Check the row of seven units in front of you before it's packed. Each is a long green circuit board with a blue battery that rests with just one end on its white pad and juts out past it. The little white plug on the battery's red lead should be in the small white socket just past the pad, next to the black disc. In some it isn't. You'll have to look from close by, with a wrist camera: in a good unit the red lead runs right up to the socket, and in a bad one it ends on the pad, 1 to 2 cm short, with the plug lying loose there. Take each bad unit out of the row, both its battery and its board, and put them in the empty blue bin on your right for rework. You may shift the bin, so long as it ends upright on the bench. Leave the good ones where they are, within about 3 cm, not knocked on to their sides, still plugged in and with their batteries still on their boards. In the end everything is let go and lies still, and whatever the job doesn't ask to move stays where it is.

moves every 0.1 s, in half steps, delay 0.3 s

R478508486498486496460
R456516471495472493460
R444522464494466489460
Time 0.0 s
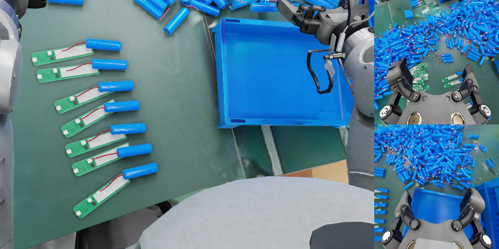C571 R602663343484559579597494525121e623656221 L480651337508556582599507486121e480652214

R444522464494466489460
R443522462494464489460
R444522464494466489462
R444522464495466490477
R444520464495464490489
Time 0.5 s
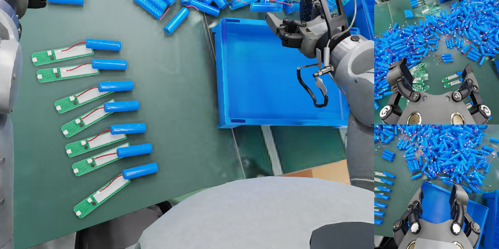C571 R589668335467564569585488551051e628655220 L480651337508556582599507486121e480652214

R447522463494464489500
R446520465494466489500
R444520466494466489500
R443520465495464490500e523492537
R444520466495466490500e528490541
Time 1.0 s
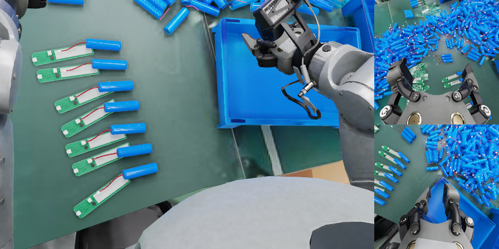C571 R576673325454571553564485575029e633654224 L480651337508556582599507486121e480652214

R447522466494464489500
R446520465494464489500
R447520466497466489500
R443518465495466490500e510488555
R443518465494464492500e511484563
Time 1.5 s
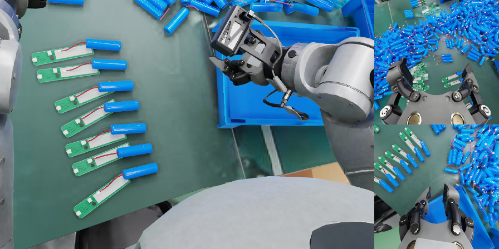C571 R562678316447578533536485592029e636653234 L480651337508556582599507486121e480652214

R450520469497464489500
R449522468495466488500
R443518465495466490500e488482567
R440516465495464490500e490476574
R471512485500478492500
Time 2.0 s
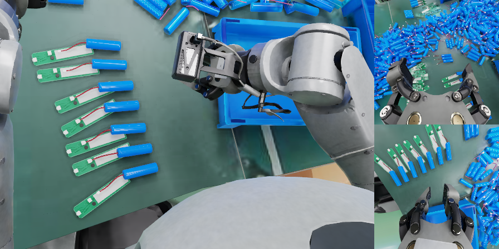C571 R548683307447584513505488599029e635650246 L480651337508556582599507486121e480652214

R472510486500482494500
R468512479497478495500e492478549
R462512477495478493500e491472559
R486506495500488494500
R487504494500490497500
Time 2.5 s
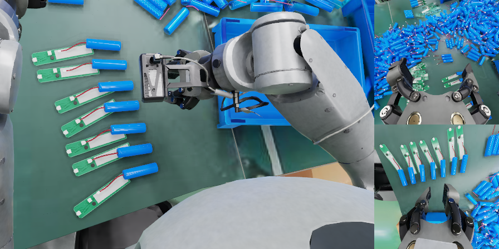C571 R537687300450587497481492598029e632647258 L480651337508556582599507486121e480652214

R482506490498490496500e498478536
R481506488498490496500e500472543
R490506496500490497500
R493506496500492497500
R488504492500492497500e498478530
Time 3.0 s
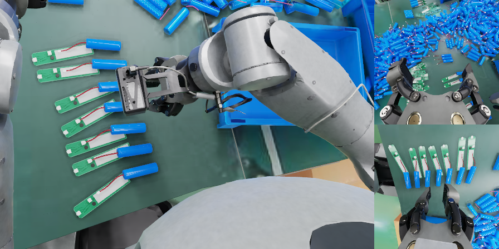C571 R532688297454588492471494596029e630642267 L480651337508556582599507486121e480652214

R487504491499492499500e499472534
R493506496500492497500
R497504500
hold
hold
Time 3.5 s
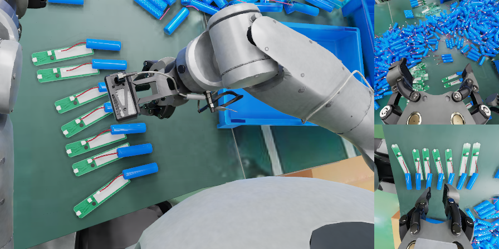C571 R530689296456589488465495593029e629638273 L480651337508556582599507486121e480652214

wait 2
R507512477501502493500
R513524455503502487500
R515530438503500487500
R518532438503502487500e514498496
R519532437503502487500e513492503
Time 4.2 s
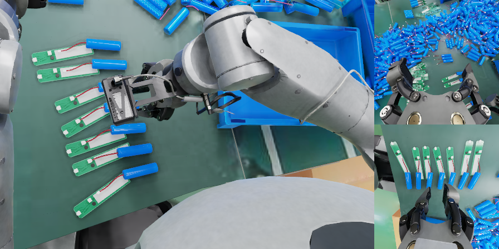C571 R531691293459591489465496594029e629638273 L480651337508556582599507486121e480652214

R522532442505500486500
R518528447503500487500
R514524451502502489500
R509518457502502491500e498490511
R504510474e500480524
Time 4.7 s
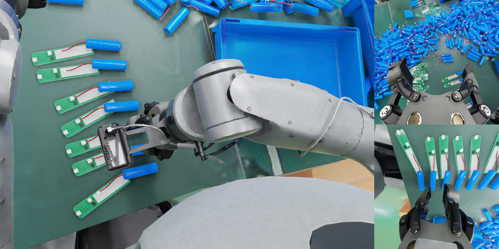C571 R535698279470595493467496594029e631638272 L480651337508556582599507486121e480652214

R505506486503498497500
R506508487501500496500
R506510481501500496500
R503508484e496484520
R503506484500500497500e495478527
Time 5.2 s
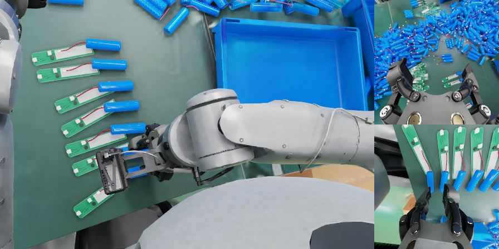C571 R538702271477597495467497595029e630637273 L480651337508556582599507486121e480652214

R505504491
R502504489503500497500
R502506489
R501502490e492488515
R500500494e494486516
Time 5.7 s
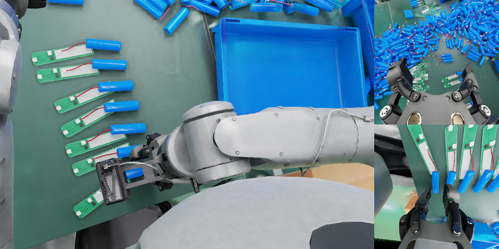C571 R539704268479598496468497595029e629635276 L480651337508556582599507486121e480652214

hold
hold
hold
hold
R497512500500502500500
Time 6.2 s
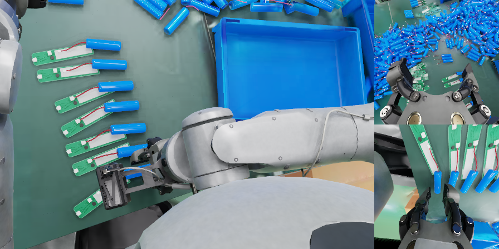C571 R539704267480598496468497595029e629634277 L480651337508556582599507486121e480652214

R499524501500504500500
R501536501
R503538500e493498505
R501528499e492494509
R503516503
R500508503501500499479
R501504501501500499479
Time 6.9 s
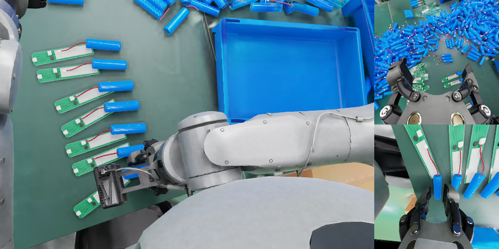C571 R539711267479598496469497595029e628634277 L480651337508556582599507486121e480652214

R501500501500500500487
R501500501500500500492
R501502501500500500492
R501500501500500500493
R501490501
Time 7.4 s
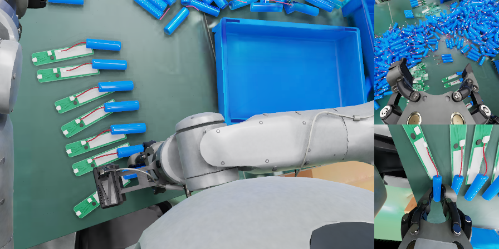C571 R539712267480598496469497595017e627634278 L480651337508556582599507486121e480652214

R501482501
R500464503
R499452504e499474523
R498466506e498478520
R500488508
hold
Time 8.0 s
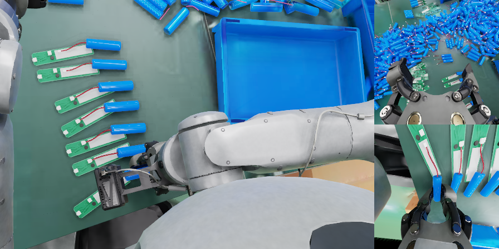C571 R539706266480598496470498595017e628633279 L480651337508556582599507486121e480652214

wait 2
R522486509501502499490
R541470517500504500490
R550462528500506500490
R551460532501506499490e553454510
R551460532501506501490e554450508
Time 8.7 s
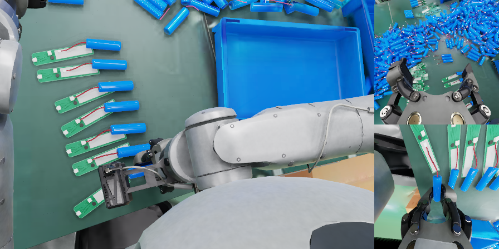C571 R542701268480598496470498595017e632628281 L480651337508556582599507486121e480652214

R554462535501506501490
R559470536
R556470539503506500490
R556476539503508500490
R556480539501508501490
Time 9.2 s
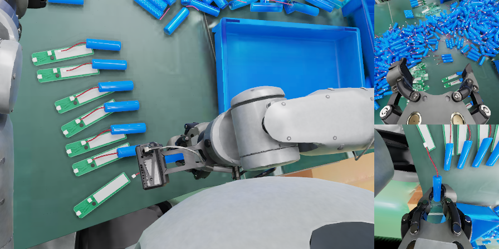C571 R556693274480598496473498596017e645618281 L480651337508556582599507486121e480652214

R559486542501508501490e552458477
R559490545503508500490e548460476
R562494545501506499490
R561498543500506500490
R561500549501508499490
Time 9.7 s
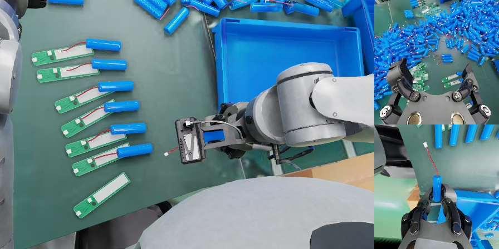C571 R570688283479598499479497598017e658610275 L480651337508556582599507486121e480652214

R559498548501508499490
R558498546501508501490
R559498548501508501490
R562500547501508499490
R561498549501508499490
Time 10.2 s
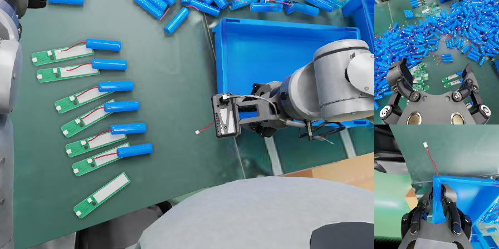C571 R584688293479598499482498598017e667604268 L480651337508556582599507486121e480652214

R561498546501508499490
R561500546503508500490
R560506540501508501490
R564510536500508500490
R567516530501506499490
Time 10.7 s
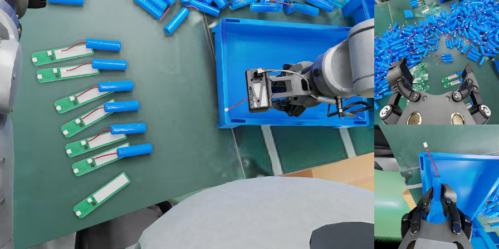C571 R598688303480598500487497599017e672600262 L480651337508556582599507486121e480652214

R567522524e512504471
R566528513e511506472
R564534506
R564536503
R565538502
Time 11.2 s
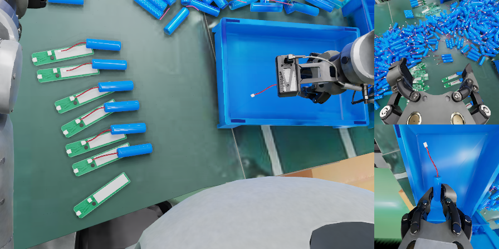C571 R612692309480598501490497599017e675599257 L480651337508556582599507486121e480652214

R541524499
R532526497
R527532500
R534536498
R518520498
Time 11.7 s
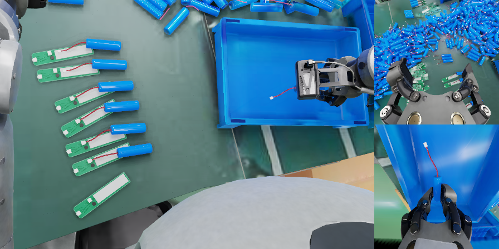C571 R625699310480598502490496599017e677599252 L480651337508556582599507486121e480652214

R510518498
R506522500
R507524498
R504520498
R504516498
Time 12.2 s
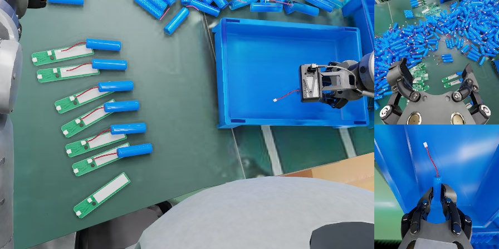C571 R630706310480598501491497600017e676601252 L480651337508556582599507486121e480652214

R506516500
R506516500
R504516498e496496510
R501510499500500500514e496494510
R503502503500500500512
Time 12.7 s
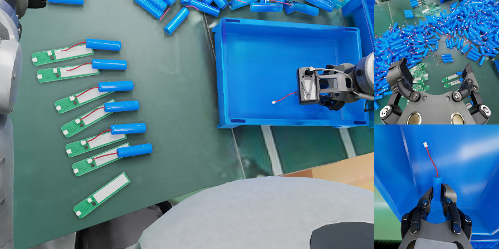C571 R631709310480598501491497600017e676602253 L480651337508556582599507486121e480652214

R500498506500500500509
hold
hold
hold
hold
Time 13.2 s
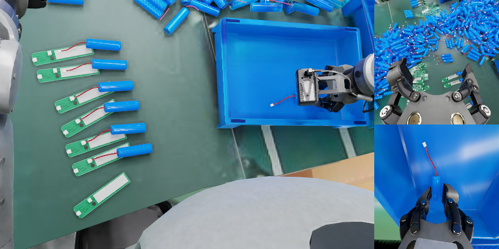C571 R631710310480598501491497600026e676601254 L480651337508556582599507486121e480652214

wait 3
R494472500
R490444499
R466442505
R449454506504496501500
R432466501503494503500
R429472501501494501500
R426476501501494501500
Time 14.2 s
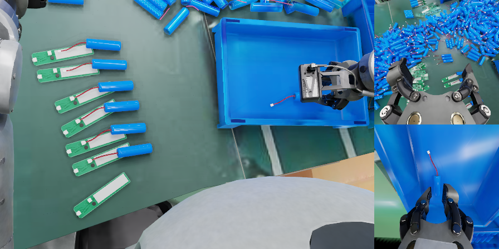C571 R626701309480598500490498599026e676599254 L480651337508556582599507486121e480652214

R426474501501494501500
R426474501500494503500
R426474501501494501500
R426474501
R426474499503494503500
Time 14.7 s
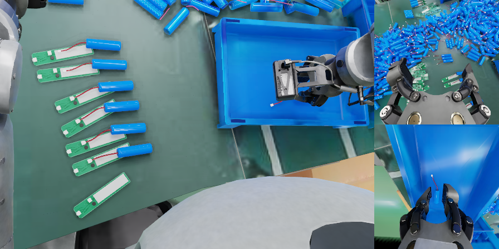C571 R609696309480598499486498599026e673600260 L480651337508556582599507486121e480652214

R427476494502494504500
R427480489500494503500
R427484480501490501500
R429486474501488501500
R433490464500486503500
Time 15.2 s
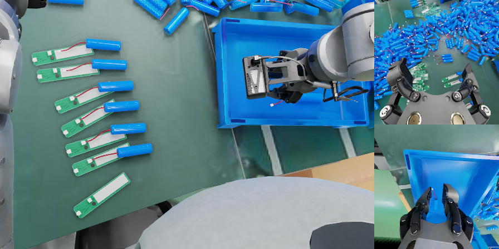C571 R594691308480598499483498599026e668602267 L480651337508556582599507486121e480652214

R437496460500486503500
R439500454499486501500e471528517
R442502451499486501500e468532517
R438504453500488503500
R439506454499488501500
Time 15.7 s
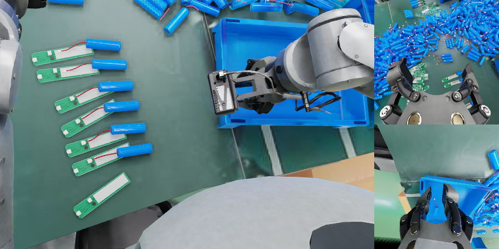C571 R577689299480598497472497596026e660606275 L480651337508556582599507486121e480652214

R441508452499486501500
R441510452499486501500
R442514451499486501500
R441516452499486501500
R442518454500488500500
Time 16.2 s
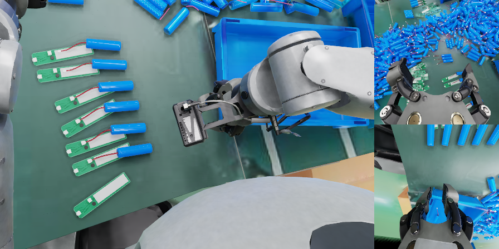C571 R563690288479598494463497593026e651612280 L480651337508556582599507486121e480652214

R442518454500488500500
R443520452499486501500
R445520454500486503500
R444520455499488501500
R443520452499488501500
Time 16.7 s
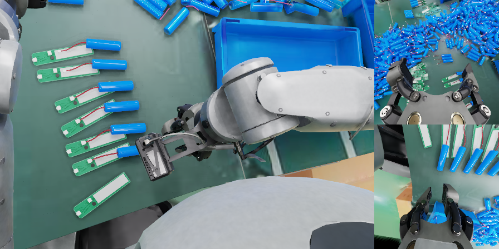C571 R550694279479598492454497589026e639618285 L480651337508556582599507486121e480652214

R442520454499488501500
R443520452499488501500
R447518458500490500500
R455514463500490500500e445506505
R463512470499492501500e456500504
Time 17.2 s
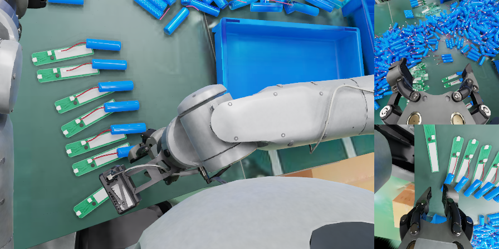C571 R535700267479597489444497583026e624624286 L480651337508556582599507486121e480652214

R479506484
R484504488501496501500
R482506487
R482506484500496500500
R485506487
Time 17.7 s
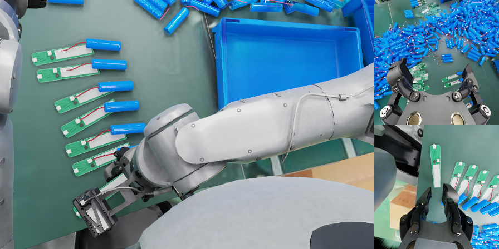C571 R527702262480597488439497579026e614626287 L480651337508556582599507486121e480652214

R487504488
R488504489499498501500
R488504489e485494505
R487506491500498500500e482492505
R491502495
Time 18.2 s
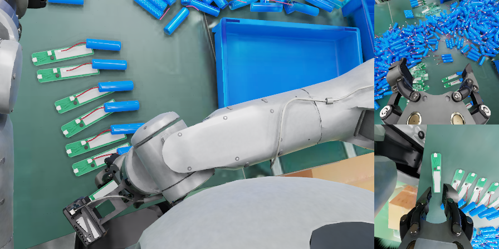C571 R524703259480597487437497578026e610626286 L480651337508556582599507486121e480652214

R496500499
hold
hold
hold
R500514500
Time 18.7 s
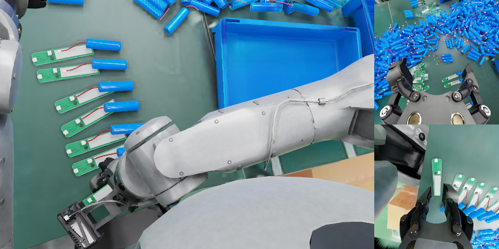C571 R522704257480597487436497577026e608626286 L480651337508556582599507486121e480652214

R500528497
R501538496
R500540494
R500530497
R500520497
R499508499500498503487
R500502497500498503487
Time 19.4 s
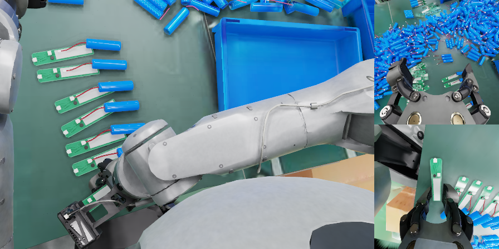C571 R523712258480597487436497577026e607628285 L480651337508556582599507486121e480652214

R501500499500500500490
R501500499500500500492
R500500497500500500492
R499500499500500500492
R499490499
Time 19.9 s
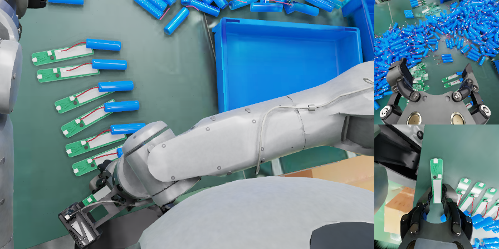C571 R522713257480597487436496577022e608628285 L480651337508556582599507486121e480652214

R499480499
R497462500
R497450503
R497466503
R497486503e507504498
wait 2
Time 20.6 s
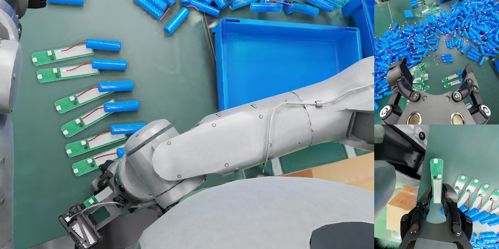C571 R522705257480597487436497576022e608627286 L480651337508556582599507486121e480652214

hold
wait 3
R519490514500506500490
R540480527500512500490
R552476538500516500490
R553474539500516500490
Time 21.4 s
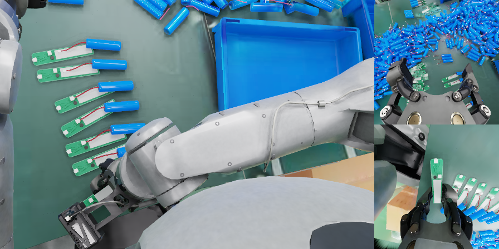C571 R523705258479597487437496577022e611626286 L480651337508556582599507486121e480652214

R555474541500516500490
R555474541500516500490
R556474539500516500490
R556472539500516500490
R555474541500516500490
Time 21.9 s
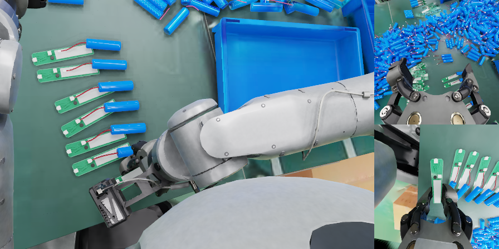C571 R537698266478597490447497585022e626622287 L480651337508556582599507486121e480652214

R555476541501516499490
R555478541501516499490
R556478542500516500490
R556482542500516500490
R559484542501514501490
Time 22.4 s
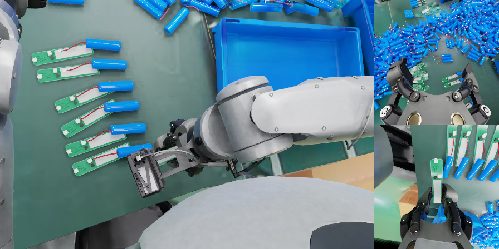C571 R550692275477597493459497591021e641616284 L480651337508556582599507486121e480652214

R558488541501512501490
R559490542500512500490
R559494542500512500490
R559494542500512500490
R559496542500512500490
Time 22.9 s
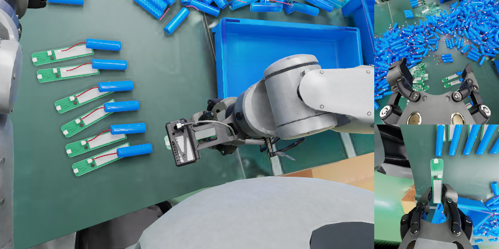C571 R564689284476597495469497595021e655610278 L480651337508556582599507486121e480652214

R559496545500512500490
R561496543501512499490
R559496545501512499490
R558496543500512500490
R558496543500512500490
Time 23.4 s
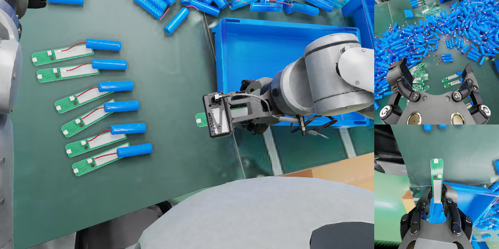C571 R579688294476597497477497597021e664605271 L480651337508556582599507486121e480652214

R559498542500512500490
R559500542500512500490e519496469
R556516539500512500490e515504474
R550532534500512500490
R537550522500508500490
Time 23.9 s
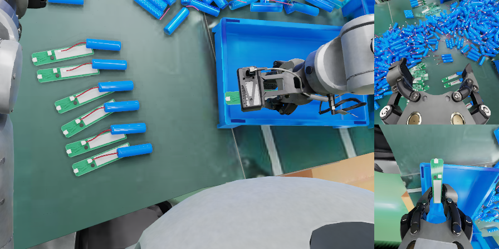C571 R593687304476597499485497599021e670602265 L480651337508556582599507486121e480652214

R522560514
R510564501
R502558494
R500546494
R498528496
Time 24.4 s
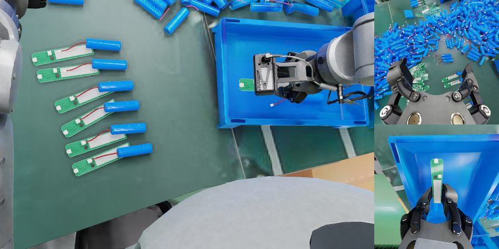C571 R601699310476597502490496599021e671604262 L480651337508556582599507486121e480652214

R497522497
R496524499
R498524496
R500520497
R499518499
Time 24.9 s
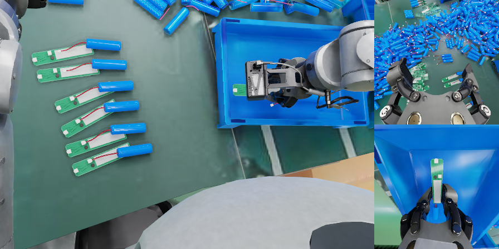C571 R601706309476597502490496599021e669607264 L480651337508556582599507486121e480652214

R499518499
R497516497
R500516497
R499510499500500500514
R499506499499500499507
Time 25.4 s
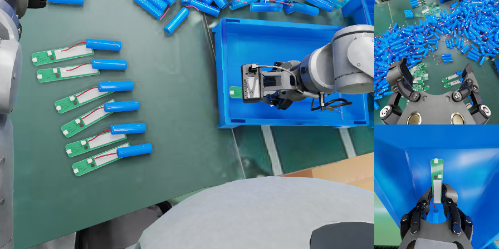C571 R601710309476597501490496599021e668609264 L480651337508556582599507486121e480652214

hold
hold
hold
hold
hold
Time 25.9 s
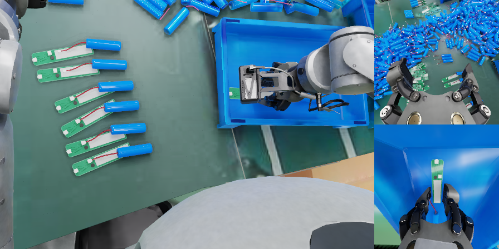C571 R601712309476597501490497599028e667609265 L480651337508556582599507486121e480652214

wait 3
R497470500
R493438499
R476424503
R463426505
R452438506
R448444507
R438456506
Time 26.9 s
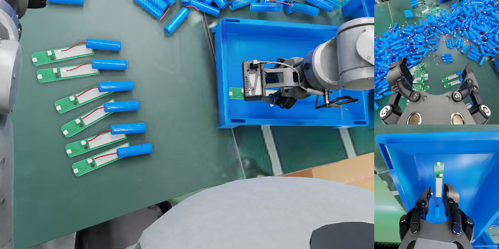C571 R598701308477597500491498600028e668606265 L480651337508556582599507486121e480652214

R431464508
R425476509
R426484511e455528538
R424494513e448532537
R423502509
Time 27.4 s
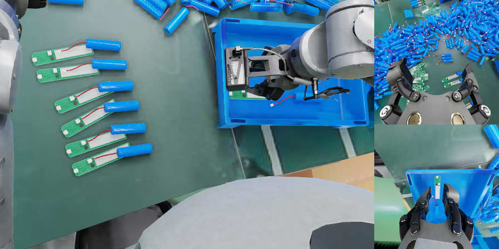C571 R585691309477597500491498600028e663606271 L480651337508556582599507486121e480652214

R424506507500500500500
R425508509
R424512507
R427516507
R428520508500498497500
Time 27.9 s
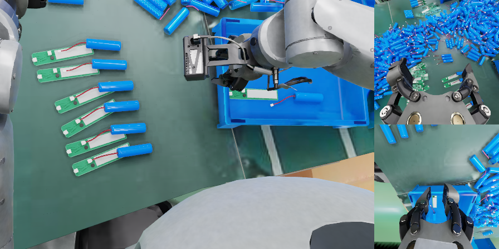C571 R565690312477597501491497600028e649612281 L480651337508556582599507486121e480652214

R430524507
R428524506
R428526506
R430524507
R430524507
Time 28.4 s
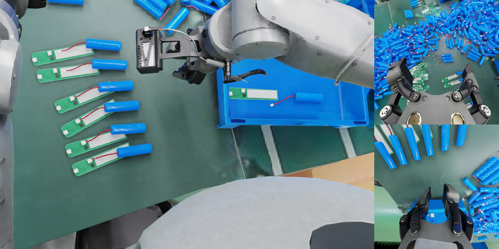C571 R548695315479598501490497599028e633616288 L480651337508556582599507486121e480652214

R455514503
R460514500
R461516505
R458516502
R473510500
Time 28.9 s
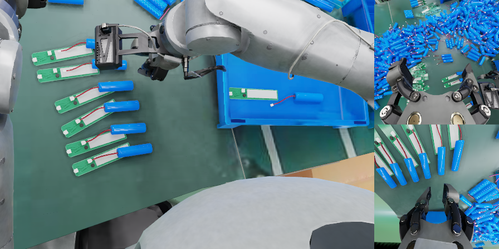C571 R535700317479598501491497600028e619619290 L480651337508556582599507486121e480652214

R479508500
R479508503
R477508501
R480508501
R483508501
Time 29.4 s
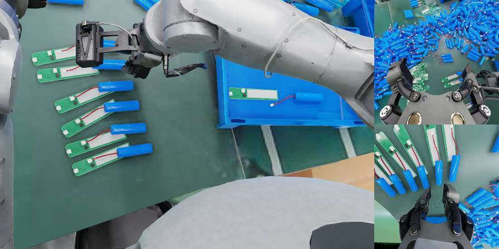C571 R528702318479598501490497599028e612620290 L480651337508556582599507486121e480652214

R484506500
R484506500
R486506501
R490504499
R496502499
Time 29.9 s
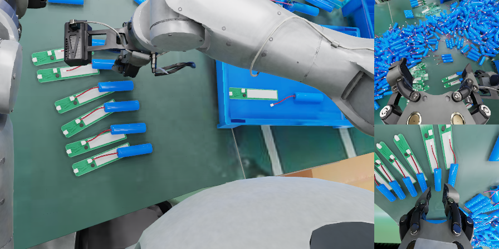C571 R524703318478598501490497599028e608621290 L480651337508556582599507486121e480652214

hold
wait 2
R499514499500498497500
R499528499500494497500
R499536499
R500536500
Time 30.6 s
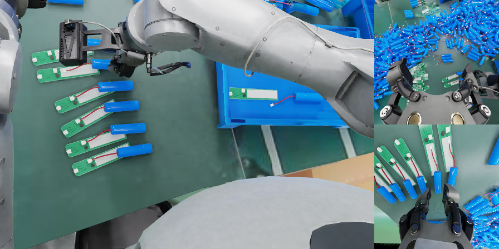C571 R523705318479598501490497599028e605621289 L480651337508556582599507486121e480652214

R501526499
R500516497
R499508499500500500480
R499502499500500500480
R499500499500500500487
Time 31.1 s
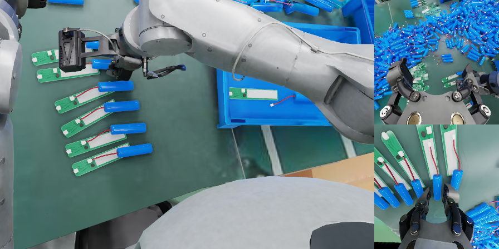C571 R523712318480598500488497599028e603623288 L480651337508556582599507486121e480652214

R499500499500500500492
R499500499500500500492
R500500500500500500492
R500490500
R500480500
R499462501
R499448504
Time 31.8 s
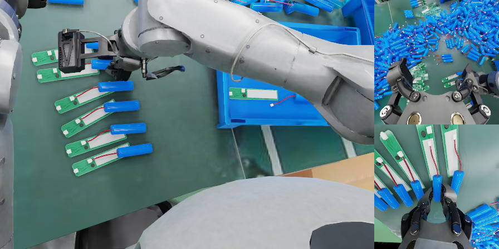C571 R523712318480598500488497599017e602623288 L480651337508556582599507486121e480652214

R498462506
R499484507
R503498503
hold
hold
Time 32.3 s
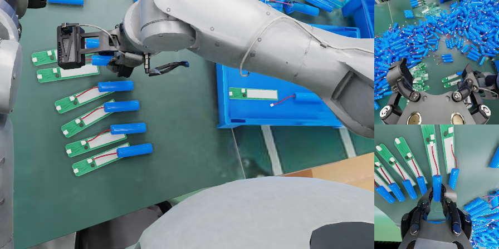C571 R522705318480598500487497599017e605621290 L480651337508556582599507486121e480652214

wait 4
R523486501
R550476501
R565472505
R568472504
R568470504
R568470504
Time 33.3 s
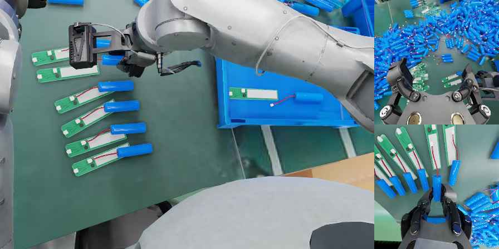C571 R530701318480598500487497599017e613619290 L480651337508556582599507486121e480652214

R568470504
R567470503500502500490
R570472503
R571476504
R572480503
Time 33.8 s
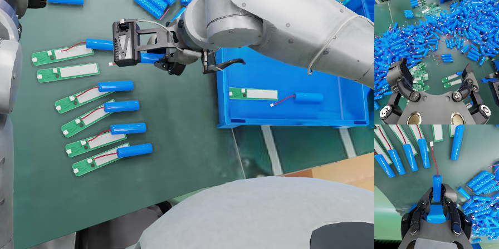C571 R546694318480598500488498599017e630616289 L480651337508556582599507486121e480652214

R572482503
R574488501
R574490501500502500490
R574494501
R574496501
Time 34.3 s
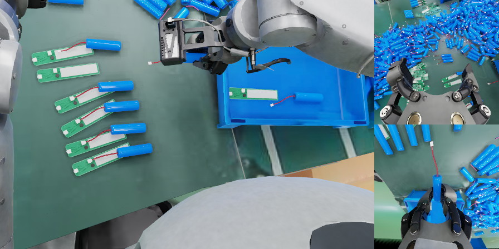C571 R564689318480598500488497599017e645611284 L480651337508556582599507486121e480652214

R574498501503502500490
R574500501
R574500499
R576502498499504499490
R575502500
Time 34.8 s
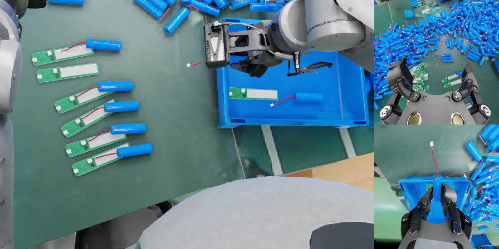C571 R581688318479598501489496599017e658608276 L480651337508556582599507486121e480652214

R575502500
R574508499
R574512499
R572518500
R572524503
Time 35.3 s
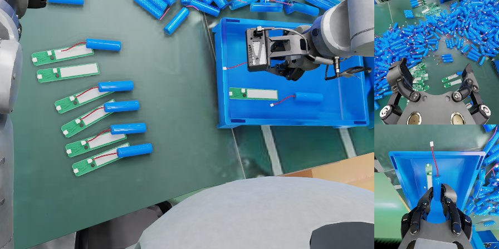C571 R599688318480598501490497599017e667604267 L480651337508556582599507486121e480652214

R569530500
R568534499
R568538499
R567540500
R541526499
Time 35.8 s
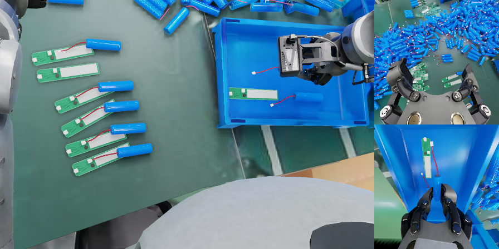C571 R616694318480598501490497599017e672602260 L480651337508556582599507486121e480652214

R531526498
R528532498
R532536497
R518522495
R510522495
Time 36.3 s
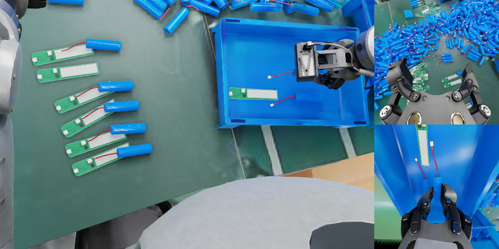C571 R627701319480598502490496599017e674603257 L480651337508556582599507486121e480652214

R505524497
R508526494
R505522494e496494510
R504518496e496492510
R506514500
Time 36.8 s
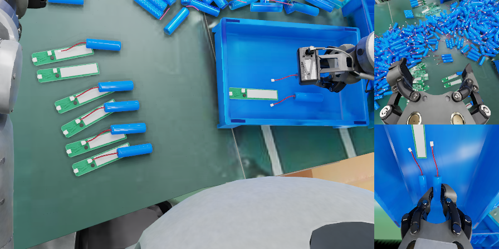C571 R630706319480598501490497599017e673604258 L480651337508556582599507486121e480652214

R503514503
R504516498
R503512497
R501508496500500500514
R498504496500500500512
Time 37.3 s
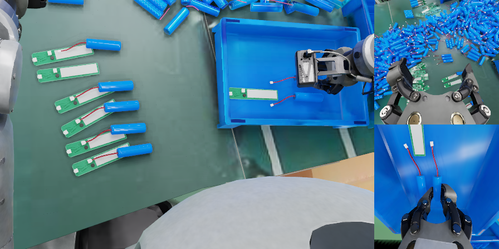C571 R631710319480598501491497599017e673604259 L480651337508556582599507486121e480652214

R500504494499500501509
R501504496
R504504496
R503502497
R503502497
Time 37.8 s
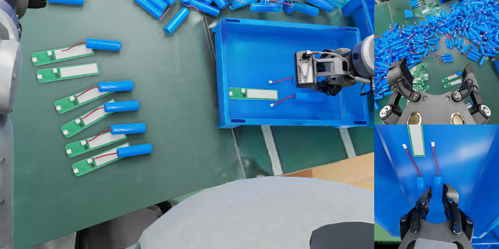C571 R631710319479598502491496600026e673604259 L480651337508556582599507486121e480652214

R503504497
R503504497
R501502496
R501502496
R501502496
R501504496
R501504496
R500502497
R500502497
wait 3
R496474496
R491446498
R469444505
R451454507503498500500
R435466501
R429472501
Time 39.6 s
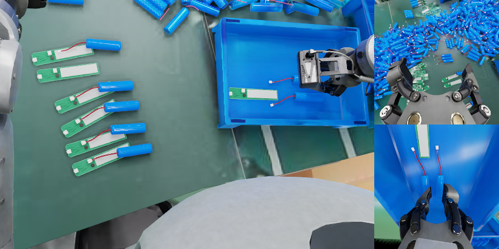C571 R629705317480598500491498600026e673603258 L480651337508556582599507486121e480652214

R429474501
R429474501
R428474503501496501500
R426476501
R426476501
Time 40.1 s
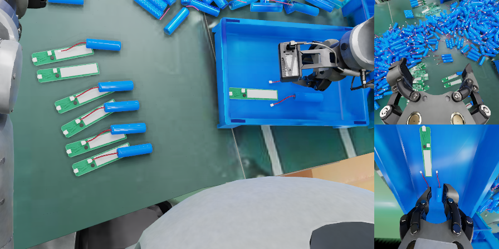C571 R613697317480598500491498600026e671602263 L480651337508556582599507486121e480652214

R428474500
R428476500501496501500
R426478501
R426484501500496503500
R425486500
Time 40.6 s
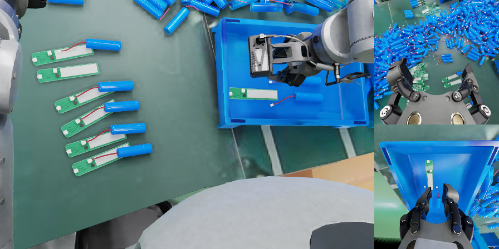C571 R596692316480598500489498599026e665604270 L480651337508556582599507486121e480652214

R426492501501496501500
R424494502501494501500
R425498500501494501500
R425500500
R425504500500496503500
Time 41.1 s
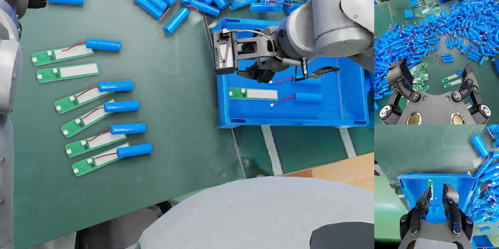C571 R580689316479598500487497599026e657606278 L480651337508556582599507486121e480652214

R426508499499494501500
R426510499
R425512497499496501500e440530519
R426516496499494501500e441532515
R426518496
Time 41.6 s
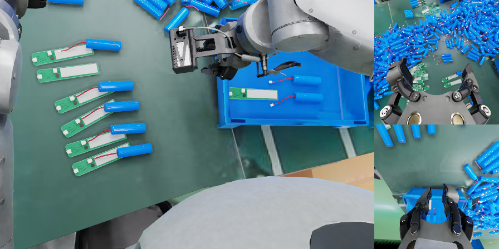C571 R562690316478598499483497599026e645610285 L480651337508556582599507486121e480652214

R428518497501496501500
R428516497501496501500
R429518496499496501500
R429520496499494501500
R429520496
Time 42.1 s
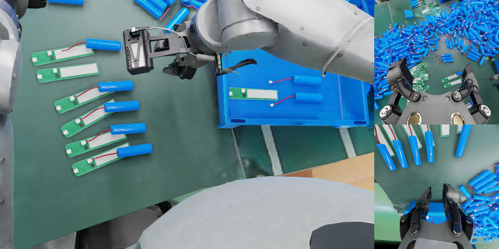C571 R543695316478597499480497598026e628616290 L480651337508556582599507486121e480652214

R427518494501496501500
R426518496
R429520496500496500500
R435518495499494501500
R443514495e440516487
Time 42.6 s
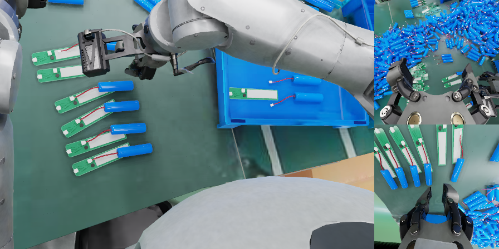C571 R528699316477597498477497597026e613618291 L480651337508556582599507486121e480652214

R454512497e450514485
R471506496
R477504499
R477506501500498500500
R474506499
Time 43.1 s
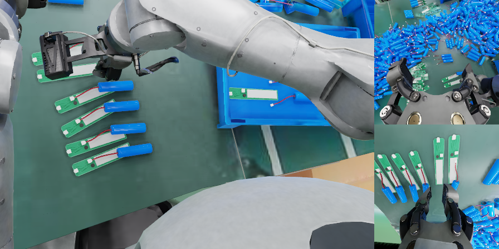C571 R514702315477597497474497597026e598621289 L480651337508556582599507486121e480652214

R480504498
R484504500
R486504498
R486506498
R486506498501498501500
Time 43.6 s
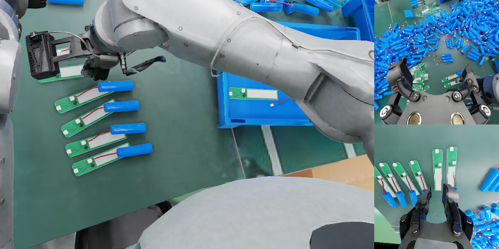C571 R509703315477597496474497596026e593620287 L480651337508556582599507486121e480652214

R490504499
R496502499
hold
hold
hold
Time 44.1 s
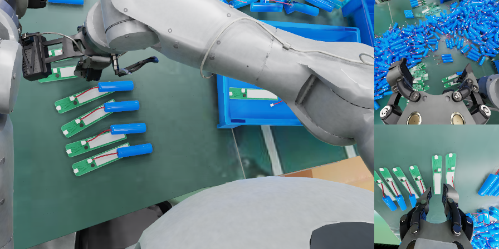C571 R507704315476597497473497596026e590621286 L480651337508556582599507486121e480652214

R500516500
R500530500
R501538499
R500540497
R500530497
R500520497
R500508500499500499487
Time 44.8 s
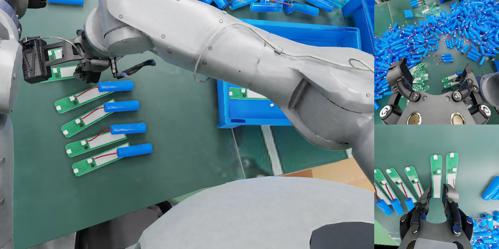C571 R506711315476597497473496596026e588622285 L480651337508556582599507486121e480652214

R500502500499500499487
R503502500500500500490
R503502500500500500492
R503502500500500500492
R501502501500500500492
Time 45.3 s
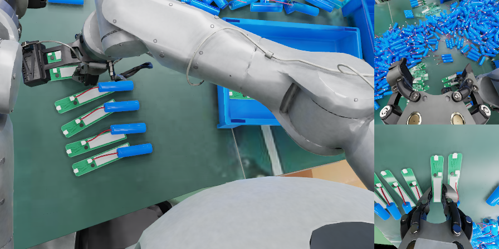C571 R506713314476597496472497596022e586623283 L480651337508556582599507486121e480652214

R501492501
R503482500
R501462501
R500450506
R499464507
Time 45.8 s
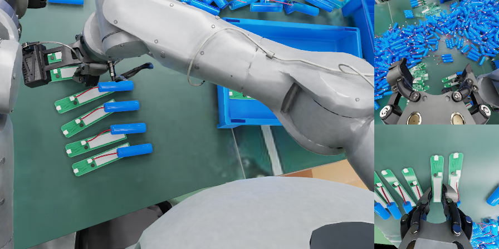C571 R507712314477597496472497596022e587622284 L480651337508556582599507486121e480652214

R499486507
R502498504
hold
hold
hold
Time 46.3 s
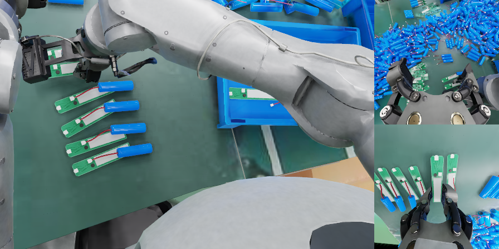C571 R507706315476597496472497596022e592621287 L480651337508556582599507486121e480652214

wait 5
R524490500500502500490
R550482501500504500490
R567480506500506500490
R571480507
R570480506500504500490
R570480506501506499490
R570478503
R568478504500504500490
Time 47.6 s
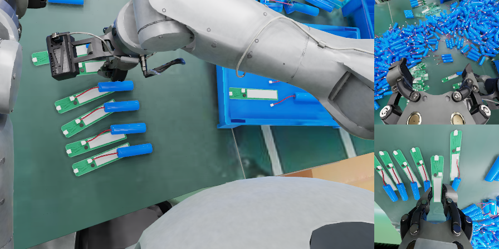C571 R521701315476597497476497597021e606621289 L480651337508556582599507486121e480652214

R570478506500506500490e570500493
R570480506500506500490e569498489
R568480502
R570482503500506500490
R570482506500506500490
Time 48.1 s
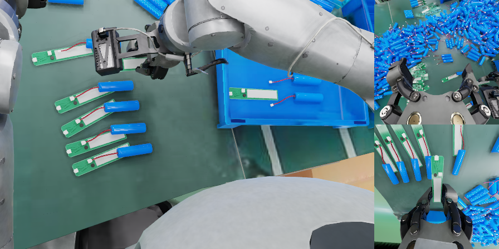C571 R537695315476597498480497598021e624619289 L480651337508556582599507486121e480652214

R571482504500506500490
R571484504
R572486503501504499490
R572490503
R572492503500504500490
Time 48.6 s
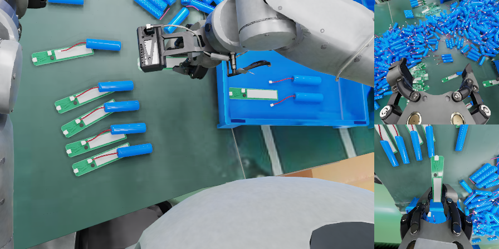C571 R552691316476597499484497599021e638617286 L480651337508556582599507486121e480652214

R571494504
R571496504
R572496503500504500490
R574496504
R574496504
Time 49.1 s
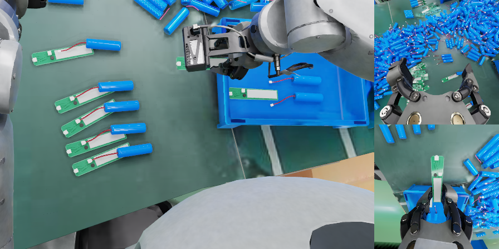C571 R571688316476597499486497599021e653612279 L480651337508556582599507486121e480652214

R574498504501504499490
R572500503
R571502501499504499490
R568516502
R564530503500504500490
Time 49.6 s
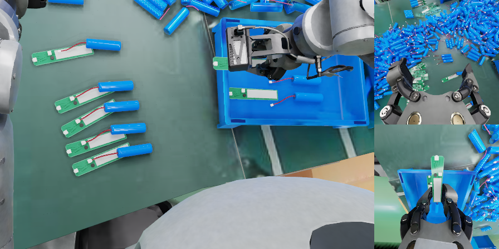C571 R587687317476597500488497599021e663609271 L480651337508556582599507486121e480652214

R548552500
R532564497
R515568492
R505560491
R500548492
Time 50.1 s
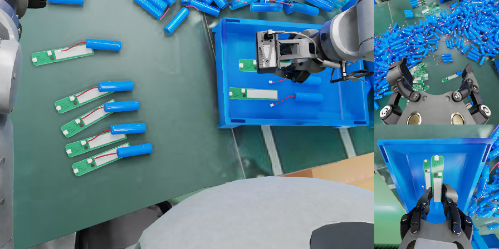C571 R602695318476597502491496599021e668608265 L480651337508556582599507486121e480652214

R498530493
R500524494
R500526497
R500526494
R498522493
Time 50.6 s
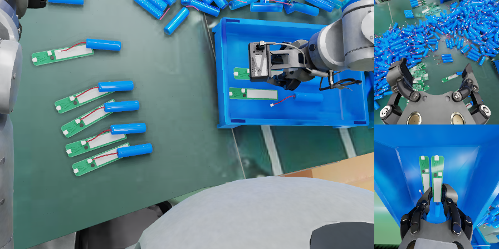C571 R602704318476597501490496599021e666611265 L480651337508556582599507486121e480652214

R500520494
R501520496
R500520497
R498520496
R498514496
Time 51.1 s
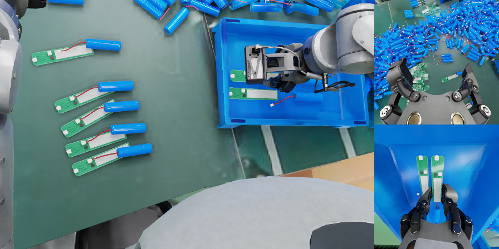C571 R602709318476597501491496599021e665613265 L480651337508556582599507486121e480652214

R500508494499500499514e499494507
R500504497499500499507e499492507
hold
hold
R498502496
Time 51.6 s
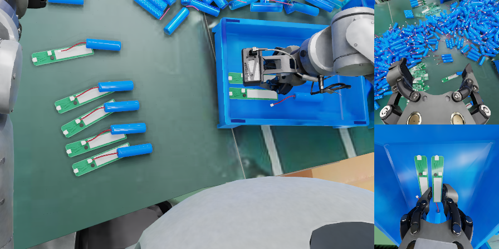C571 R602711317476597501491497600026e665613266 L480651337508556582599507486121e480652214

R498502496
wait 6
R497472500
R494442500
R479430505
R465432506
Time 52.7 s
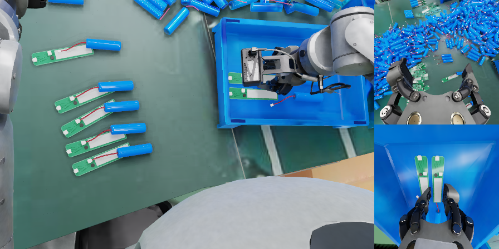C571 R602710316477597500491498600028e665612267 L480651337508556582599507486121e480652214

R453440504
R448446504
R442456508
R437462508
R433472510503500500500
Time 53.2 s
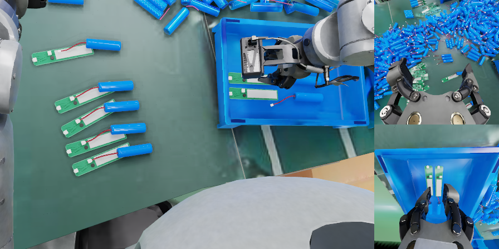C571 R594695316477597500491498600028e664609269 L480651337508556582599507486121e480652214

R428480511
R426490511
R429496514
R429502514500502500500
R429506514
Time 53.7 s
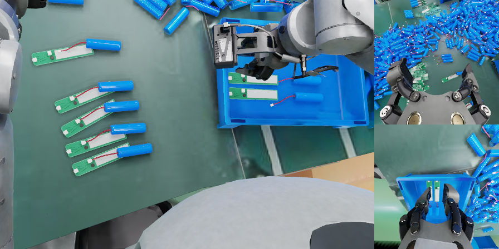C571 R578689318478597501491497600028e656610277 L480651337508556582599507486121e480652214

R428510511
R430512510
R431516511
R433520510
R434522508500500497500
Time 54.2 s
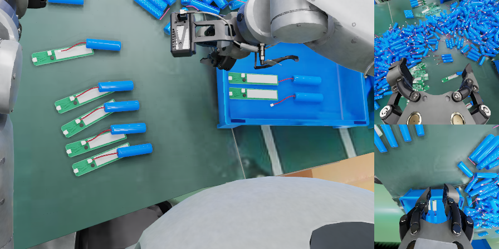C571 R561691321477597501492497600028e642614285 L480651337508556582599507486121e480652214

R431524508
R431524508
R432524507
R432524507500502500500
R431524508
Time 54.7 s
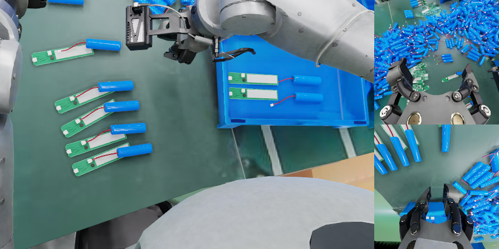C571 R544696324479598501492497600028e626617289 L480651337508556582599507486121e480652214

R458514505
R465512503
R462516506
R459516504
R473510500
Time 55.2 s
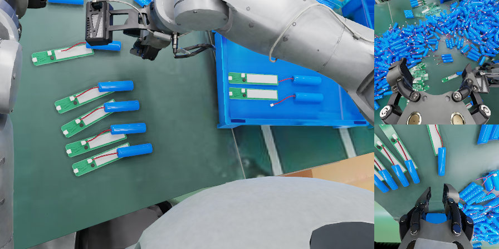C571 R532700326479598501493497600028e612619291 L480651337508556582599507486121e480652214

R482508502
R480510504
R479510503
R483508501501502499500
R486506501
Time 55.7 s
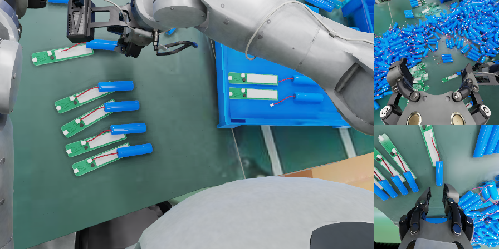C571 R525702327479598501493497600028e604620290 L480651337508556582599507486121e480652214

R486506501
R487508502
R487508502
R492504500
R497502500
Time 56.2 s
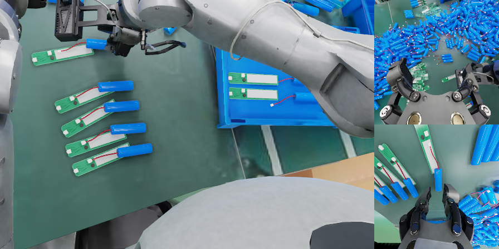C571 R521704328480598502494497600028e599620289 L480651337508556582599507486121e480652214

hold
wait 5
R500514503499498499500
R499526504497494500500
R499534501
R499536499
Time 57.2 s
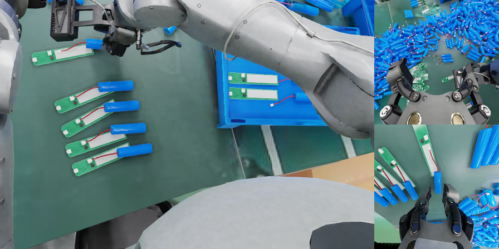C571 R520705328480598502493497600028e596620289 L480651337508556582599507486121e480652214

R500528497
R498518496
R499506499500500500480
R499502499500500500480
R499500499500500500487
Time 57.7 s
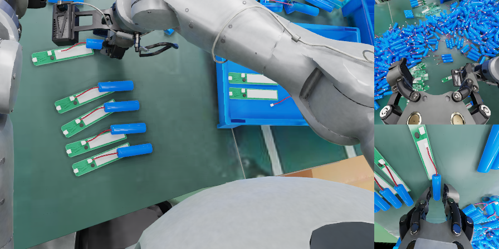C571 R520712329479598500492498600028e592621287 L480651337508556582599507486121e480652214

R499500499500500500492
R499500499500500500492
R499498499501500499492
R499488499
R499480499
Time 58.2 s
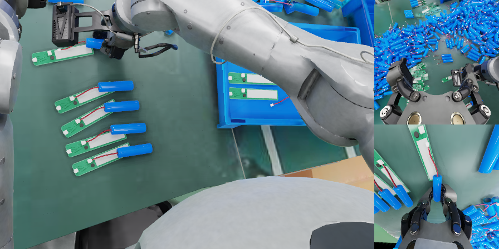C571 R520712328479598500492498600017e592621287 L480651337508556582599507486121e480652214

R500462503
R500448506
R498464506
R498484506
hold
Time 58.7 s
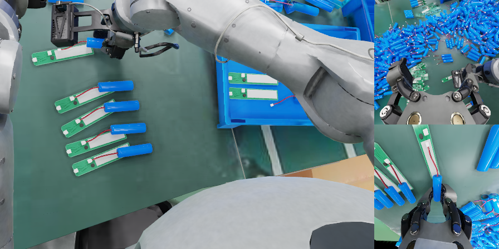C571 R520708328481598501491498600017e594620288 L480651337508556582599507486121e480652214

hold
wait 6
R525490499
R552478498
R570474503
R571474504
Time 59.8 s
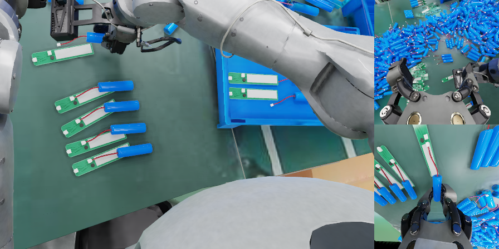C571 R520704328480598501491497600017e597619289 L480651337508556582599507486121e480652214

R571472501
R571472501
R571472501
R570474503
R571474501
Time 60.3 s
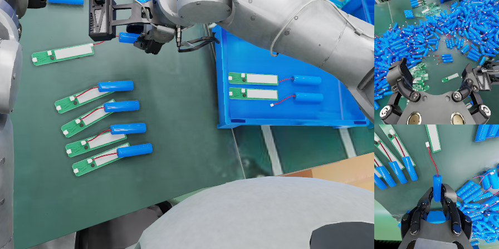C571 R537697328480598501491498600017e617618291 L480651337508556582599507486121e480652214

R574476501
R574480501
R574482501
R575486500
R575490500
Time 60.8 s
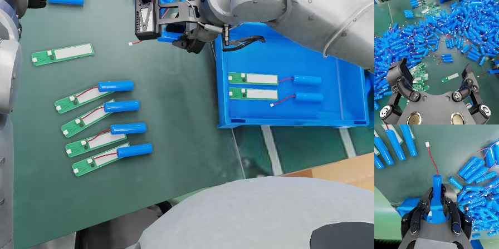C571 R553691327480598501491498600017e632615289 L480651337508556582599507486121e480652214

R576494498500500500490
R575496497
R576498498
R576500498
R576502498
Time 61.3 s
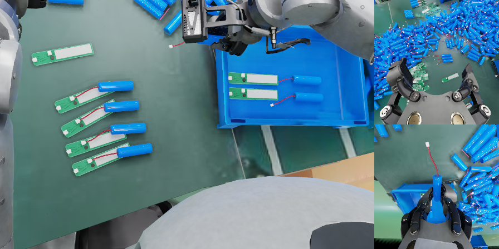C571 R571688327480598501491498600017e647611284 L480651337508556582599507486121e480652214

R576502496
R576502496
R576504496
R575508497
R575512497
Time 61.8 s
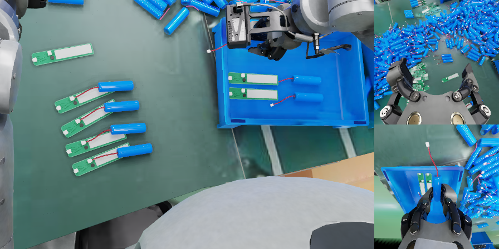C571 R591688326480598501491497600017e659608275 L480651337508556582599507486121e480652214

R575518497500500500490
R576524498
R574530499
R571534499
R568538499
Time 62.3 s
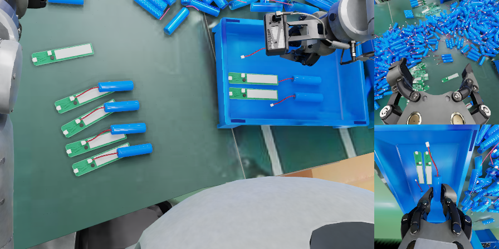C571 R609691326479598501490497599017e667606267 L480651337508556582599507486121e480652214

R567542500
R540526498
R532528497
R528532498e499494504
R535536497e499492507
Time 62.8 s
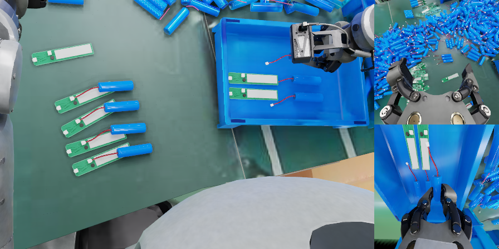C571 R624699326480598501491497600017e670606262 L480651337508556582599507486121e480652214

R523520499
R513518501
R507524498
R507526495
R505524494
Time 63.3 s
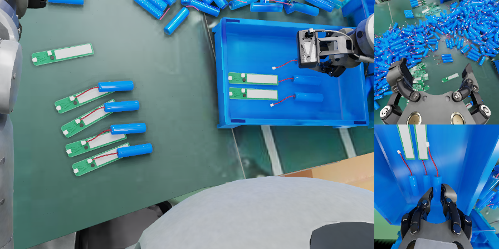C571 R629704327480598501491497600017e670605263 L480651337508556582599507486121e480652214

R504520496e495492512
R504518496e495488514
R507514498
R504514501
R503512497
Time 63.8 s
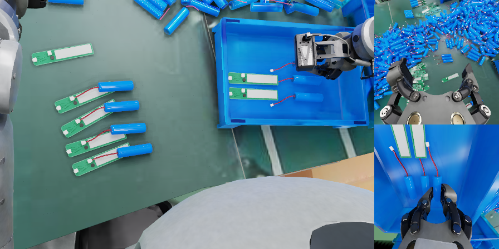C571 R630709326480598501491497600017e669606264 L480651337508556582599507486121e480652214

R501508496497500500514
R501506496497498500512
R498504496500498500509
R498504496
R500504494
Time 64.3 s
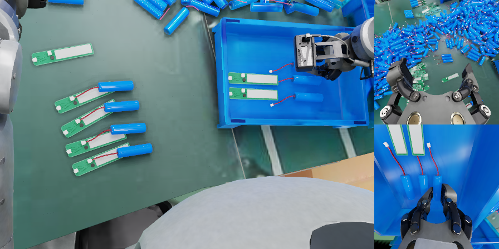C571 R631710327479598501491497600026e669605265 L480651337508556582599507486121e480652214

R504504496
R504504496
R502504494
R501504496
R501504496
R501504496
R501504496
R501504496
R501504496
R500504497
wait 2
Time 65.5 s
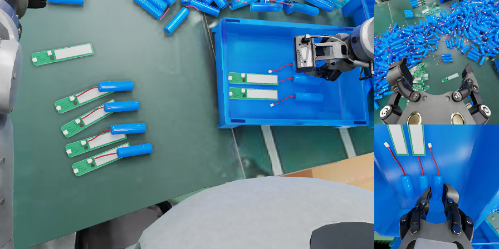C571 R631711326480598501490497599026e669605265 L480651337508556582599507486121e480652214

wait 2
R494472500
R490442499
R466438505
R447452506
R431466503500498503500
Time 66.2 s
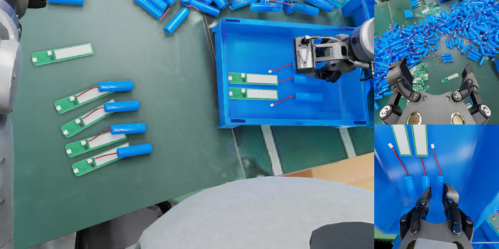C571 R630707325480598500490498599026e669604265 L480651337508556582599507486121e480652214

R426470501
R428470503501496501500
R426472501e483488528
R425472500501496501500e481488531
R429472499
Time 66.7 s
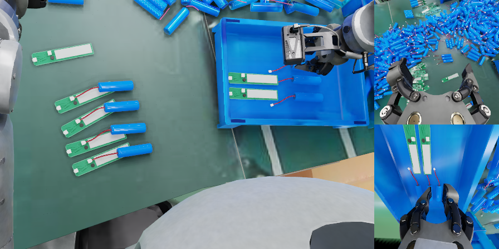C571 R617699325480598500490498600026e668602267 L480651337508556582599507486121e480652214

R426474499500496503500
R426476499
R425478500
R424478502501496501500
R422482500502494504500
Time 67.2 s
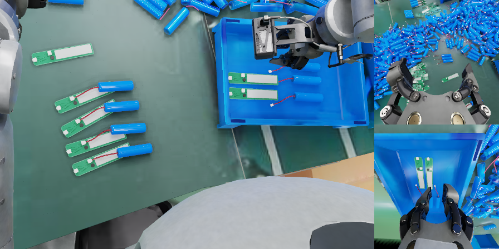C571 R598693325479598499489498599026e662601275 L480651337508556582599507486121e480652214

R422484500502492504500
R424490502500492503500
R422494503500494503500
R422498503500494503500
R422502500500494503500
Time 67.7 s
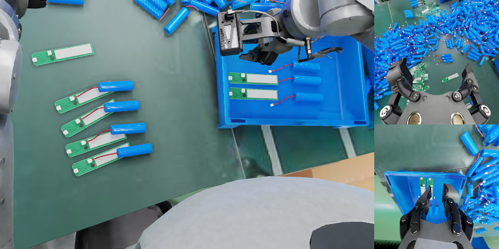C571 R579690324477597499484498599026e654603282 L480651337508556582599507486121e480652214

R425506500500494503500e449528521
R423508499499494504500e447530517
R423512499499494504500
R425514500500494503500
R423514499500494503500
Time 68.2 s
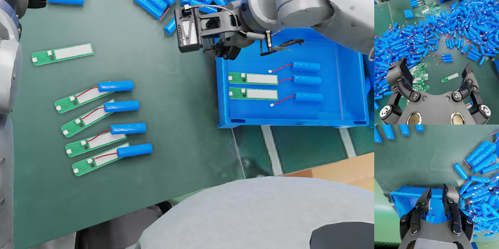C571 R563691325475597498480497598026e642606288 L480651337508556582599507486121e480652214

R423516499499494504500
R425518500499494504500
R426518499500494503500
R425518497500494503500
R425518497499494504500e430526497
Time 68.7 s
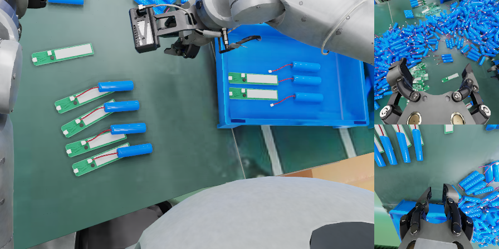C571 R543695326472596496476497597026e626611292 L480651337508556582599507486121e480652214

R428518497500494503500e427524494
R423518496499494504500
R450508496
R459508498
R459510501499498501500
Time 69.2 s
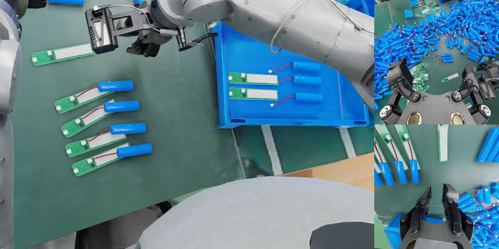C571 R526700326470595495470496595026e610615292 L480651337508556582599507486121e480652214

R454510497
R473506497
R479506497500498500500
R479506500
R477506499500496500500
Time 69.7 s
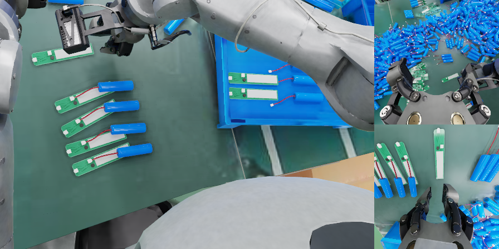C571 R516702326469595494469496595026e599617291 L480651337508556582599507486121e480652214

R480504498
R483504498
R486504498
R486504498
R486504498499498501500
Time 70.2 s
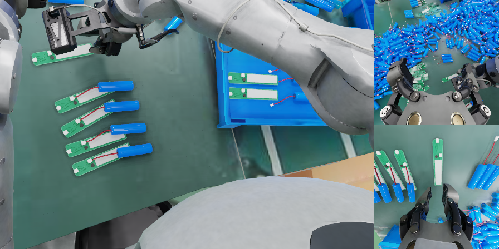C571 R512704326469595493468496594026e592617289 L480651337508556582599507486121e480652214

R490502499
hold
hold
hold
hold
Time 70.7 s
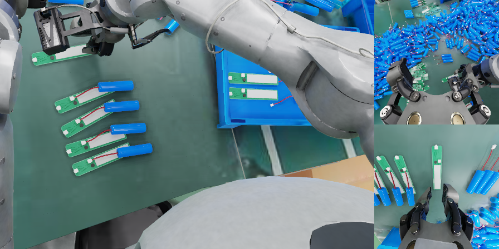C571 R509704326469595493467496594026e589617288 L480651337508556582599507486121e480652214

R499514499
R499528499501500501500
R500538497
R500540497
R500530497
R500518497
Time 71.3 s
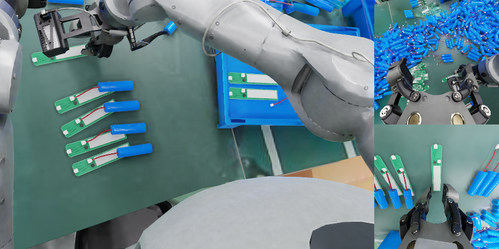C571 R509709326468594493467495594026e587618287 L480651337508556582599507486121e480652214

R499508499500500500486
R500502500501500499486
R501502499501500499490
R501502499500500500492
R503502500500500500492
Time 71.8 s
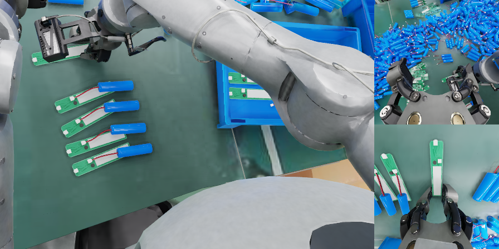C571 R509713326468594493467495594023e583619284 L480651337508556582599507486121e480652214

R503502500500500500492
R503492503
R503482503
R500462503
R499448504
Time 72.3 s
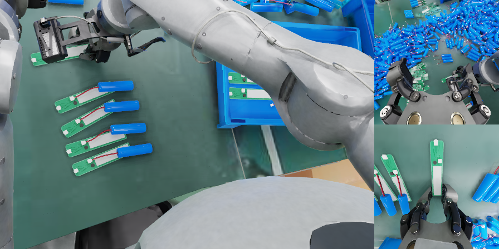C571 R509713325468595493466495594022e584619285 L480651337508556582599507486121e480652214

R500464506
R500486506
R503498503
hold
hold
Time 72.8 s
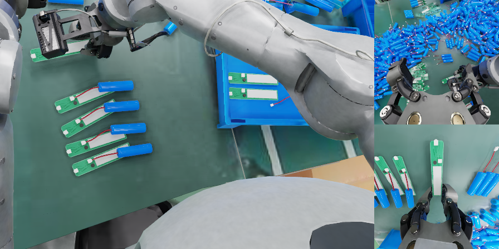C571 R509706325468595493466495594022e589617288 L480651337508556582599507486121e480652214

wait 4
R526490501500504500490
R550482501
R570480506500506500490
R573480506500508500490
R572478503500506500490
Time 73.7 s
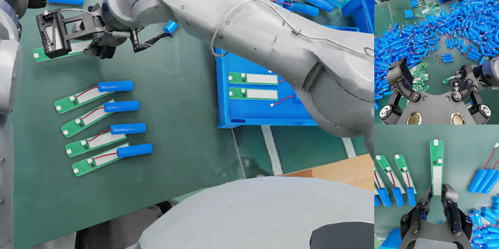C571 R513704325468595494468495595022e596617289 L480651337508556582599507486121e480652214

R572478503500506500490
R572478503500506500490
R572480503500506500490
R570480503500508500490
R571480501500508500490
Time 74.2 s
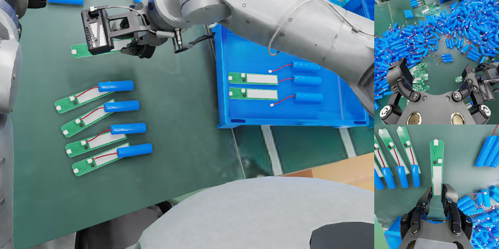C571 R530699325468595495473496596022e616616292 L480651337508556582599507486121e480652214

R572478503500506500490
R572478503500506500490
R571480504501506499490e565500475
R572482503501508499490e562500472
R571486499499508501490
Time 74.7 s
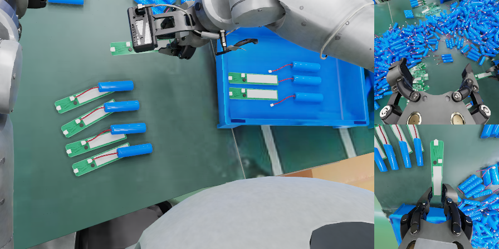C571 R547693325467595497479496598022e633613289 L480651337508556582599507486121e480652214

R574488499500506500490
R574490501
R571490501500504500490
R574492504
R572494503500504500490
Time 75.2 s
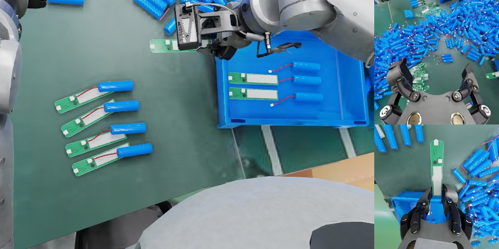C571 R565689325468595499483496598022e648611283 L480651337508556582599507486121e480652214

R575496503500506500490
R574496501
R574496501500504500490
R574498501
R575500500501504499490
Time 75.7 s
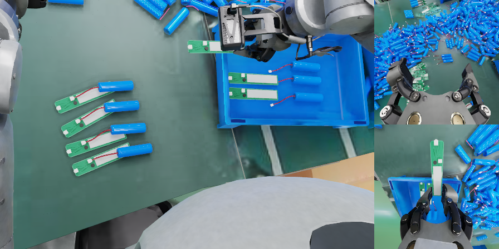C571 R583688325468595500486496599022e659607275 L480651337508556582599507486121e480652214

R575502500501506499490
R571514499
R568528499500504500490
R549550499
R534564498
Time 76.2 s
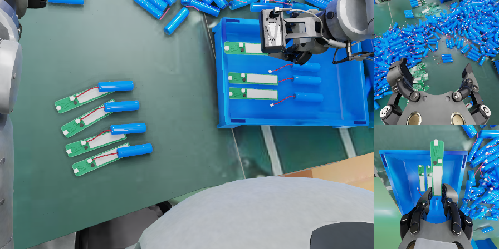C571 R600688326468595502489495599022e667605268 L480651337508556582599507486121e480652214

R514566494
R504560493
R498550493
R500530494
R500526494
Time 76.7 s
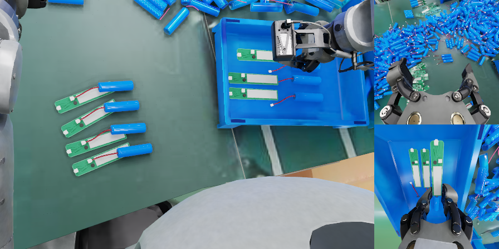C571 R608701326468595503491494599022e668607265 L480651337508556582599507486121e480652214

R500526497e492498512
R500528494e491496513
R501520499
R500516500
R499516499
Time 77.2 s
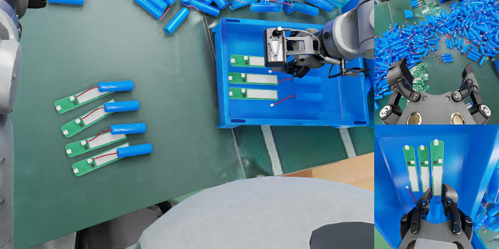C571 R608707325467595502491495599022e666609267 L480651337508556582599507486121e480652214

R500520494
R500520494
R500514494
R498508496497500500514e496492510
R500504497499500499507e498490509
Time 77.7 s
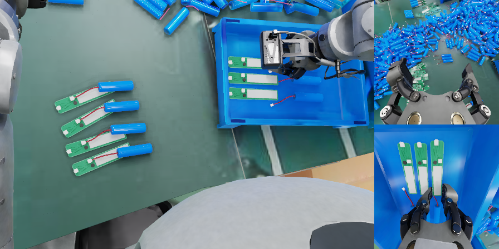C571 R608711326468595502491495599022e665610268 L480651337508556582599507486121e480652214

hold
hold
R500504497
R500502497
hold
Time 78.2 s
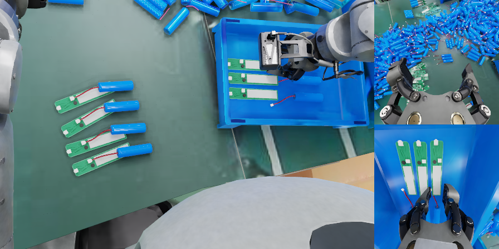C571 R608711326468595502491495599029e665608269 L480651337508556582599507486121e480652214

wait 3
R499470499
R499440499
R500410503
R503394503503500503500
R504390498503500508540
R507390493501500511540
R509396490501502511540
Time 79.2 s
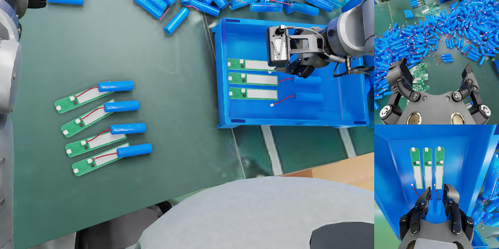C571 R607696324468595500491497600029e669603266 L480651337508556582599507486121e480652214

R508398491502502510540
R507440495502500507540
R504478504503500503537
R504498501500500500522
R501500501500500500510
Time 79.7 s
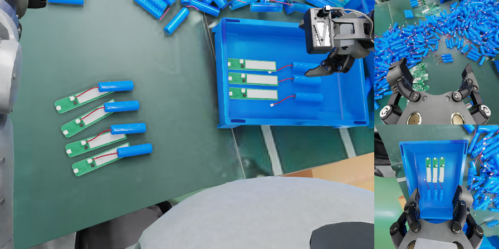C571 R608673321459591500491496600099e675595259 L480651337508556582599507486121e480652214

hold
hold
hold
hold
hold
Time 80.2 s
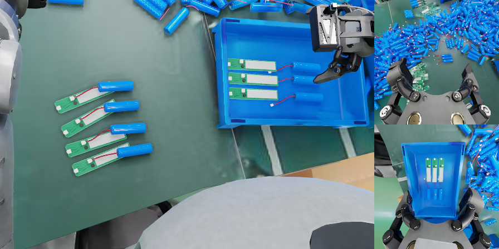C571 R608673321459591500491496600119e675595258 L480651337508556582599507486121e480652214

hold
hold
hold
hold
hold
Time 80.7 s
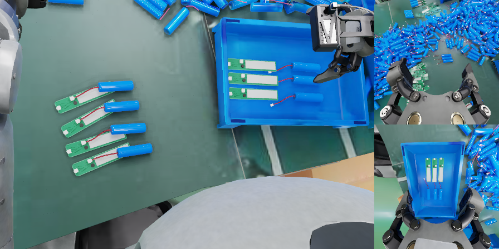C571 R608673321459591500491496600119e675595258 L480651337508556582599507486121e480652214

hold
hold
hold
hold
hold
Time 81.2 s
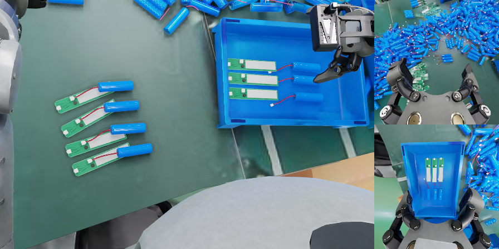C571 R608673321459591500491496600119e675595258 L480651337508556582599507486121e480652214

done
